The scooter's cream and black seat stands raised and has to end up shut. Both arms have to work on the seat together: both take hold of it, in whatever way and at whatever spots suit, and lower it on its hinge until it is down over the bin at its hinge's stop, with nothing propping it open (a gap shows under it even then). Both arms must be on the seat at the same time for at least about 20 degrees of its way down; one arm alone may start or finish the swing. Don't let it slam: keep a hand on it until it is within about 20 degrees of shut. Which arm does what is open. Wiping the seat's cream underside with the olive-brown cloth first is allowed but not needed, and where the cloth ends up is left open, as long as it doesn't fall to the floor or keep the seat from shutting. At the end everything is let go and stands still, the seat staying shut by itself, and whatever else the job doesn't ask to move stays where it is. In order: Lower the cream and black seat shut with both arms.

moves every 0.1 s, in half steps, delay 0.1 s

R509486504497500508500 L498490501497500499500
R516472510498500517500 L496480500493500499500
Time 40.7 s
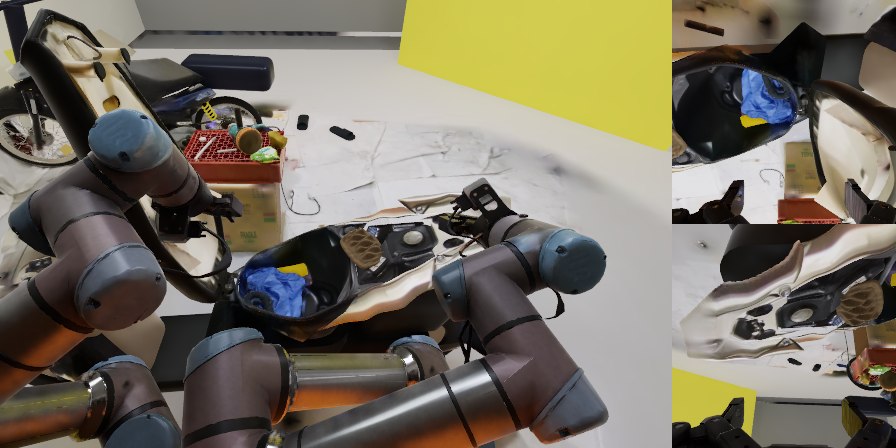C546 R570625377498555584400502496087 L435627373497588547400499497088

R532442524493498535500 L487456500487502497500
R547418534489496548500 L480434501482502496500
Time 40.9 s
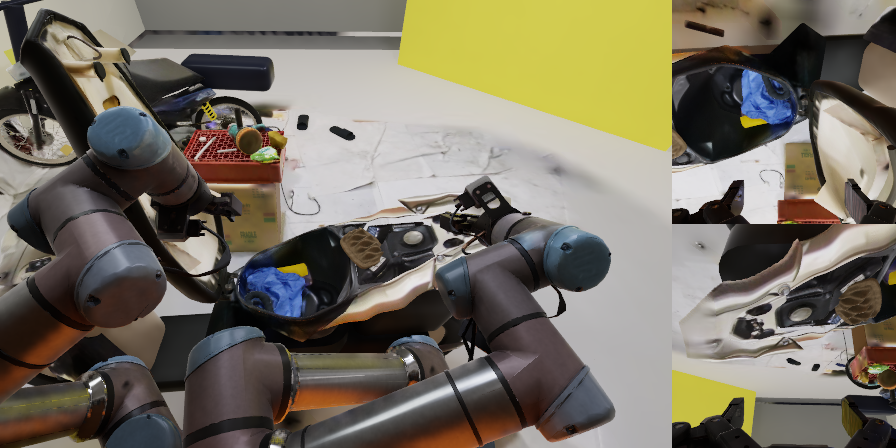C546 R571624378496555583400499496087 L434626373498589546400499497088

R551388559479492565500 L462406501477502490500
R551366582473488575500 L446384501474502484500
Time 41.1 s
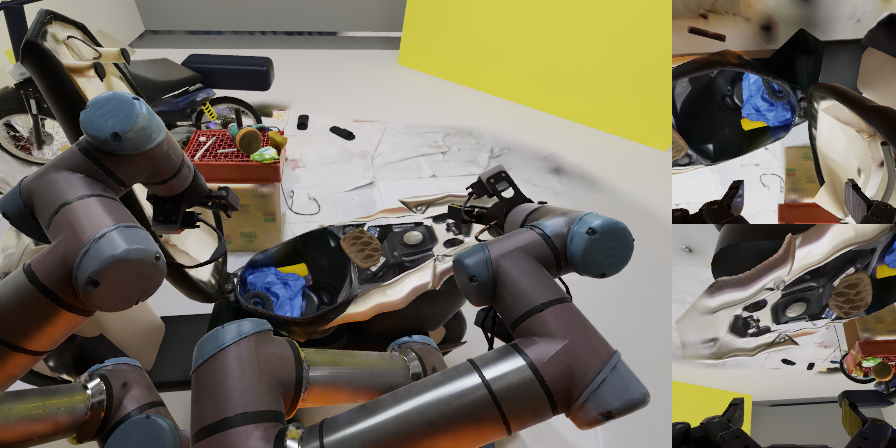C546 R573620379491556582401490496087 L433622373498590543400499497088

R522356603463484573500 L428368499475502477500
R493354621456480568500 L413360497477500473500
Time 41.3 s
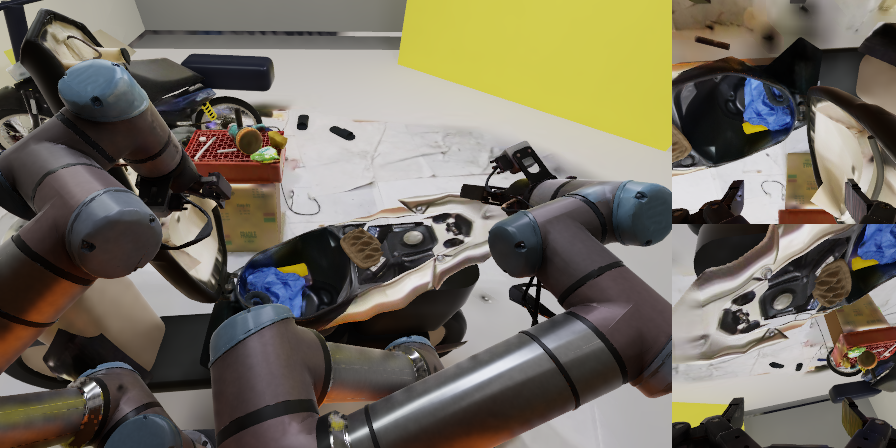C546 R576611384480558579403475494087 L430616373501592538400502498088

R445360625453478553500 L405362495483500471500
R408368624453476540500 L401368495489498470500
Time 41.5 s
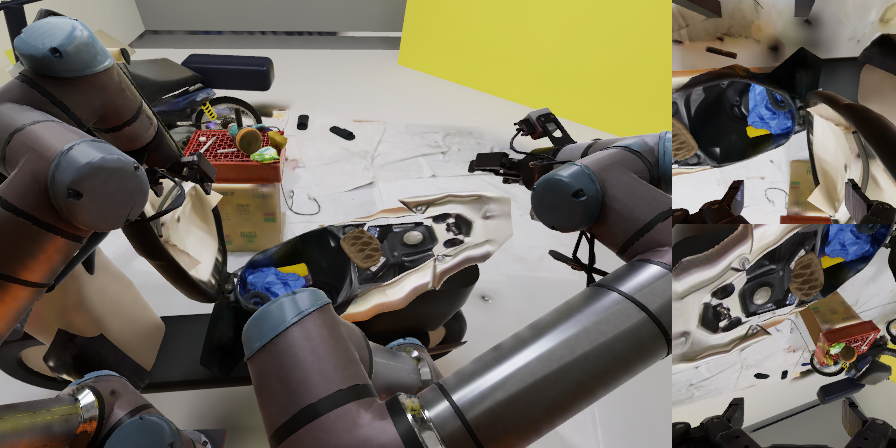C546 R576602390468560573409460493087 L425608373506594533400507498088

R371376612458478524500 L402380494496498471500
R346382599462478513500 L404390493501498470500
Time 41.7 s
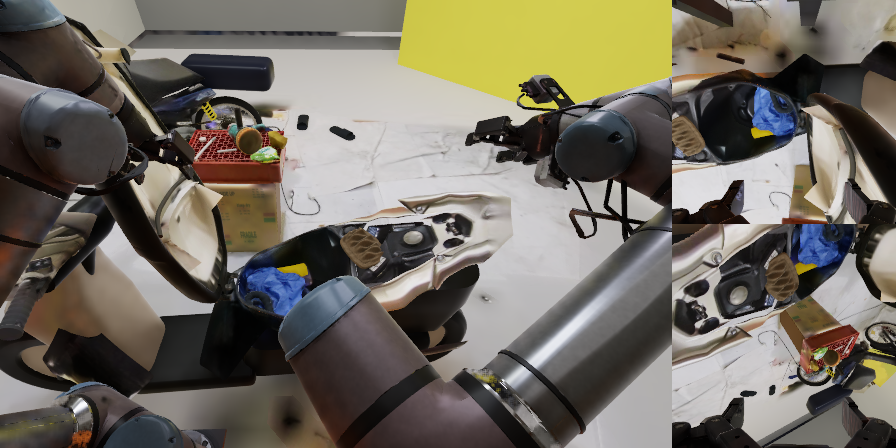C546 R572594398459564565413451493087 L420600372512595530401513497088

R327388583470480502500 L408402496504498473500
R315392568474480498500 L411410497507498474500
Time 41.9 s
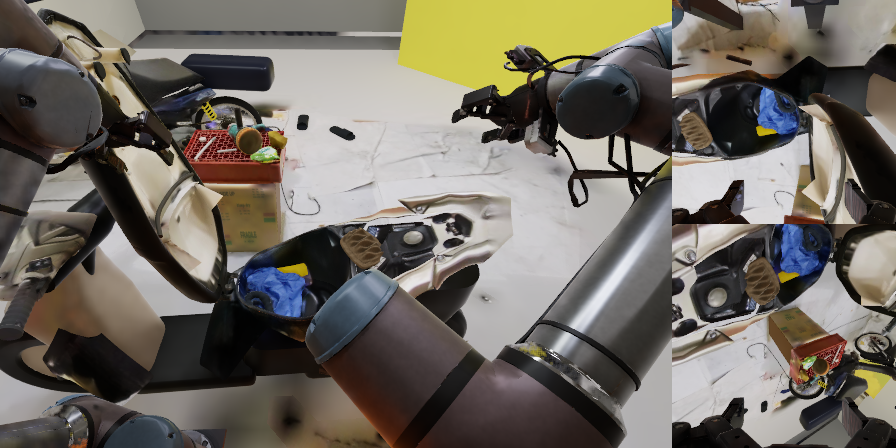C546 R563587404453567557415447493087 L414593372517594530402519496088

R304394552481482494500 L414418499510498475500
R300396540485484492500 L415424501512498476500
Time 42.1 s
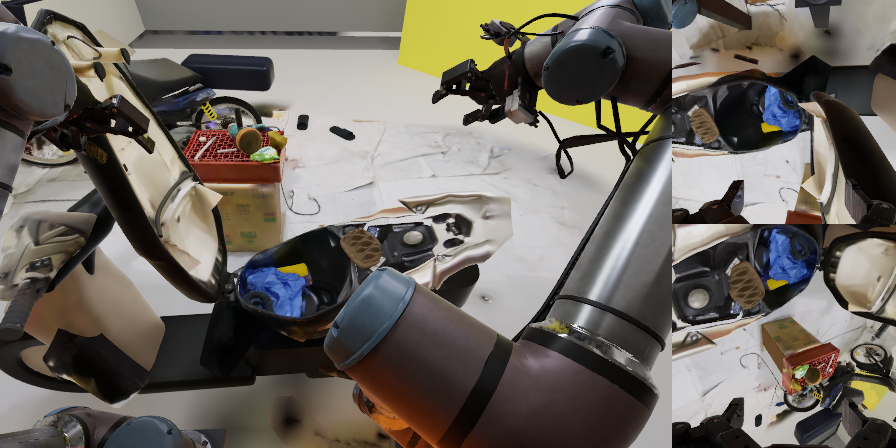C546 R552580408451571551416447493087 L408587372522592531403525496088

R295398527491486491500 L417430505516498478500
R294398519495488489500 L417436509517500480500
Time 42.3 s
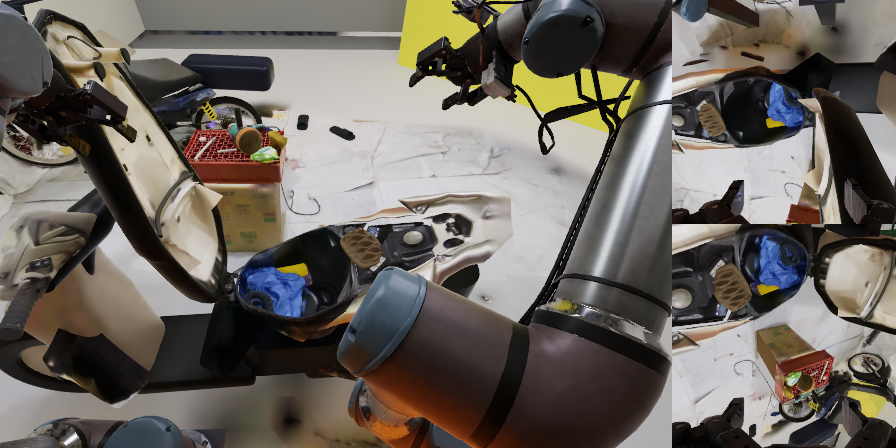C546 R540574411451573547415448491087 L403583372527590533405530496088

R292400511500490491500 L416440512518500482500
R293400503503492492500 L415444514519500481500
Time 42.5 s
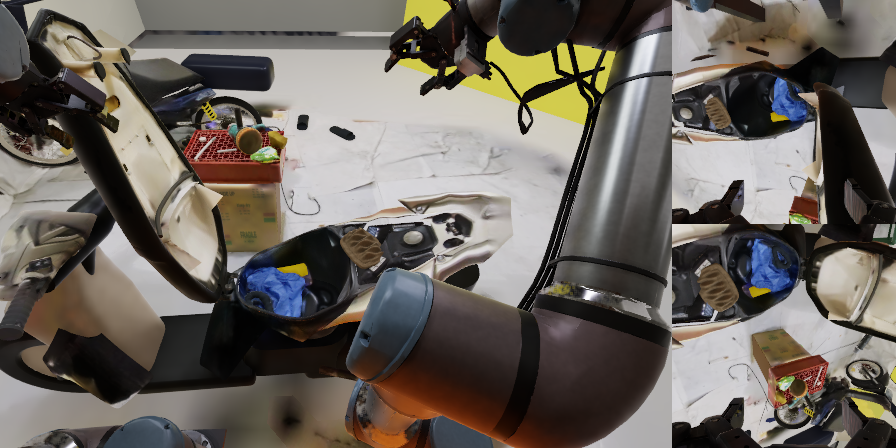C546 R528568412451575544414450490087 L398579372531588536406534497088

R290402498506494495500 L411448519520500483500
R289404492507494496500 L408452523522500482500
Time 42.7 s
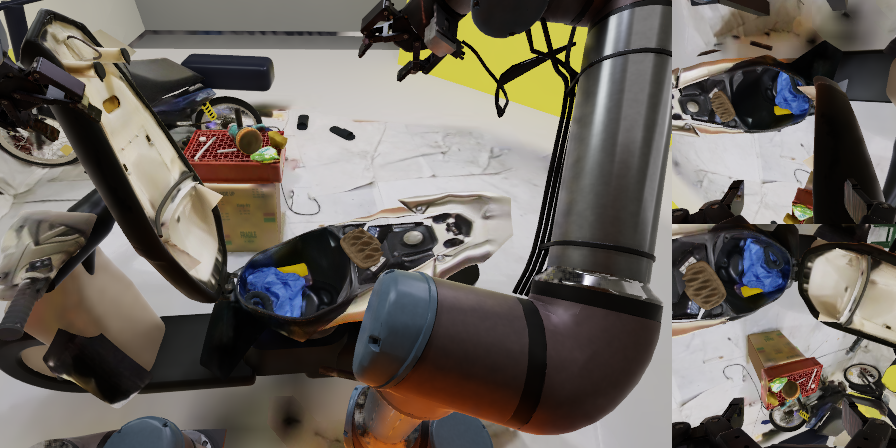C546 R515562413451576544413451488087 L393576373534585539407538499088

R287408488509496500500 L403456525525500483500
R286412486510496502500 L398460530525500483500
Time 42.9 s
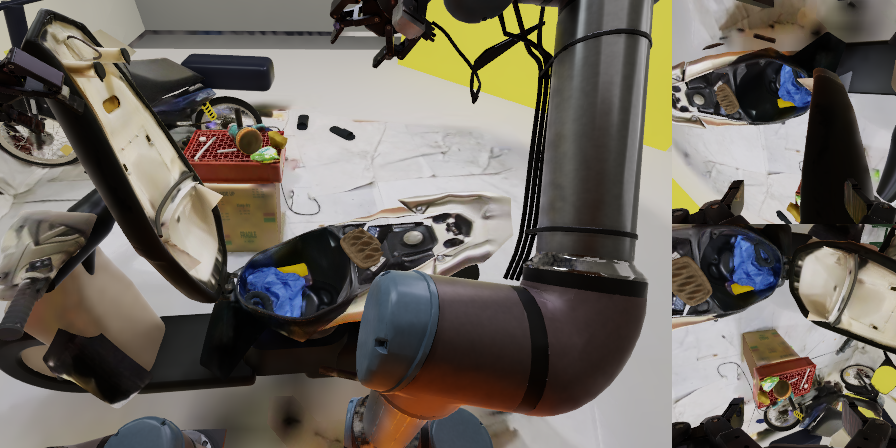C546 R502556413452576544413452486087 L388573374537582543409541501088

R302426487511496503500 L402466528526500484500
R318438488509498504500 L406472528524500485500
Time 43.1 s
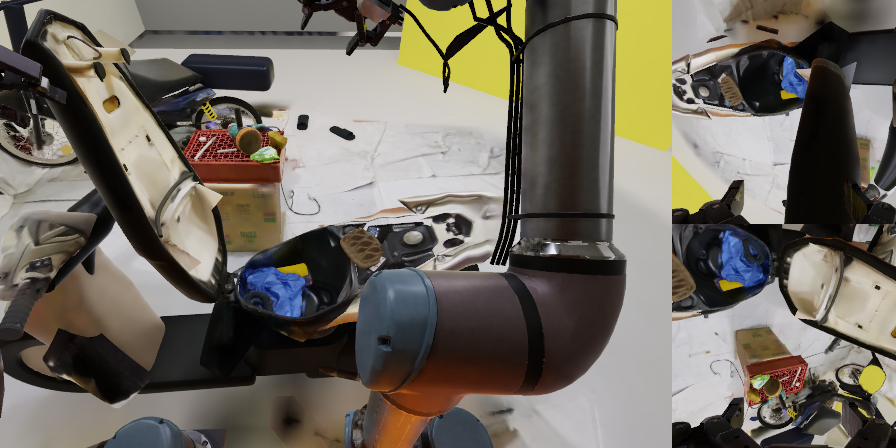C546 R490551412451575545413453485087 L382570376540578547410544503088

R351454491509498504500 L421478525520500490500
R380466494506500504500 L434484520516500492500
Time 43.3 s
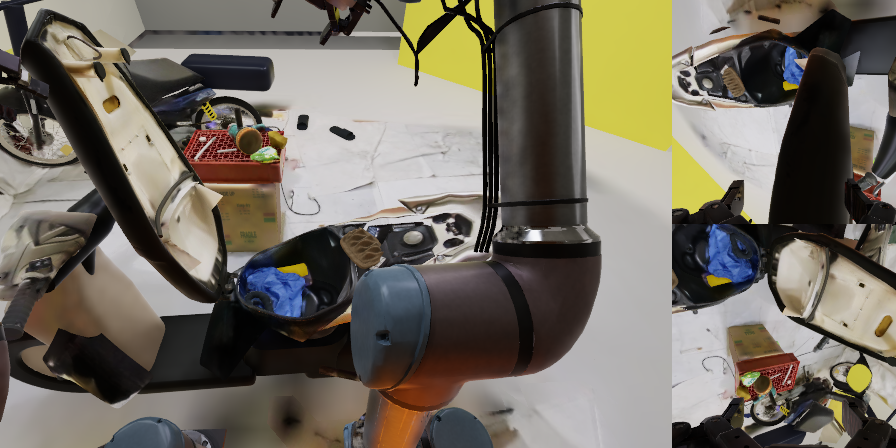C546 R478547411450573546414452483087 L376569378543575551412547505088

R419478497 L455490514511500495500
R450486499 L471494510507500496500
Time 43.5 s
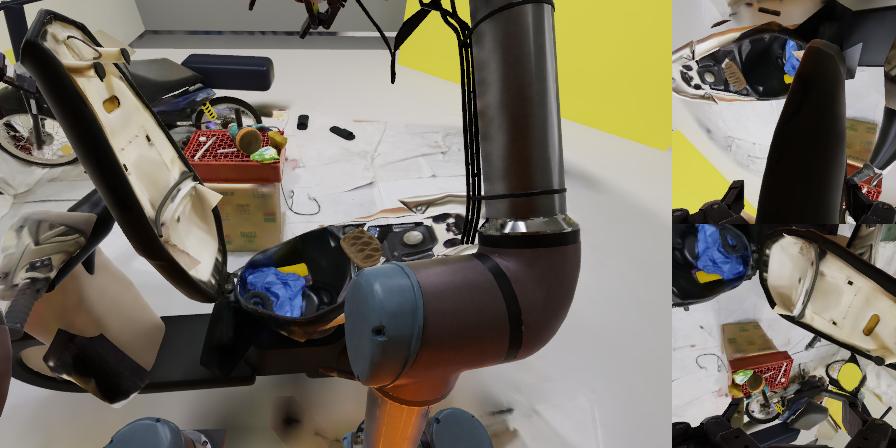C546 R471544411450572547414452482087 L372568379544572553413548507088

R473492500 L485496506
R488496502 L493496504
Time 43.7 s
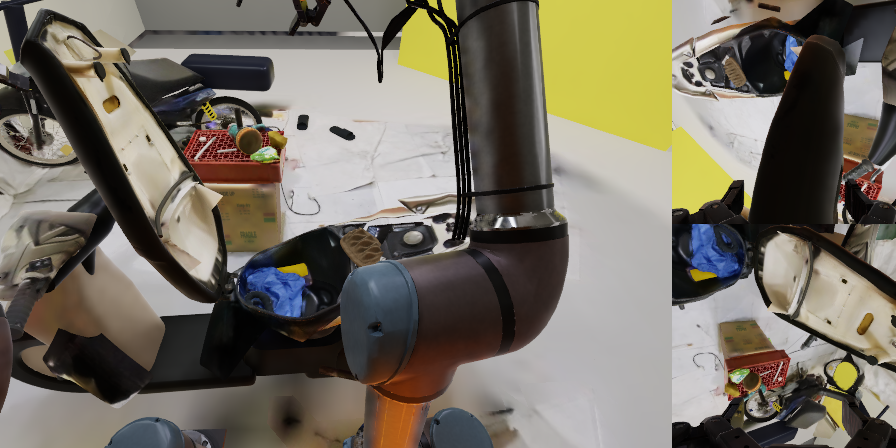C546 R467544410449572548414452482087 L370568380545571555413549507088

R495498503 L496498502
hold
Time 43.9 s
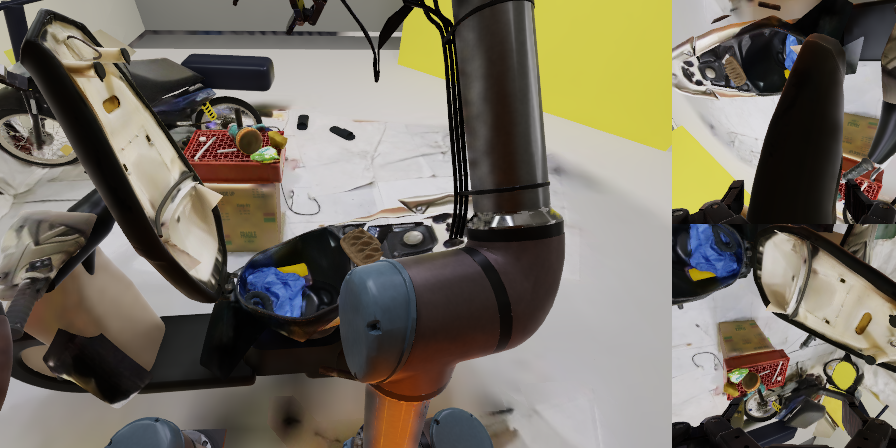C546 R466543410449572548414452482087 L370567380545570555413549508088

hold
hold
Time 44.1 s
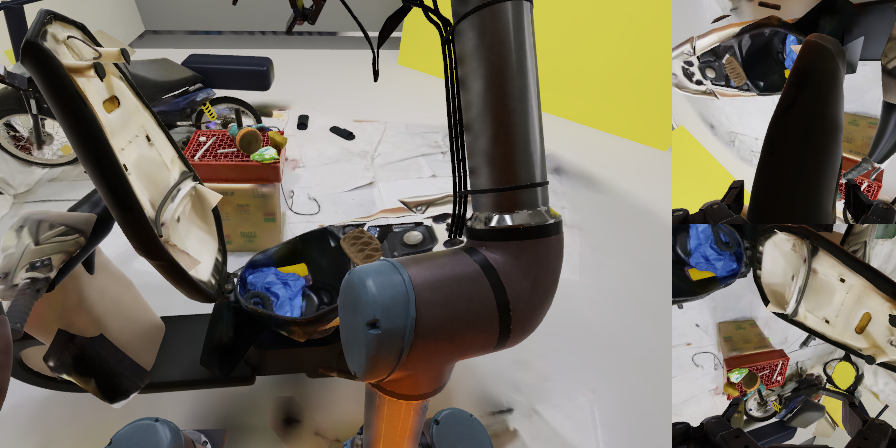C546 R466543411449572548414452482087 L370567380545570555413549508088

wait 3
L508506512
L516514523501502502500
L526530534
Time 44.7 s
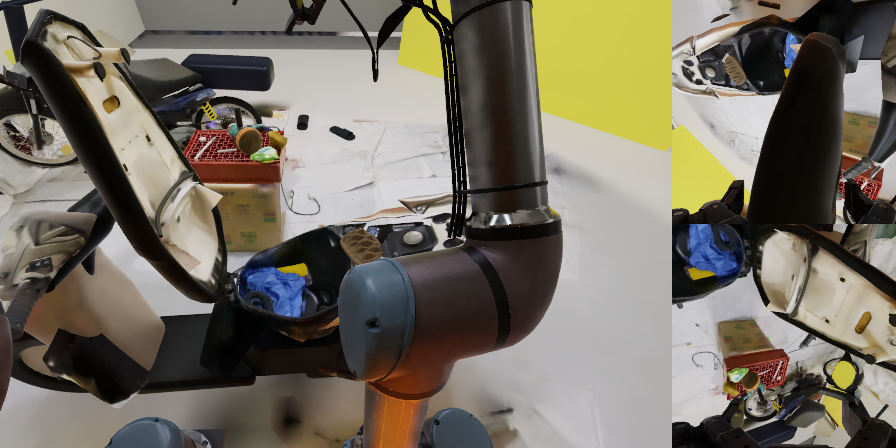C546 R466543411449572548414452482087 L370567380545570555413549508088

L534542541
L537548542
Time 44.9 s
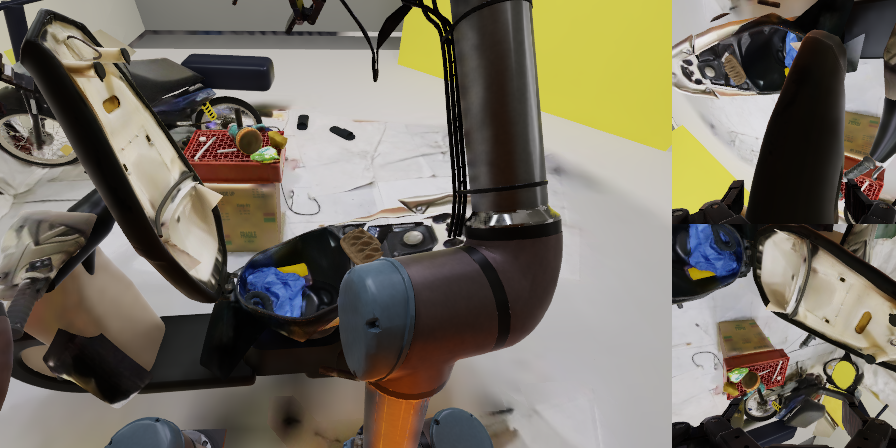C546 R466543411449572548414452482087 L371569382545570555413549508088

L537552542
L535548538
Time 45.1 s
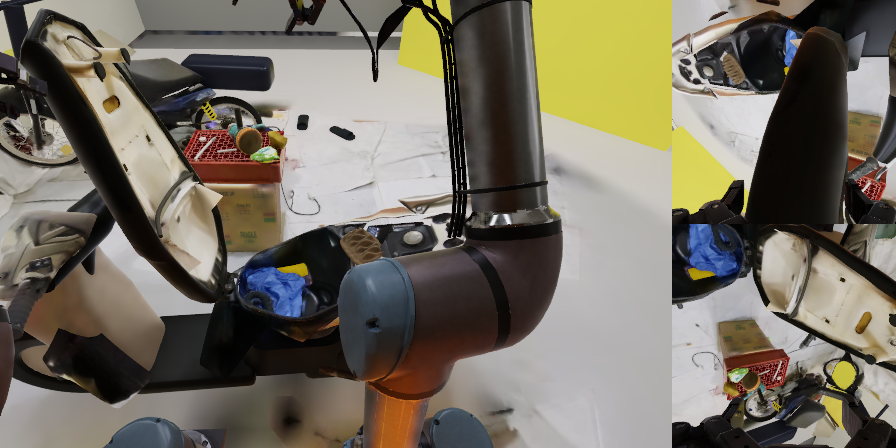C546 R466543411449572548414452482087 L373572385545570555413549509088

L531544534
L525536527
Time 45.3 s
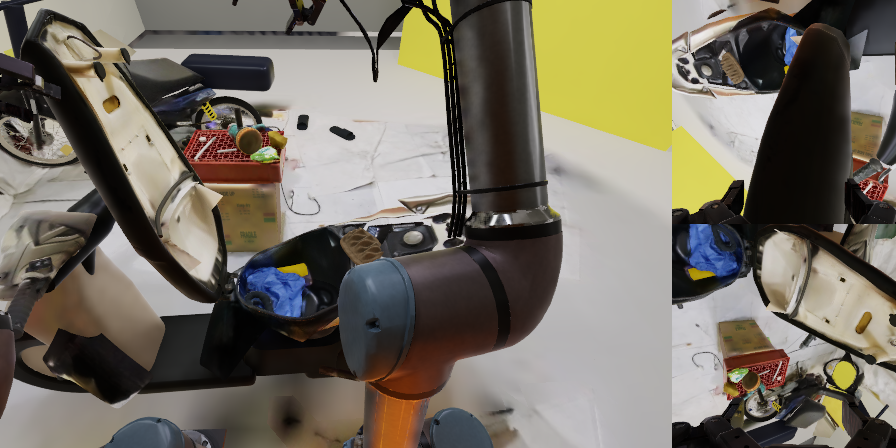C546 R466543411449572548414452482087 L375575388545570555413549509088

L520528521
L514520513498500501460
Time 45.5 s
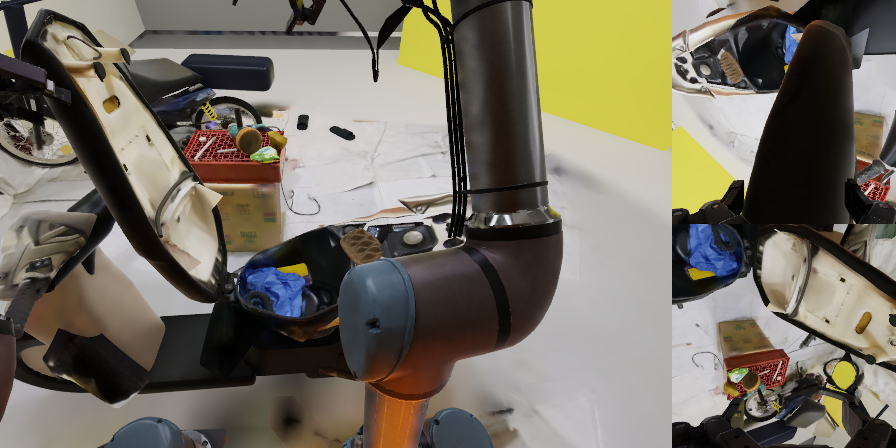C546 R466543411449572548414452482087 L377577389545570555413549509088

L511512508498500501460
L506508504498500501460
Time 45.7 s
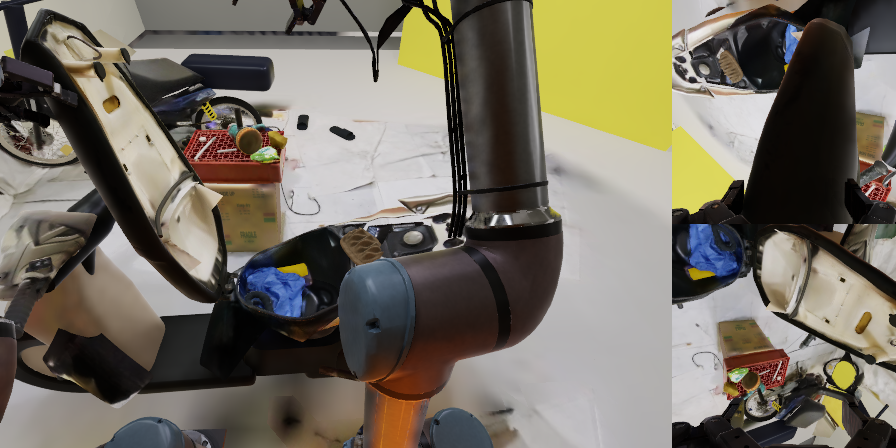C546 R466543411449572548414452482087 L377579390545570555413549509088

L504504500
L502502499500500500460
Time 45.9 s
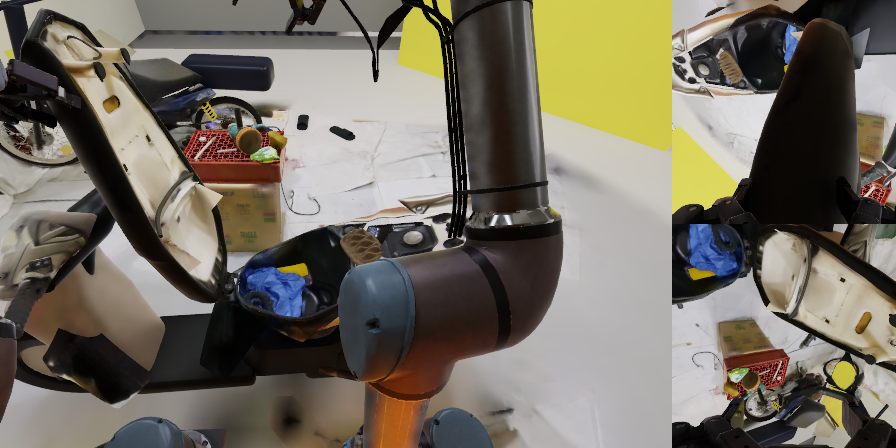C546 R466543411449572548414452482087 L378579391545571555413549508074

L504502500500500500460
L504502500500500500460
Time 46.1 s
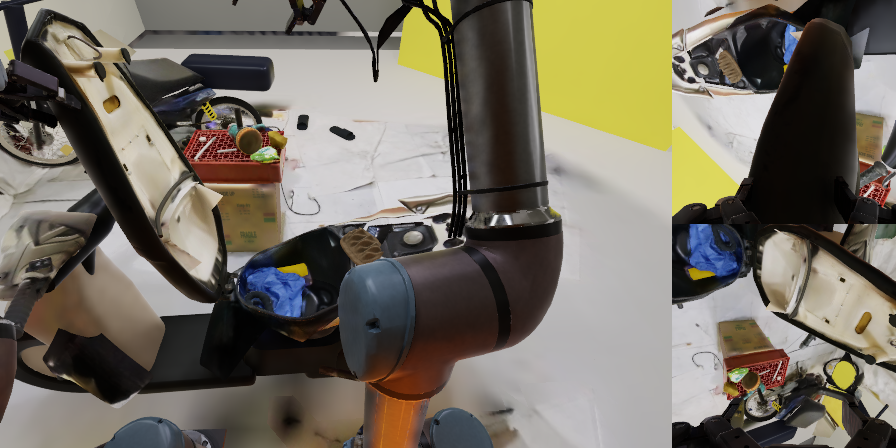C546 R466543411449572548414452482087 L378579391545571555413548508073

L504502500500500500460
L504502500
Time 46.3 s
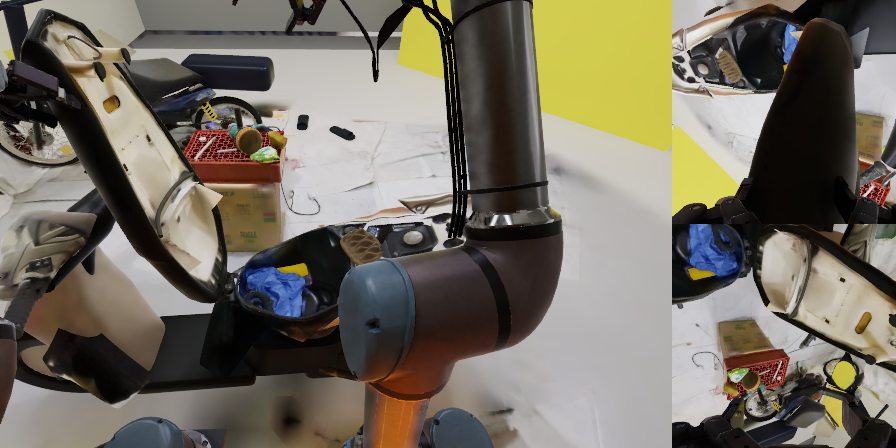C546 R466543411449572548414452482087 L378579391544571555413548508073

hold
L506500499500500500514
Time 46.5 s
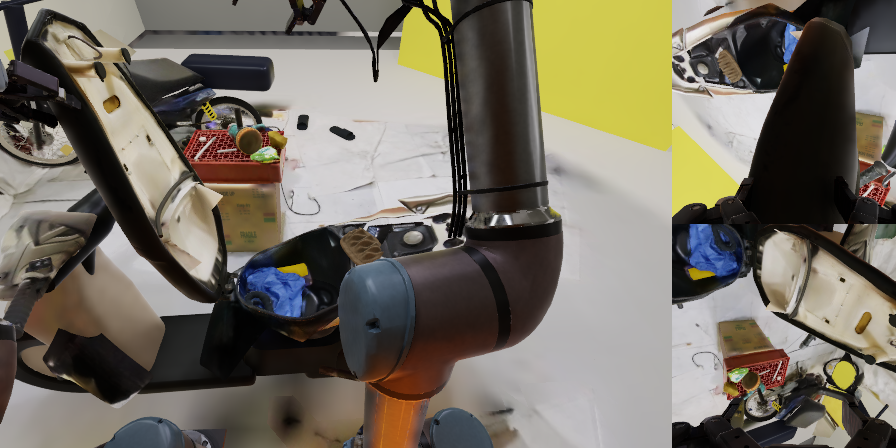C546 R466543411449572548414452482087 L378579391544570555413548508073

L508498498
L520496499499500503500
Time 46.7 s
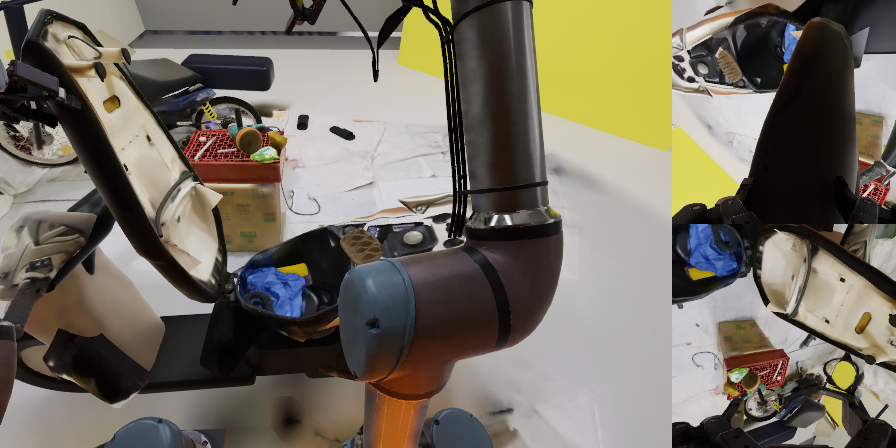C546 R466543411449572548414452482087 L378579391544570555413548508073

L531494500498500505500
L550490501497502508500
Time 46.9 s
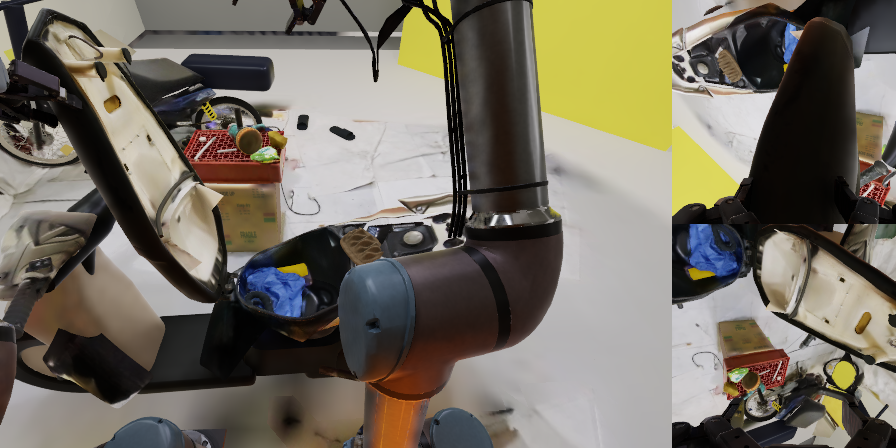C546 R466543411449572548414452482087 L379579391544571555413548508080

L564486503497502513490
L586484505498502517490
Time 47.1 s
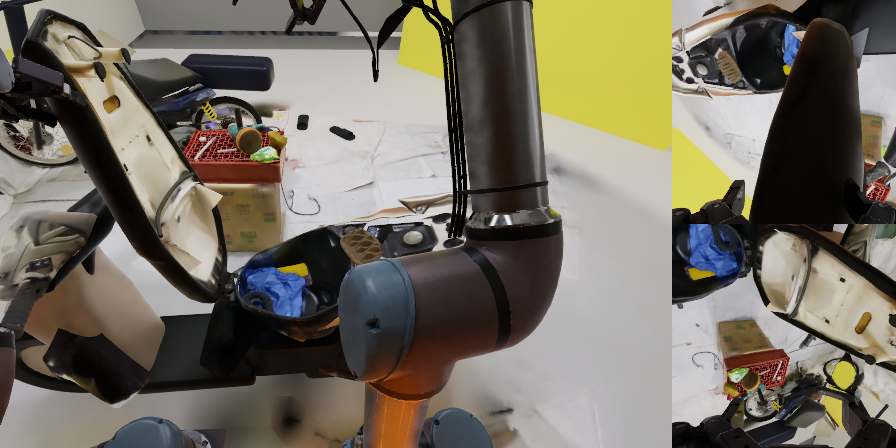C546 R466543411449572548414452482087 L381578391543572555412547508087

L603482508498502519490
L617482509498502521490
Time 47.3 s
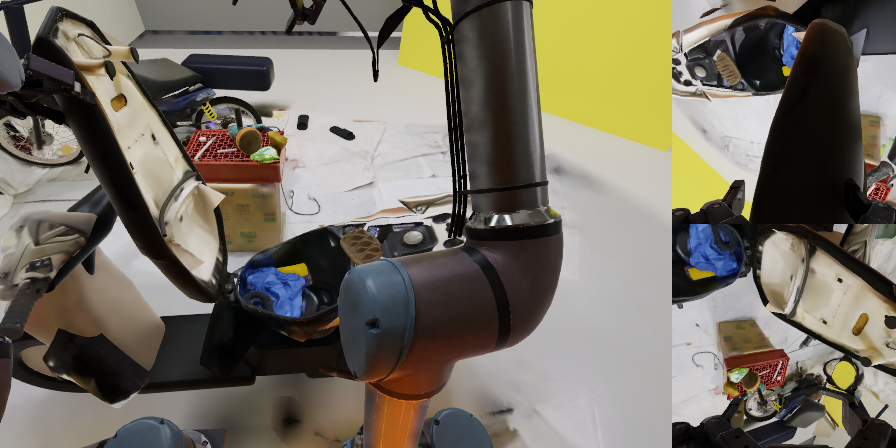C546 R466543411449572548414452482087 L386577391541573554411544508083

L627484511498504523500
L634486512497504524500
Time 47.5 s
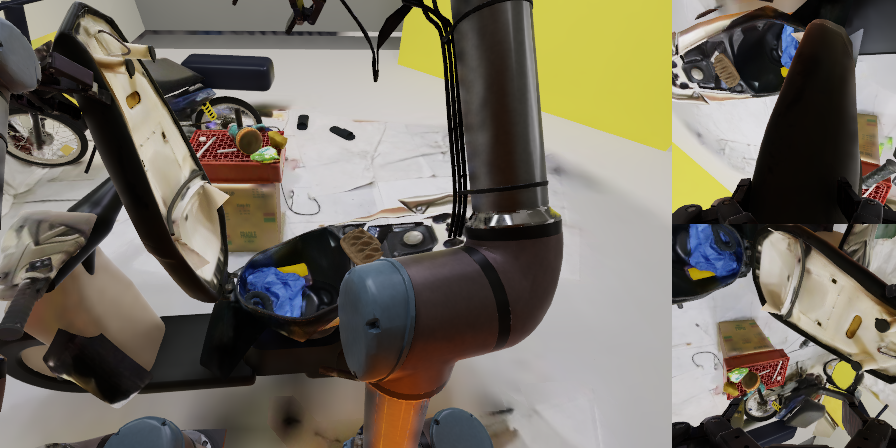C546 R466543411449572548414452482087 L392576392538575554409540509077

L636490511498504526500
L639494512498504526500
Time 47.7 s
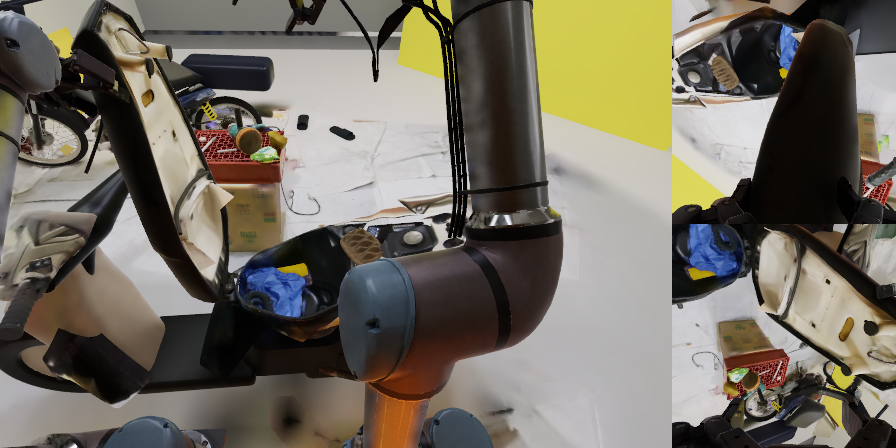C546 R466543411449572548414452482087 L400575393535577553407535509077

L639496512498504526500
L641498511499502525500
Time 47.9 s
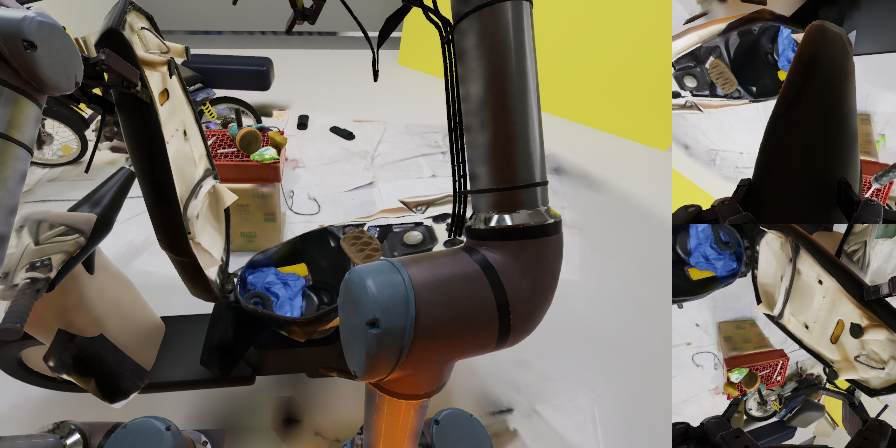C546 R466543411449572548414452482087 L409575394531580552405530510077

L640502509499502525500
L640506509499502525500
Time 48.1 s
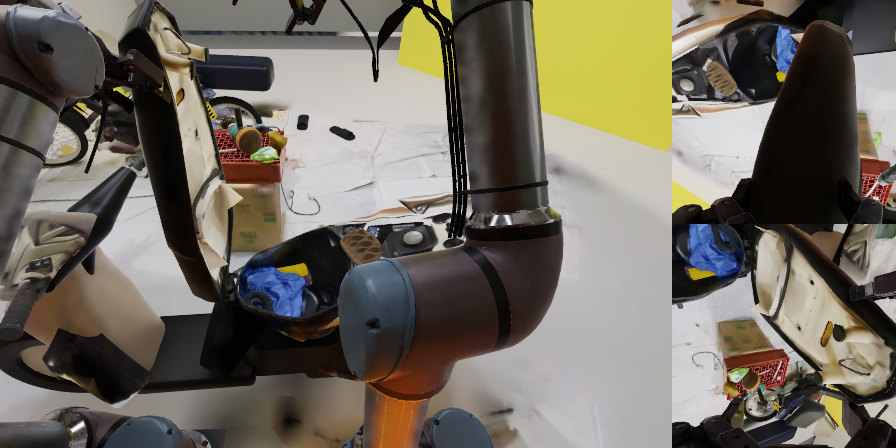C546 R466543411449572548414452482087 L417575395527581551404525510077

L639508507498504526500
L639512507498504526500
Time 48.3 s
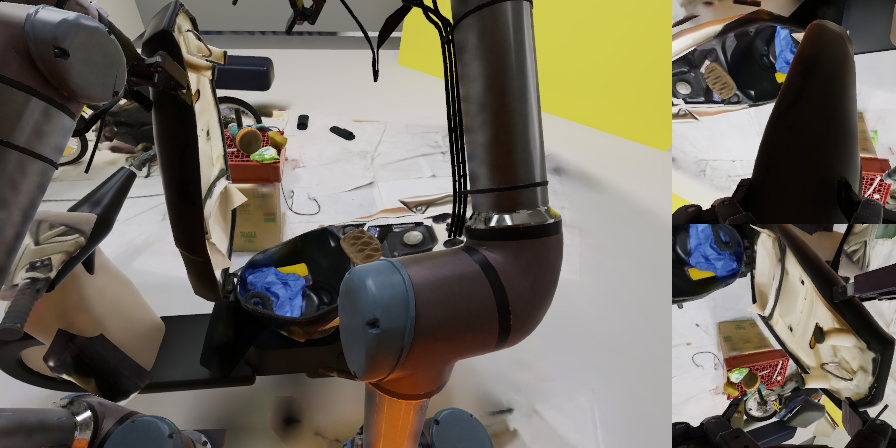C546 R466543411449572548414452482087 L425576395523583551403520511077

L639516507498504526500
L627518507499502525500
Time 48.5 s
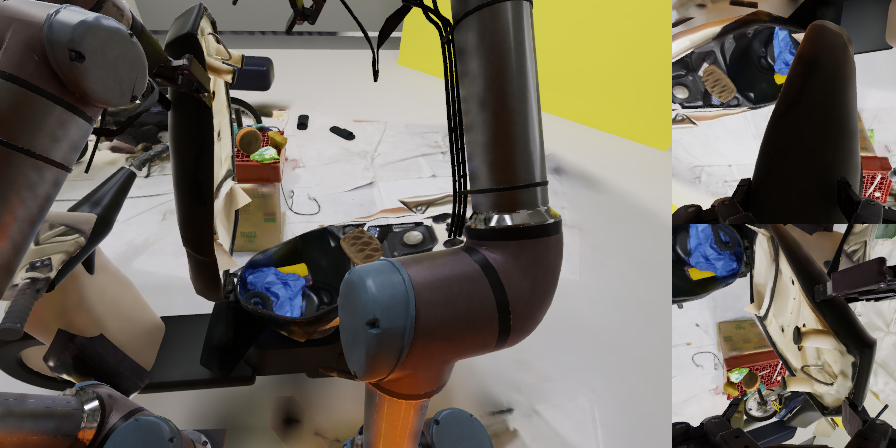C546 R466543411449572548414452482087 L434576396519584550402515511077

L615518506498502523500
R493508504 L592516504500502518500
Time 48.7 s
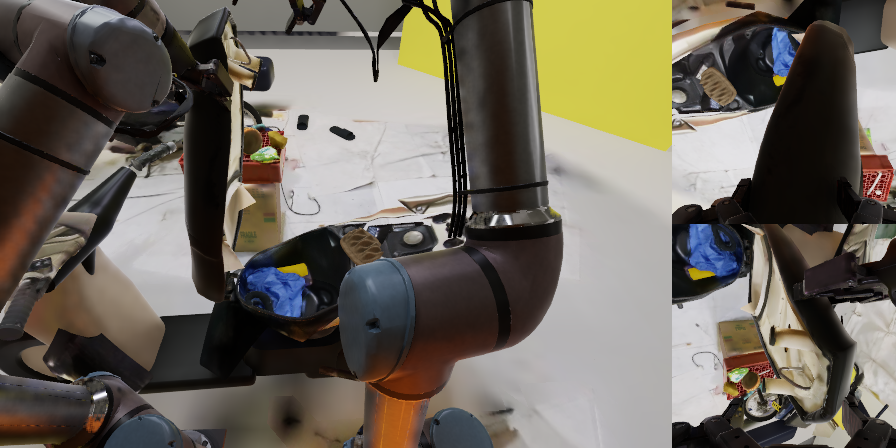C546 R466543411449572548414452482087 L442578396514586550401510512077

R487516509 L573514503500502513500
R477532521 L550510501500502509500
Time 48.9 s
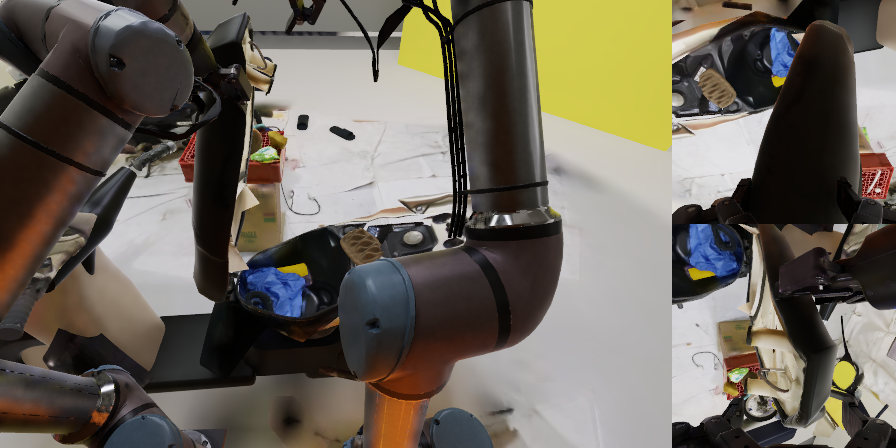C546 R466543411449572548414452482087 L448579397511586550401506512077

R468544530 L530506501501500506500
R465550532 L516502501500500504460
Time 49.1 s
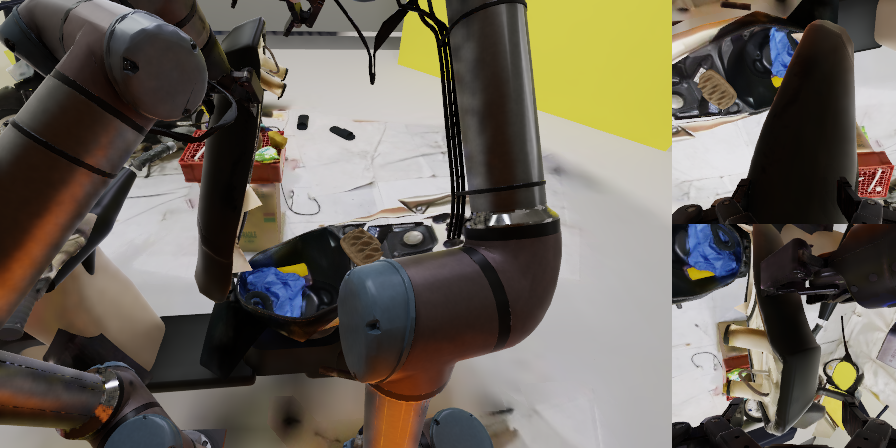C546 R464545412449572548414452482087 L451579397510586550401504513077

R463550533 L506500499499500503460
R467544528 L504500498500500500460
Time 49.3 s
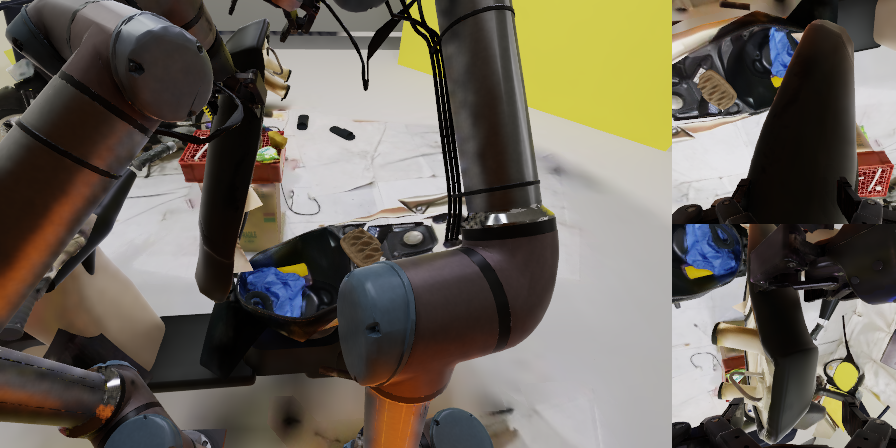C546 R462548414449572548414452482087 L452580397509586550401503513077

R472536524
R480528517 L500500500500500500460
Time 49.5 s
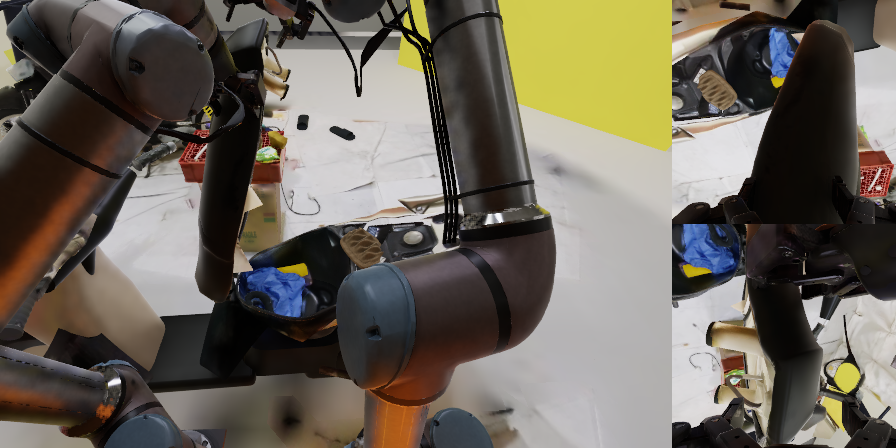C546 R460551416449572548414452482087 L453579397509586550401503513069

R487520514 L500500500500500500460
R491514509500500500460 L500500500500500500460
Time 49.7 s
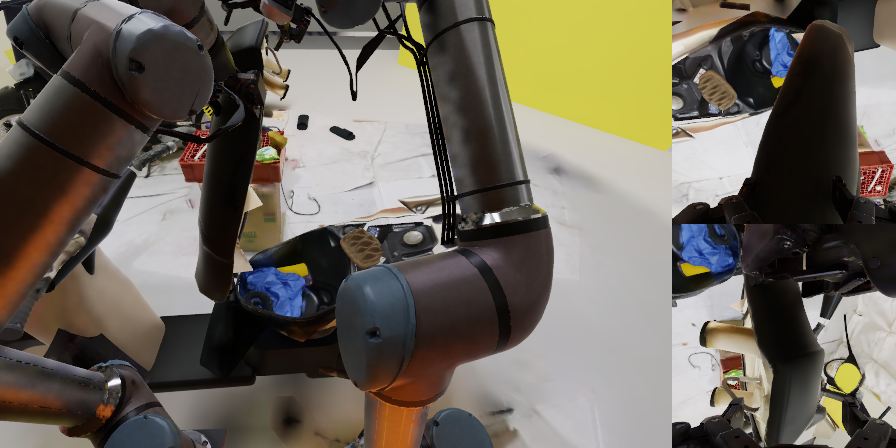C546 R459552417449572548414452482087 L453579397509586550401503513069

R495510507500500500460
R497506504500500500460
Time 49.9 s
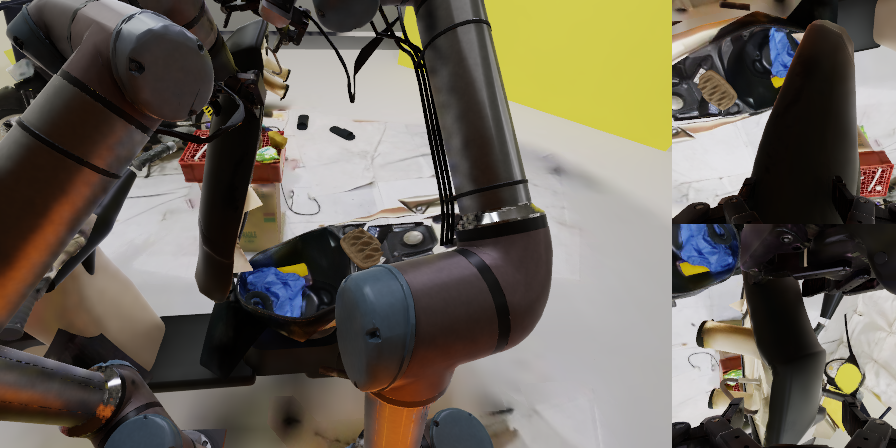C546 R458553417449572548414452482087 L453579397509586550401503513069

R499504503
R499504503500500500460
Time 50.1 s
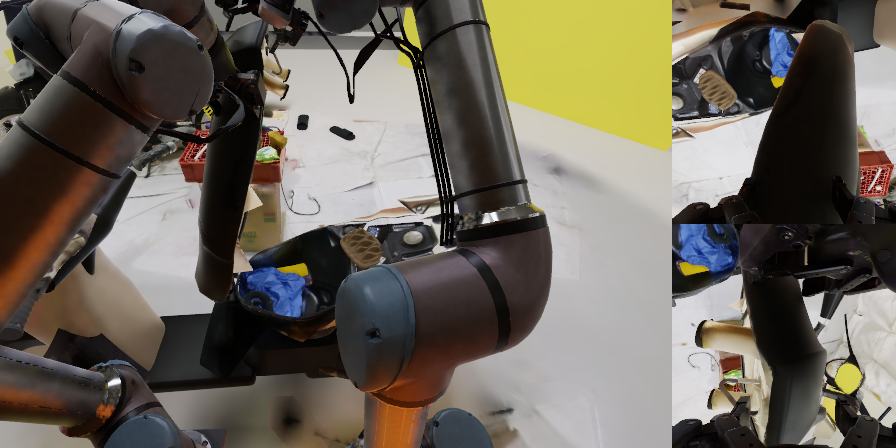C546 R458553418449572548414452482070 L453579397509586550401503513069

R499502503500500500460
R498502501500500500460
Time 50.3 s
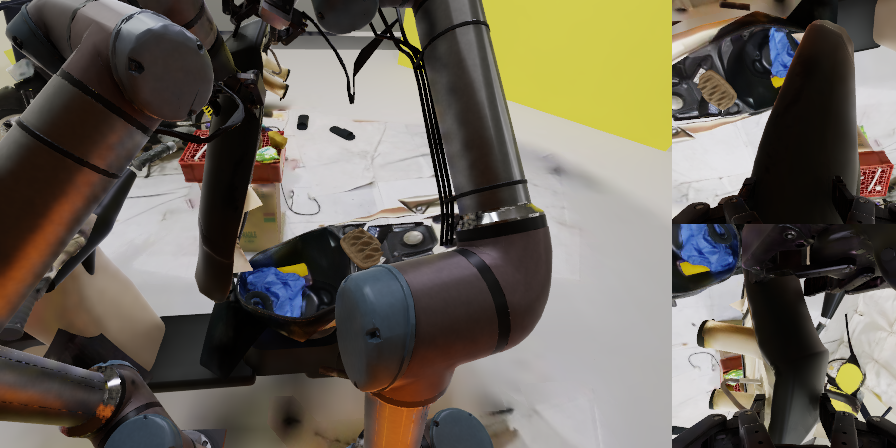C546 R458554418449572548414452482052 L452579397509586550401503513069

R498502501500500500460
R507504501499500503460 L509502500
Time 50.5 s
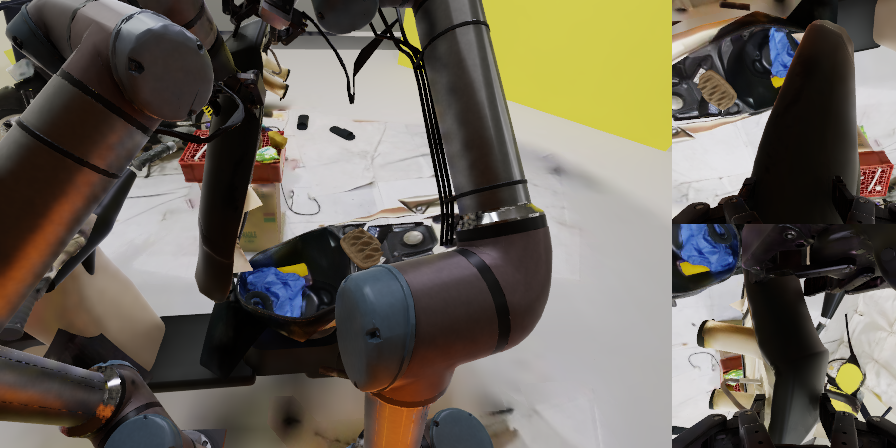C546 R458554418449572548414452482052 L452579397509586550401503513069

R516506501 L515504499499500503490
R532510501499500507490 L529508499499500507490
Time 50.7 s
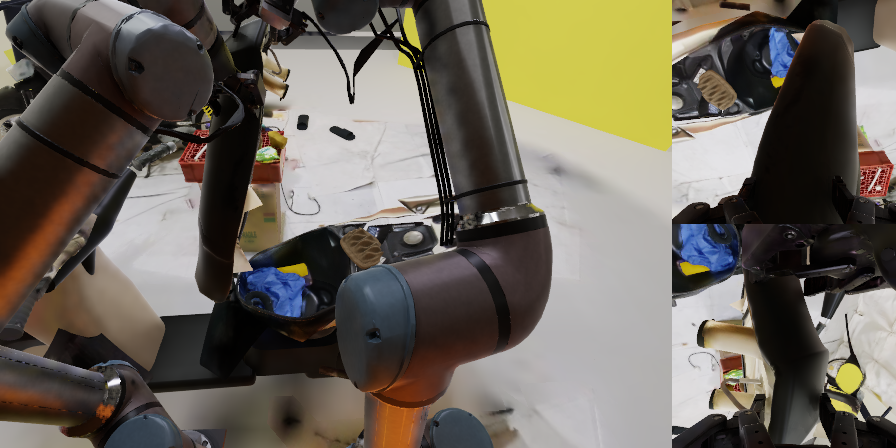C546 R458554418449571548414451482052 L453579397509586550401502513069

R548514502499500507490 L543512500500500509490
R569520503499500512490 L559516501499502512490
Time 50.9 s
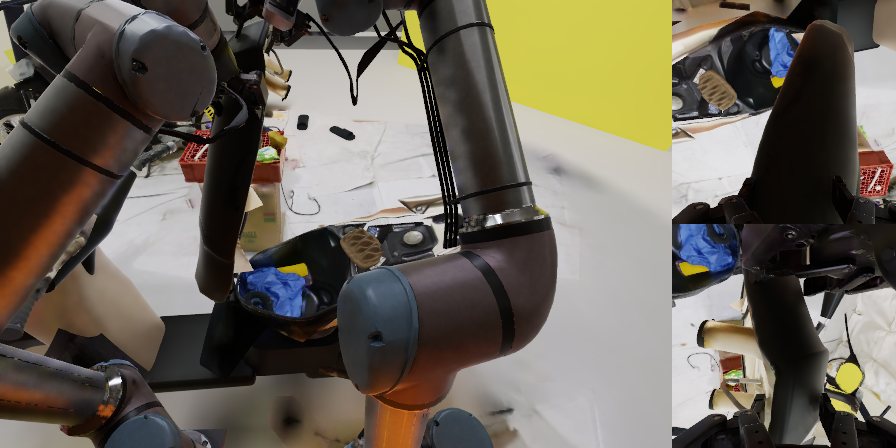C546 R460554418449571548415450482052 L454580397508587550401502513069

R585526503498502514490 L572522501498502514490
R597532504499502516490 L581526501498502517490
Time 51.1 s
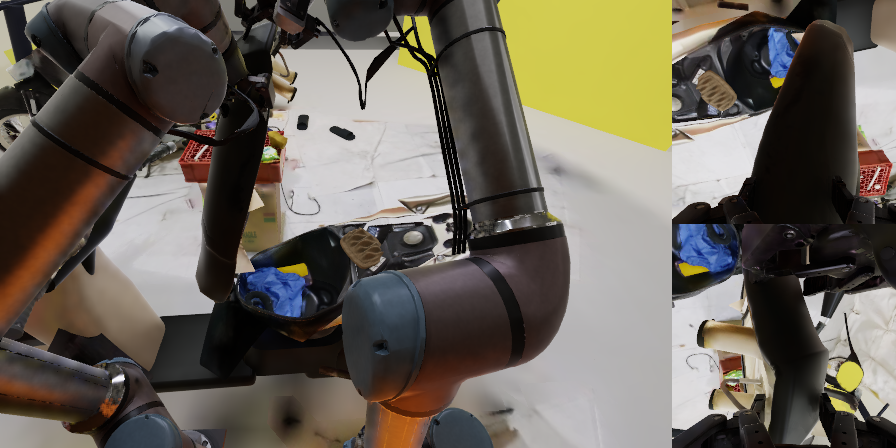C546 R464555418447570548416449482052 L457581397506587549401499513069

R604534505499502516490 L589528502498502517490
R607538503498502517490 L590532501498502517490
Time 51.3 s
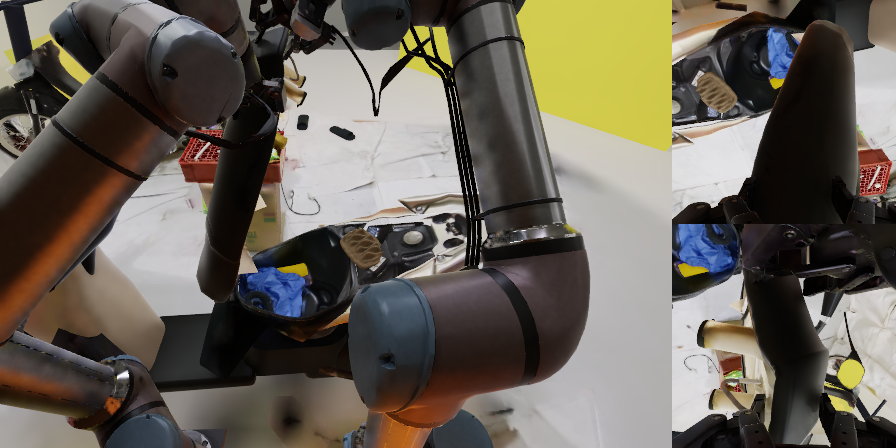C546 R469557418445568548418446483052 L462582397503587549401496513069

R607540503498502519490 L592534500498502519490
R607542503498502519490 L592536500498504519490
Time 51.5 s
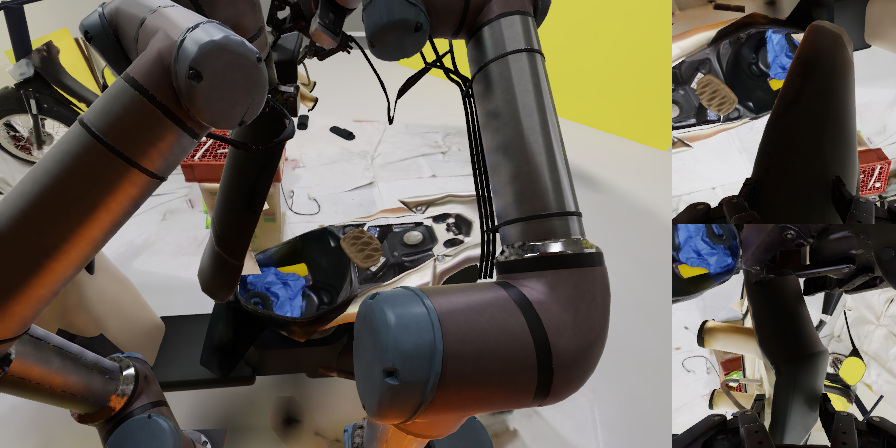C546 R476559419443567548420443483052 L467584397500587549401492514069

R607544503498502519490 L591536498498504519490
R606546501500502518490 L591538498498504519490
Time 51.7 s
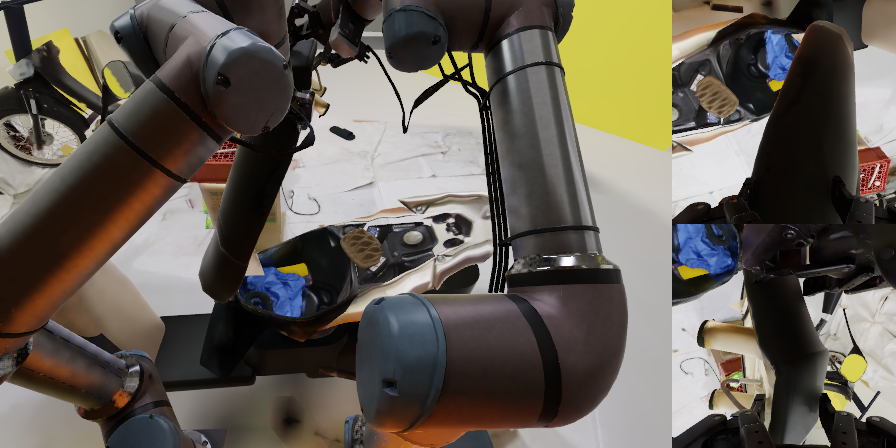C546 R482562419440565547422440484052 L473586398497588548402489514069

R606548501500502518490 L591540498498502517490
R606550501500504518490 L589542497498502517490
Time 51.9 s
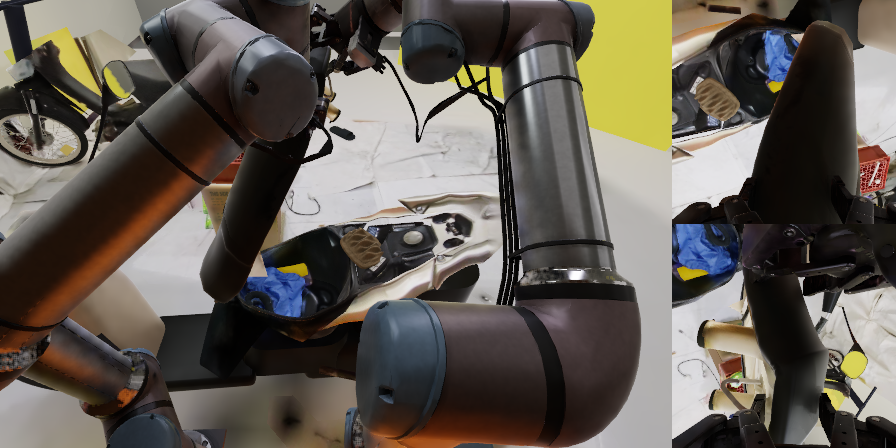C546 R489565419438563547424437485051 L478589398494588548402485515068

R604550501500504518490 L589542497498502517490
R604552501498504519490 L587544498498502519490
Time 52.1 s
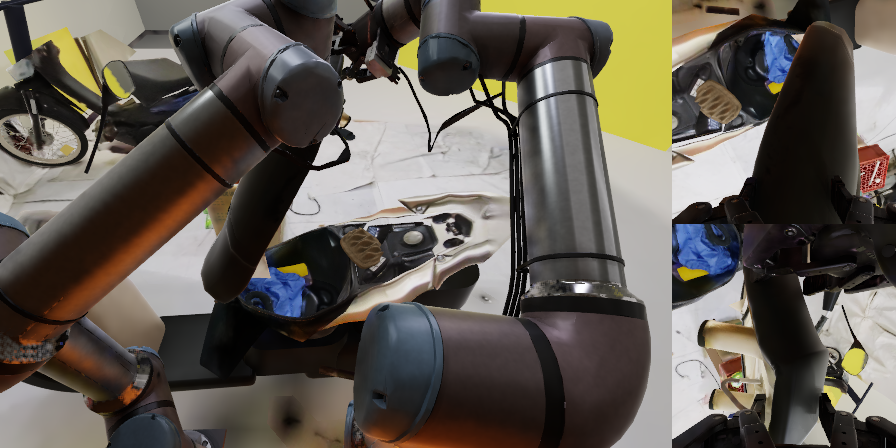C546 R495568419436560548427434485051 L483591398491588548403481516068

R603554499498502519490 L587546498498502519490
R601556500498502519490 L586546496500502518490
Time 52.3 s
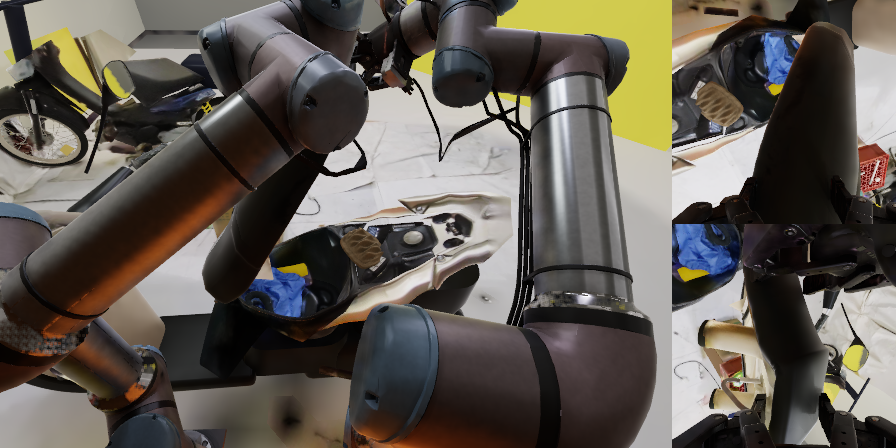C546 R501571420434558548429431486050 L489594398488587547404478516067

R600558498500502518490 L586548496500504518490
R598560499500502518490 L584550497500504518490
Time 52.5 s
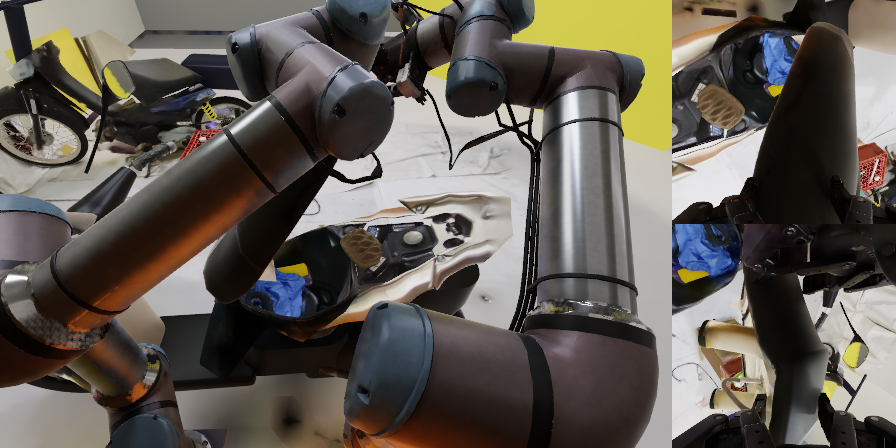C546 R507574420432556548432428487050 L494597398484587547405474516067

R597562497500502518490 L583552495498504517490
R591560498499502516490 L579550495499502516490
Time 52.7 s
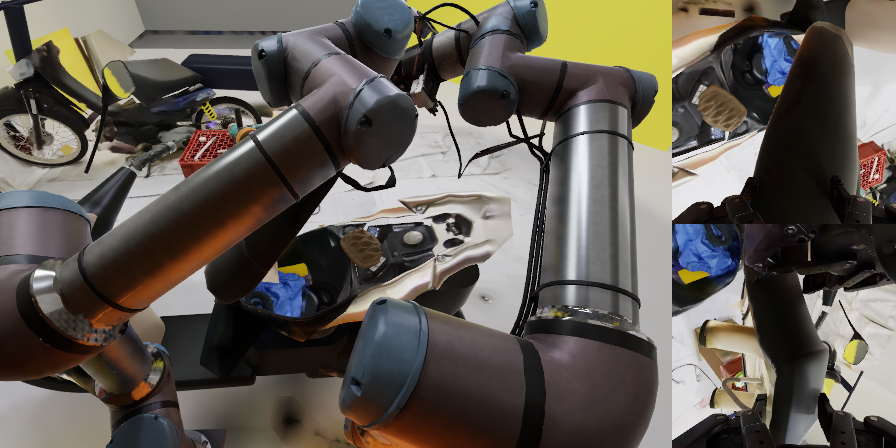C546 R513578420430553548434426487049 L499600398482586547406471517066

R586558496499502516490 L574548496499502516490
R575554497498502514490 L565544496498502514490
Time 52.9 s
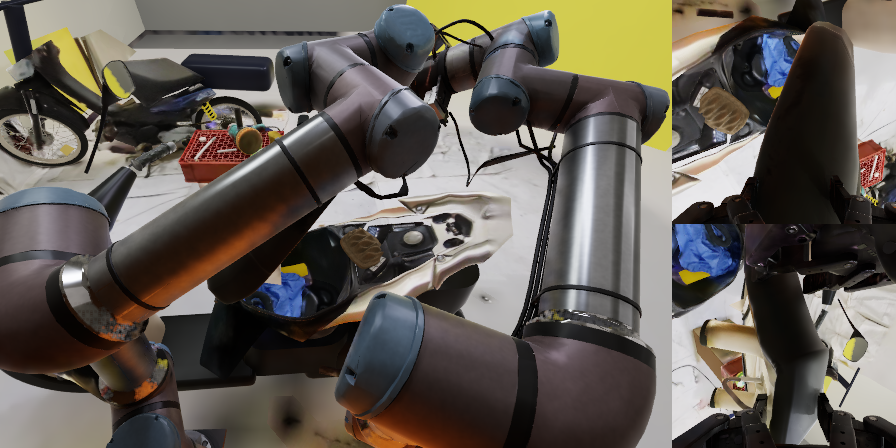C546 R519582420428551548437423487048 L503603397479586547407467518066

R568550496500502513490 L559540497500502513490
R559544497499502512514 L551536494499502512523
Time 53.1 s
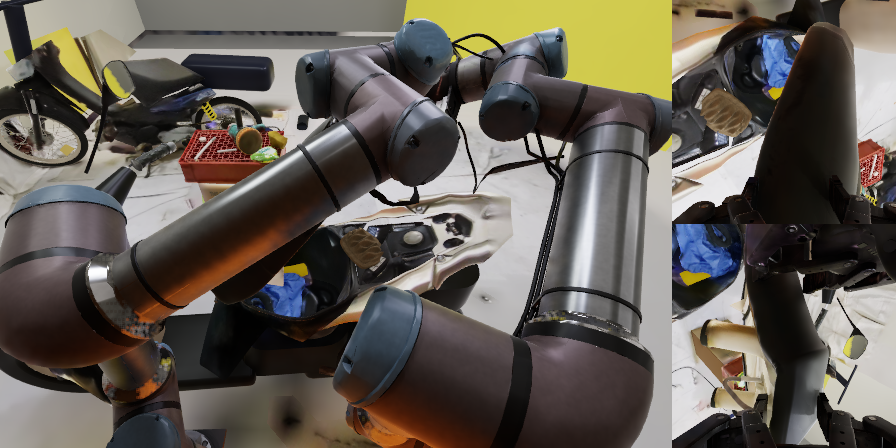C546 R524585420427549548440421488048 L507606397476585547408464518065

R555540497499502512507 L546534492498500510523
R547536496500502509508 L536536482493496508524
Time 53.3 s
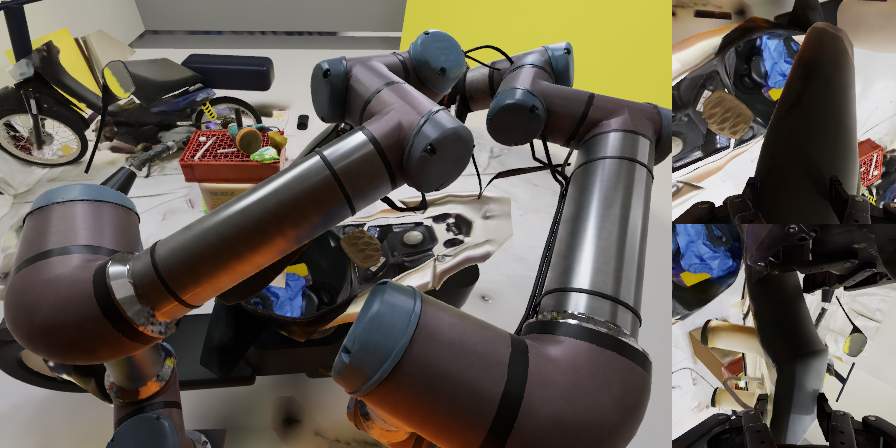C546 R528588420426547549442420488047 L510608397474585546409462519064

R543532496500502509508 L527538470490494507524
R538530496499502507508 L517544455486488507521
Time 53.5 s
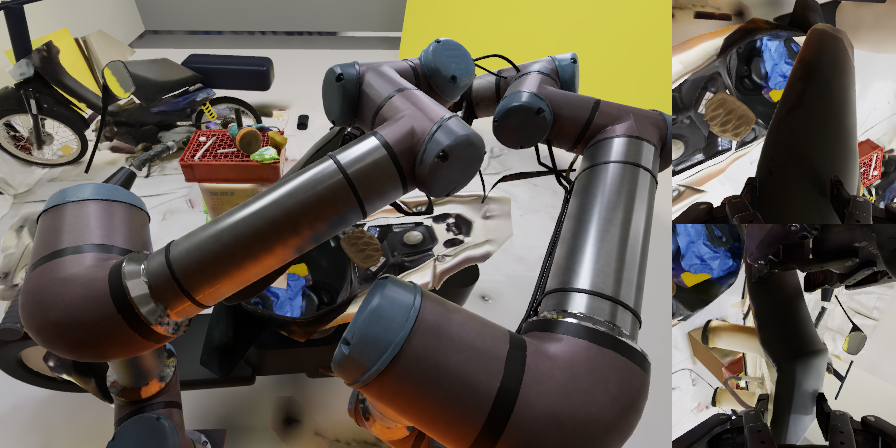C546 R531591419425545549443419489052 L513610396472585546410461519074

R537528497499502507500 L512548444481484507506
R533528499499500507500 L506548438481482507500
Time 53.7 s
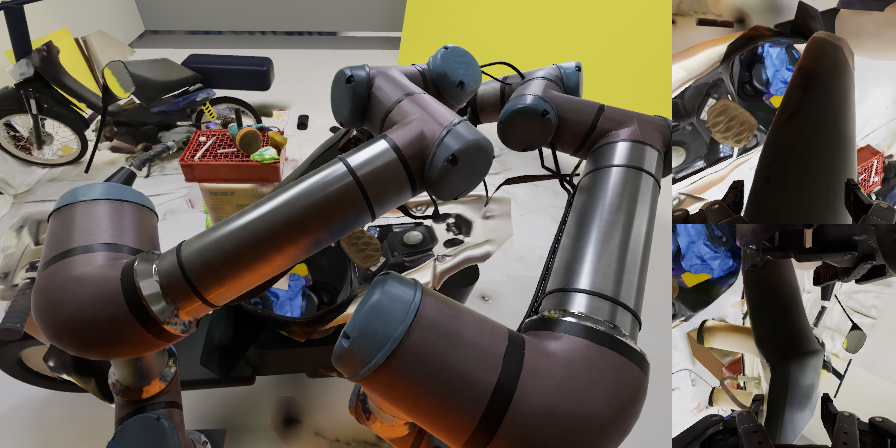C546 R533592419425544549444418489055 L514613394470585543410460518087

R530526498499500507500 L503546436480482508500
R536532500500500509500 L489524440485486506500
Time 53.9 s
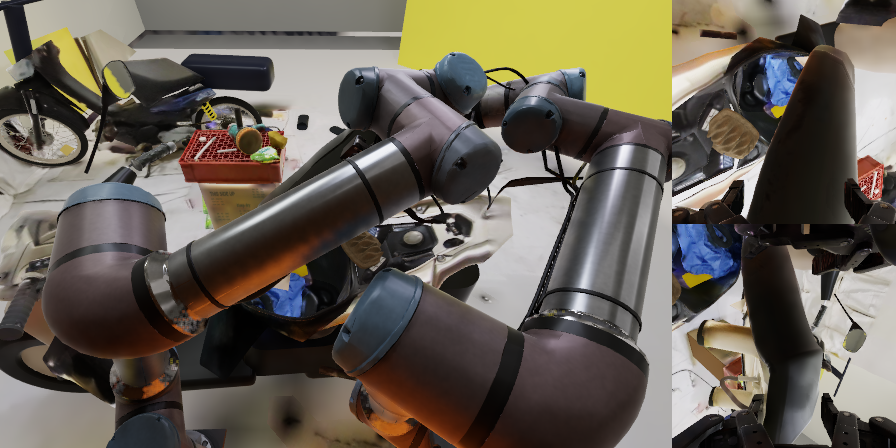C546 R535594419424543549445417489055 L514616390467587538410459516087

R540538500500502509500 L477504447490490503500
R554552499499502512500 L461476455495494503500
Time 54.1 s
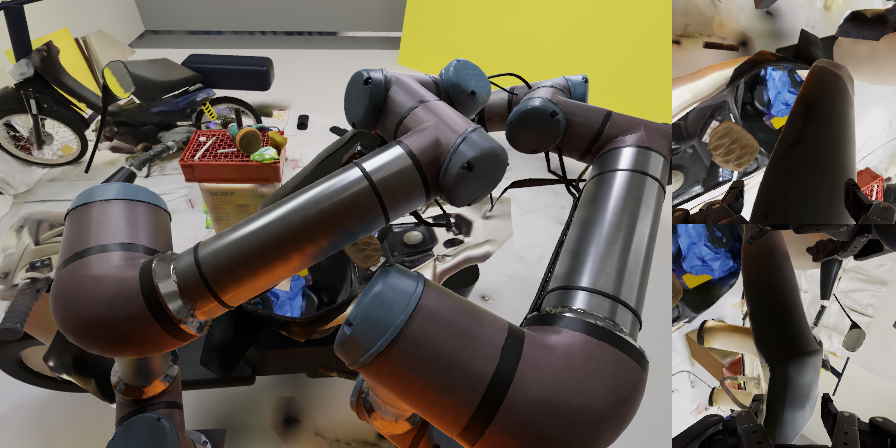C546 R537596419424542549447416489055 L514618387465587533410458515087

R564566498498502514500 L446454460
R580584497498502519500 L435438466
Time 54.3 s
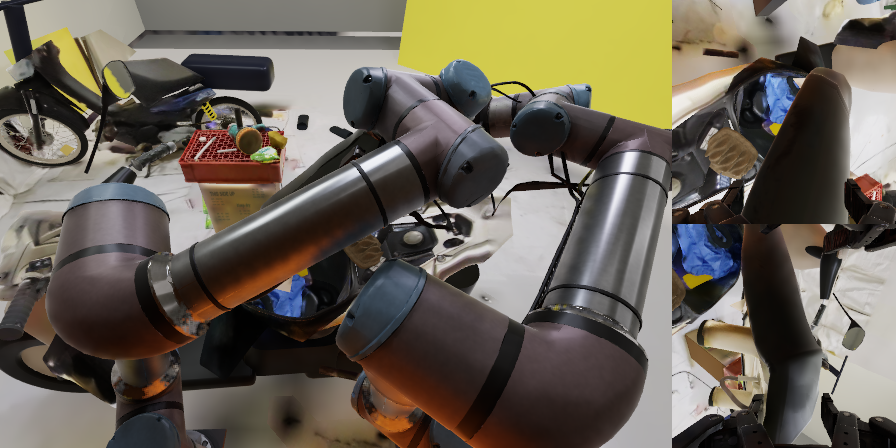C546 R540599419423541549449415490055 L512618384464588532410458514087

R590598496498502521500 L430428469
R597610495498504523500 L430424473
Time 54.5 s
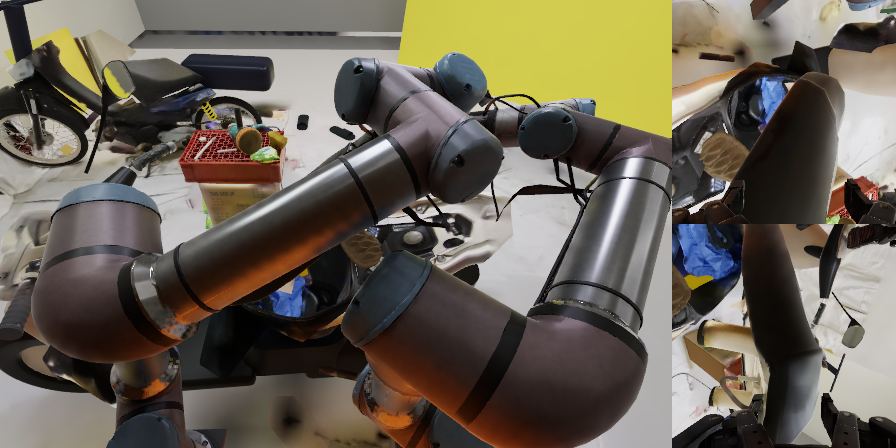C546 R545603419422538549451413490055 L509614382463588531410458514087

R600618493499504525500 L432424477
R599624492499504525500 L443434482
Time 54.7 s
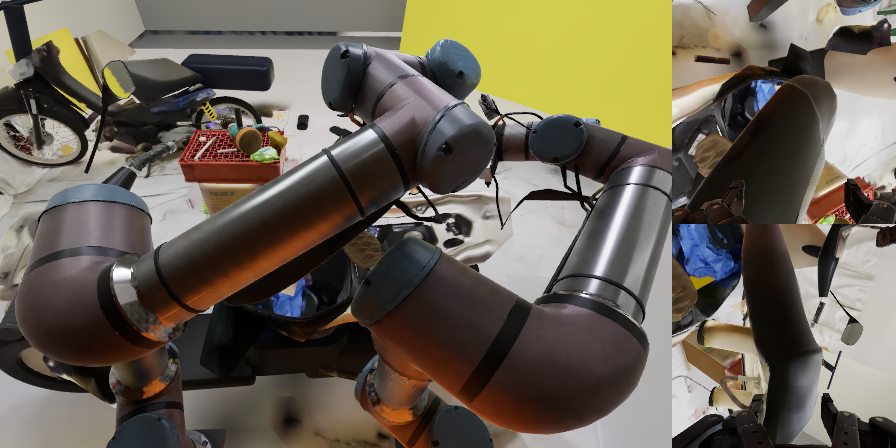C546 R551610419420535549456411491055 L505610380463588531410458514087

R597626493498504526500 L453446488
R595630492498504526500 L467462492
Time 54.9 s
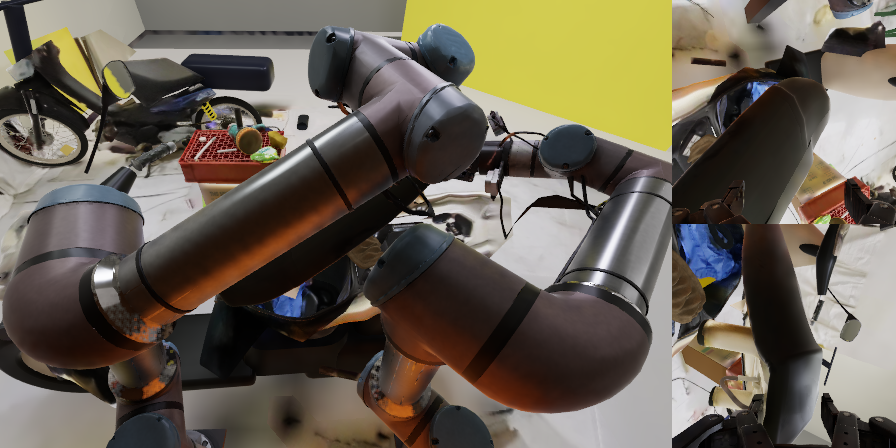C546 R557617418419531550460409492055 L501606379463588531410458514087

R590632492498504526500 L479476495
R580624490498504523500 L487486497
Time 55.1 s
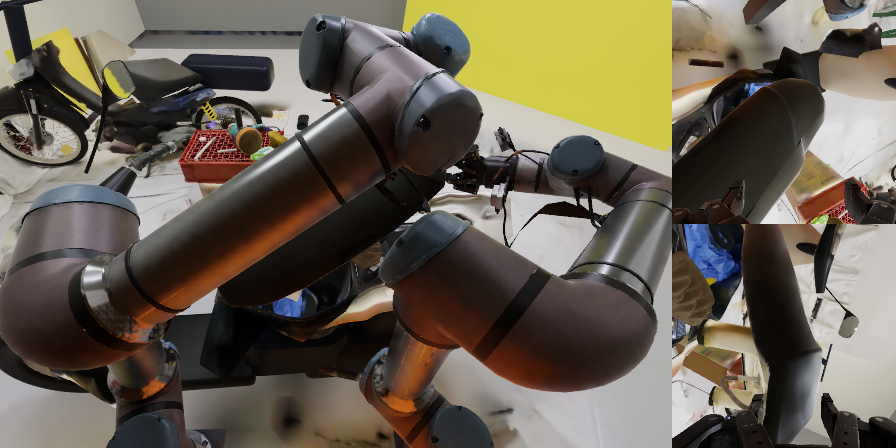C546 R563625418418527550465407492055 L499604379463588531410458514087

R570614491498502521500 L493490499
R556596491498502519500 L496494500
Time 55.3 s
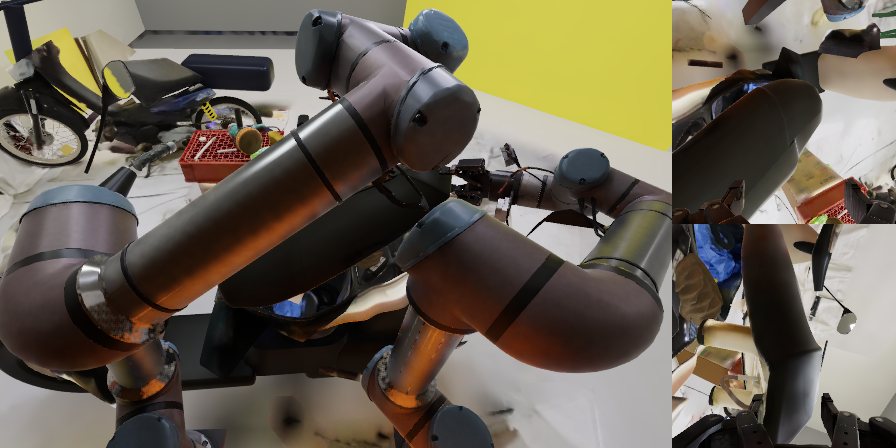C546 R568633418417523551470405493055 L498603379463588531410458514087

R546582492498502514500 L496494500
R535564493499502512500 L498496501
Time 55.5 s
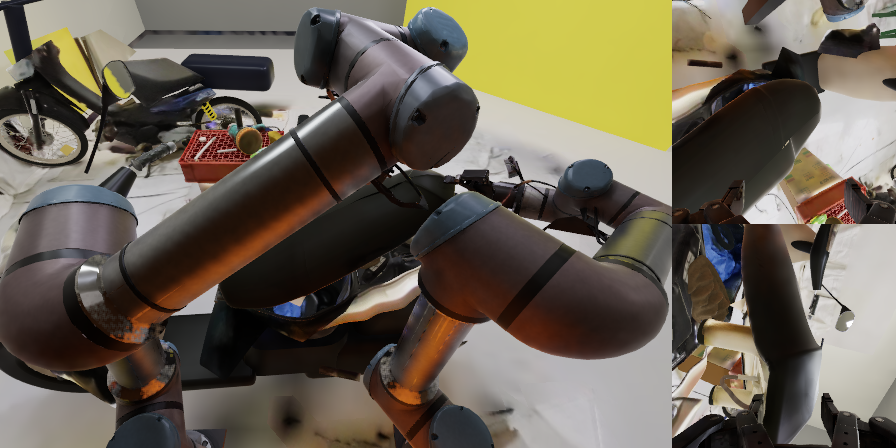C546 R572639417416519551474404494055 L498603378463588531410458514087

R526550493500502509500
R518534495499500507500
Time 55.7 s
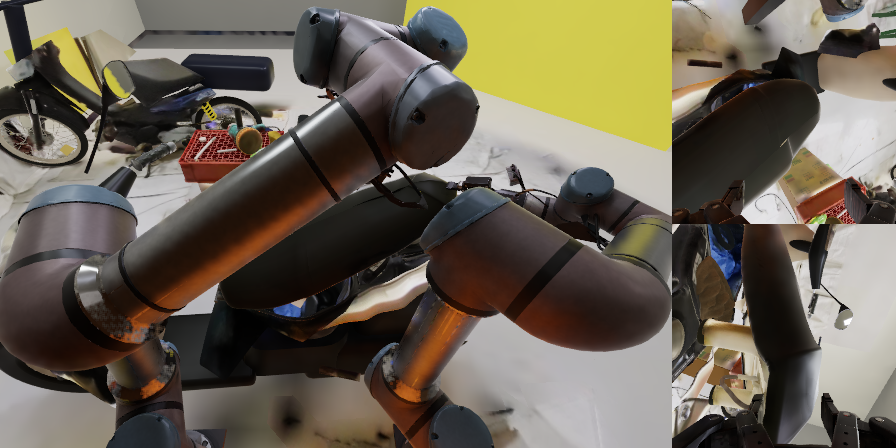C546 R574643417416517552476403494055 L498602378463588531410458514087

R510522497
R505512497
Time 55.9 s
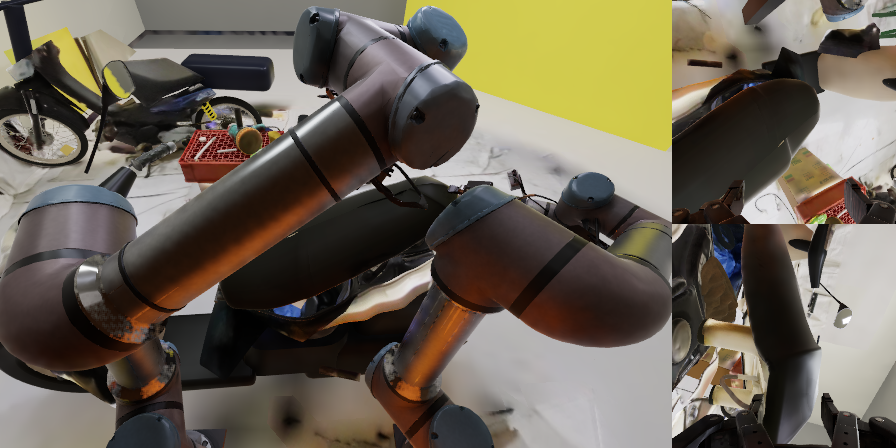C546 R575645417416516552478403494055 L498602379463588531410458514087

R502506499
hold
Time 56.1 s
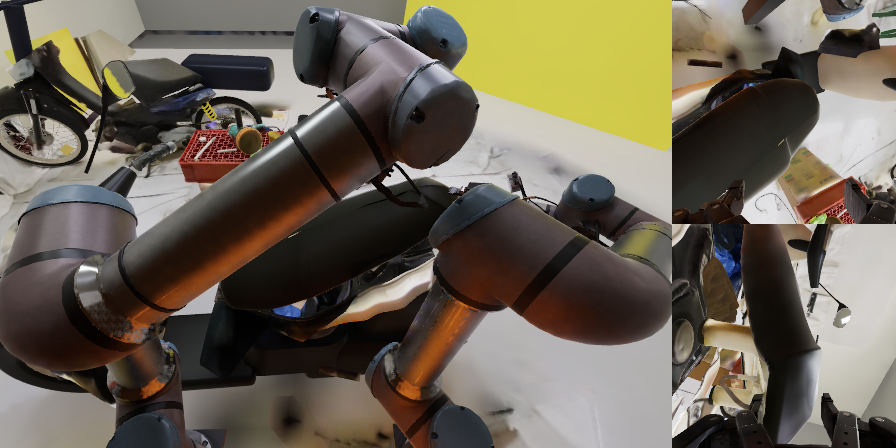C546 R576646416416515552478403494055 L498602379464588531410458514087

hold
hold
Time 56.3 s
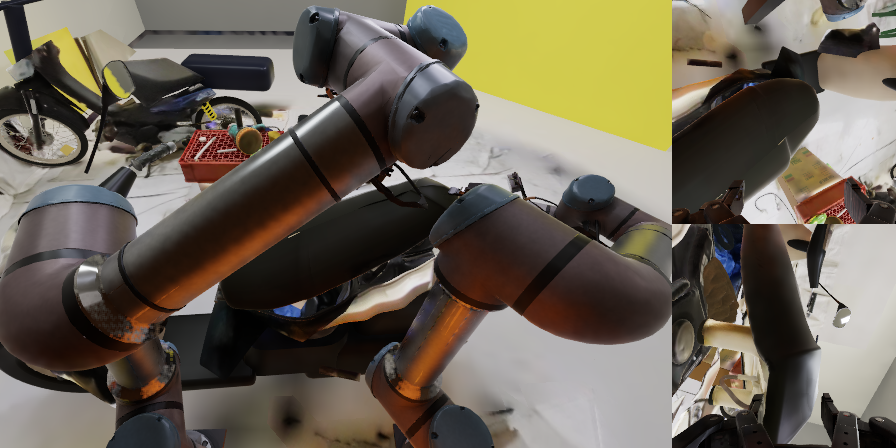C546 R576646416416515552479402494055 L498602379463588531410458514087

R501504497500500500532
R504508498500500500532
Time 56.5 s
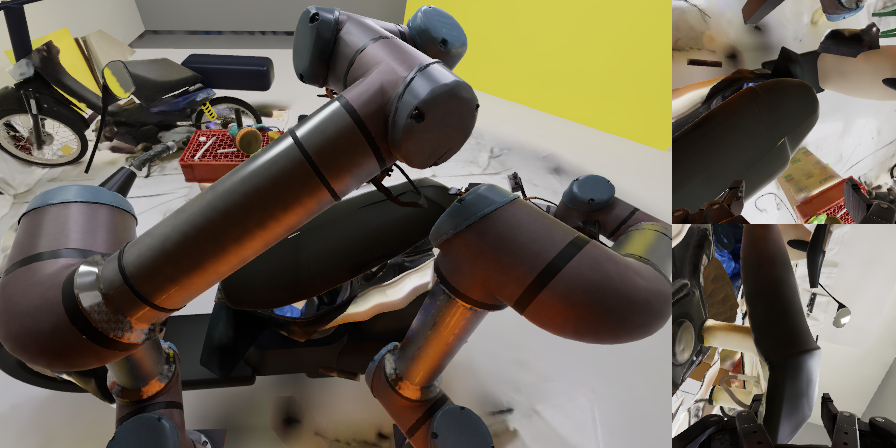C546 R576646416416515552479402494055 L498602379463588531410458514087

R508506494500500500532
R512506492500500500532
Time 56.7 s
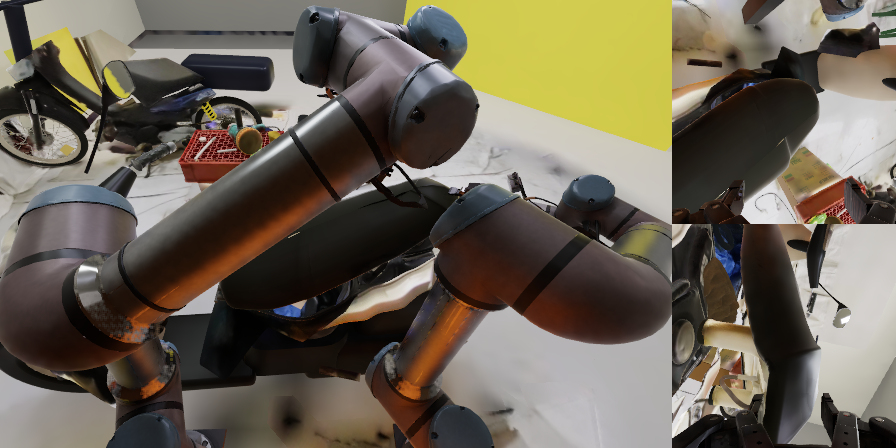C546 R576647416416515552479402494059 L498602379463588531410458514087

R530500480500500500523
R546494472500500500508
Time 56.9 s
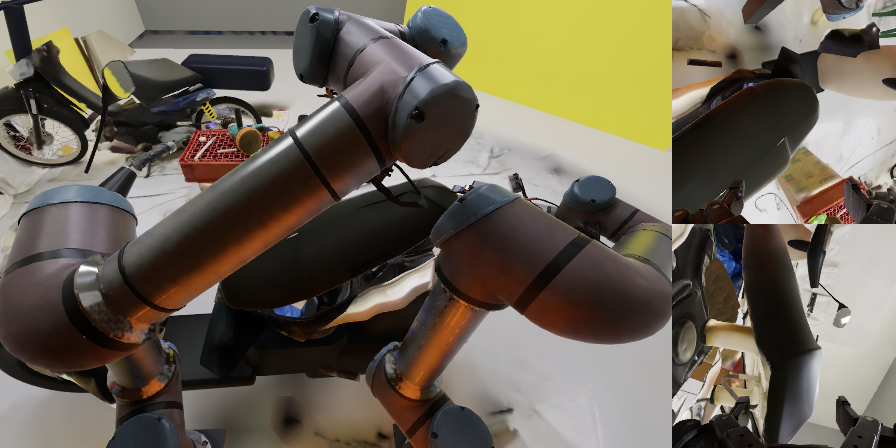C546 R577647416416515552479402494083 L498602379463588531410458514087

R568484458
R585476447
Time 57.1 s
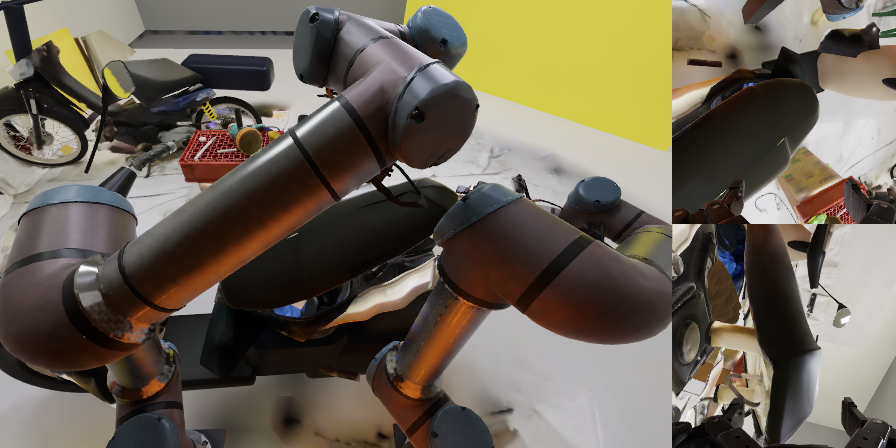C546 R579647415416515552479402494087 L498602379463588531410458514087

R594460443
R599446438
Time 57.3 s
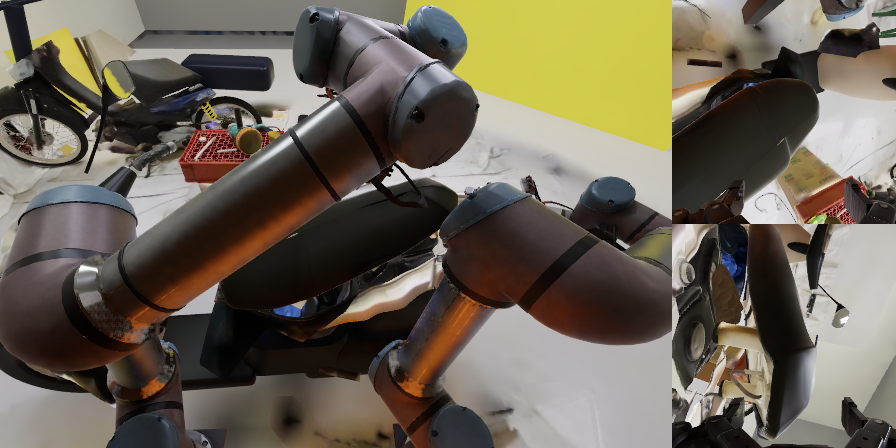C546 R584645412416515552479402494087 L498602379463588531410458514087

R589432445
R578420451
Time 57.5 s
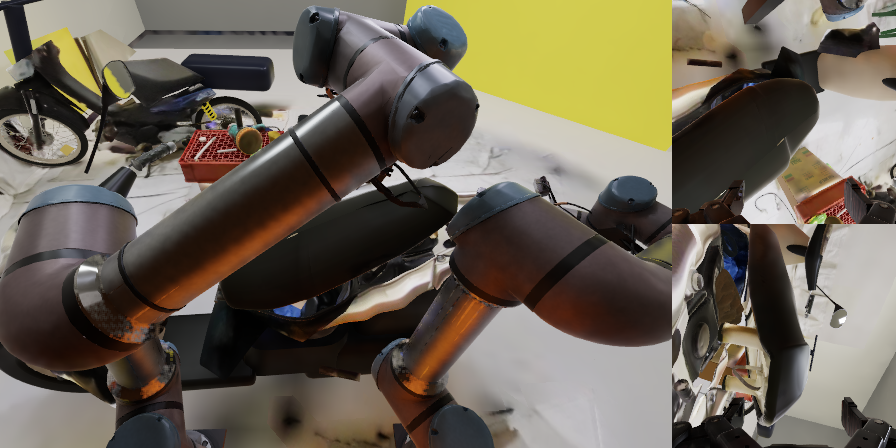C546 R590642408416515552479402494087 L498602379463588531410458514087

R559426463
R545434470
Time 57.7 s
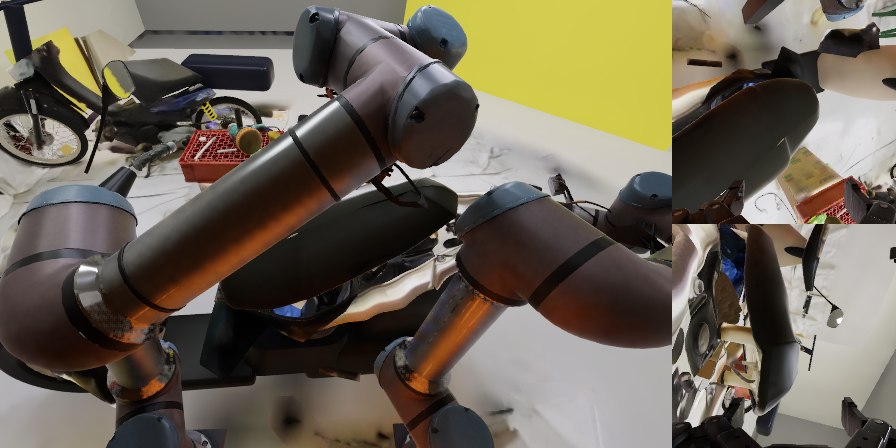C546 R595638405416515552479402494087 L498602379463588531410458514087

R528454481
R517470489
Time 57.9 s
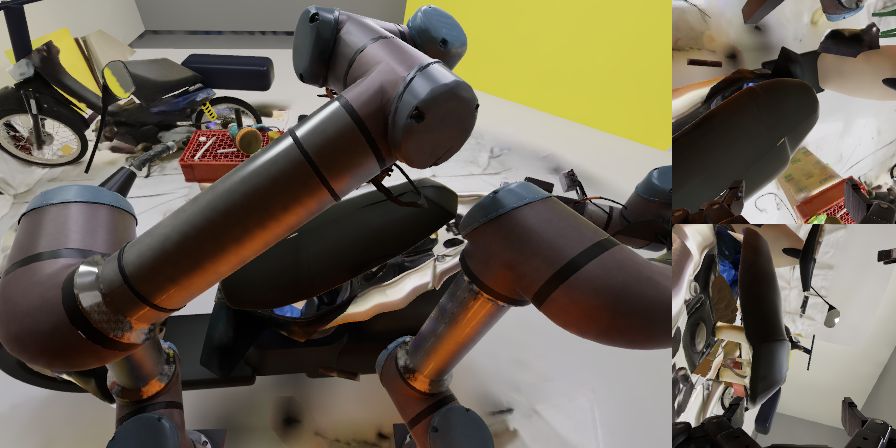C546 R598634403416515552479402494087 L498602379463588531410458514087

R510484493
R504492495
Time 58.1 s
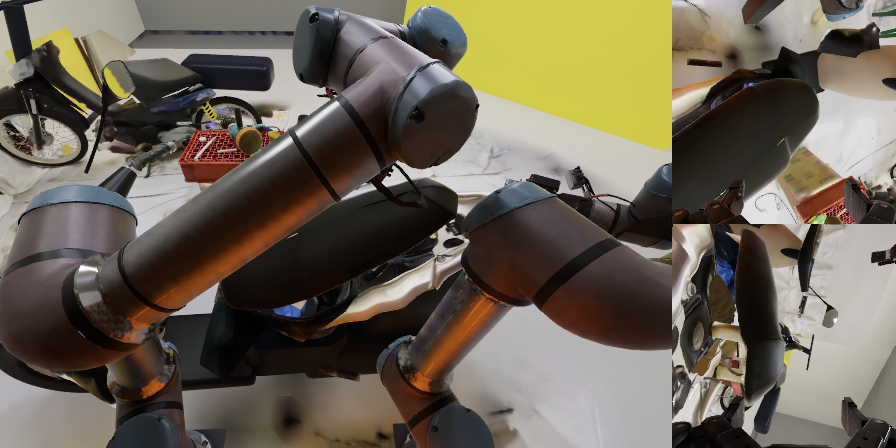C546 R599631402416515552479402494087 L498602379463588531410458514087

R504496498
hold
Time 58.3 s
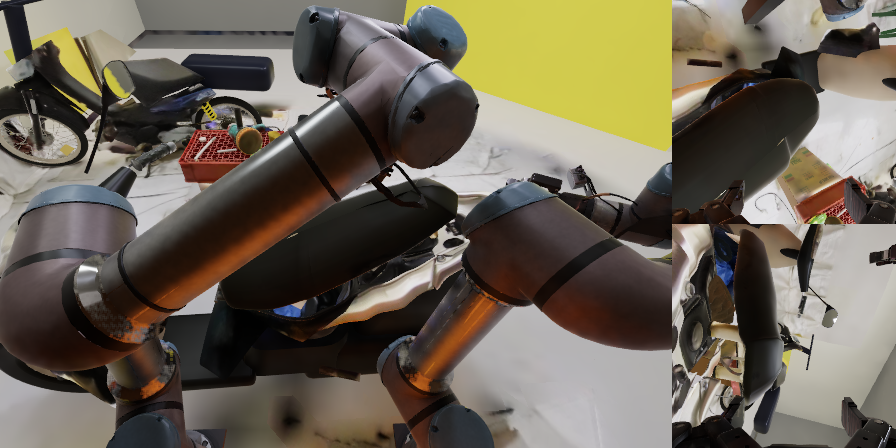C546 R599631402416515552479402494087 L498602379463588531410458514087

hold
hold
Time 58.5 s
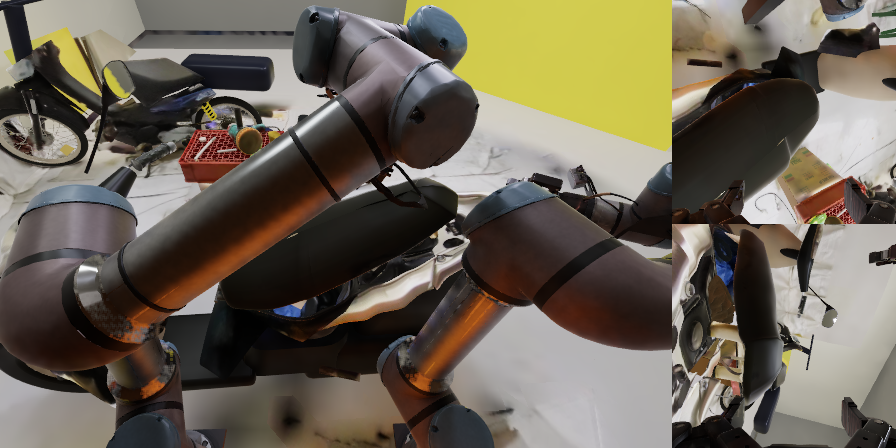C546 R599631402416515552479402494087 L498602379463588531410458514087

hold
hold
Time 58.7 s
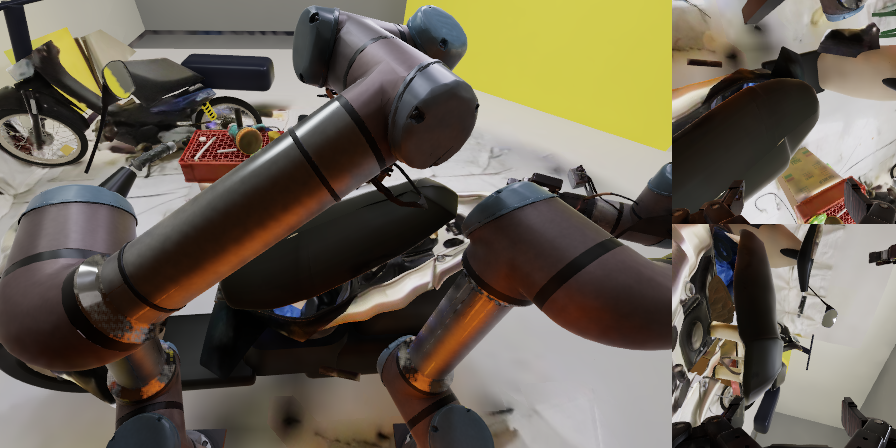C546 R599631402416515552479402494087 L498602379463588531410458514087

hold
hold
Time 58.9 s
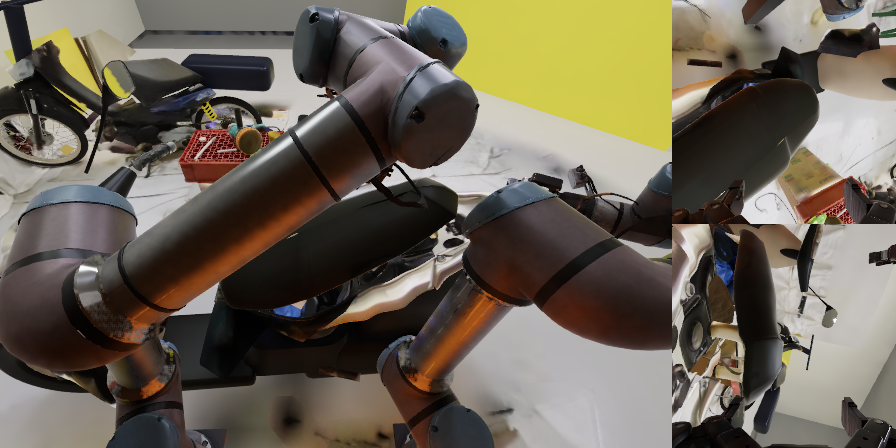C546 R599631402416515552479402494087 L498602379463588531410458514087

hold
hold
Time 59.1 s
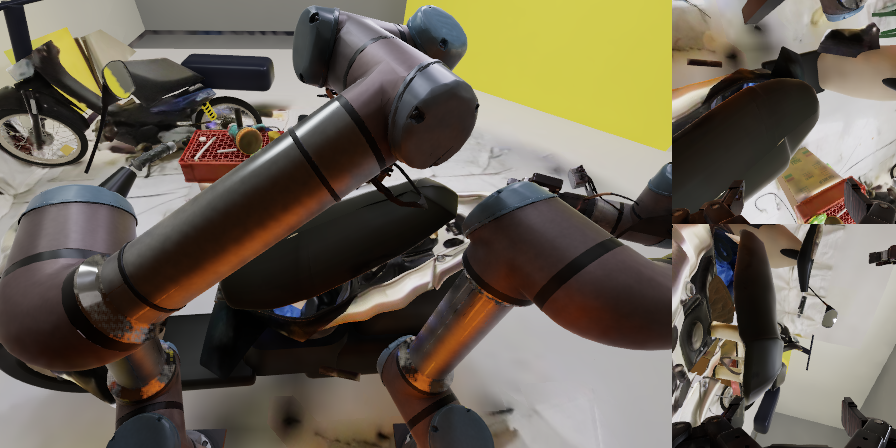C546 R599631402416515552479402494087 L498602379463588531410458513087

hold
hold
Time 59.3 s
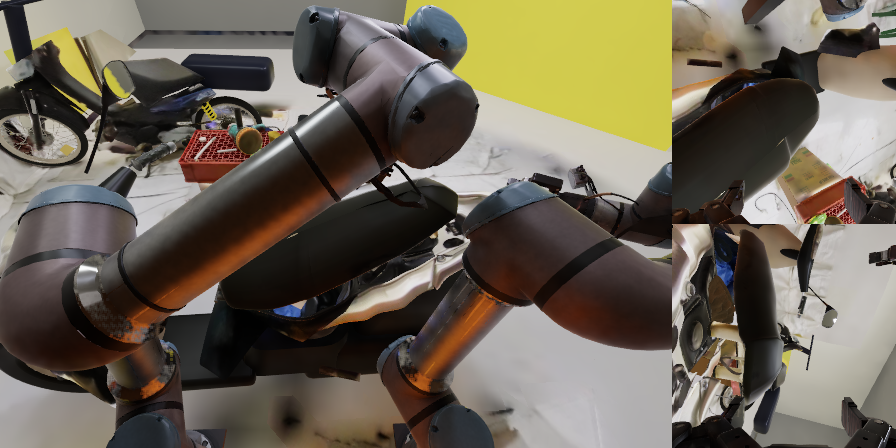C546 R599631402416515552479402494087 L498602379464588531410458513087

hold
hold
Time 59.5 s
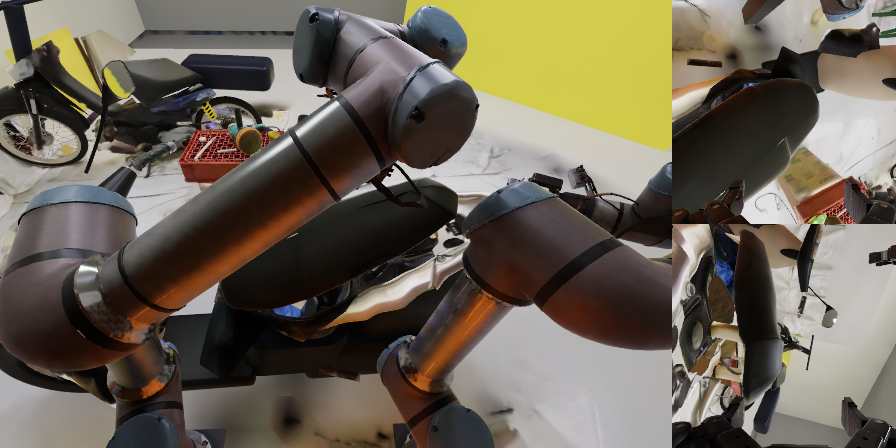C546 R599631402416515552479402494087 L498602379464588531410458513087

done
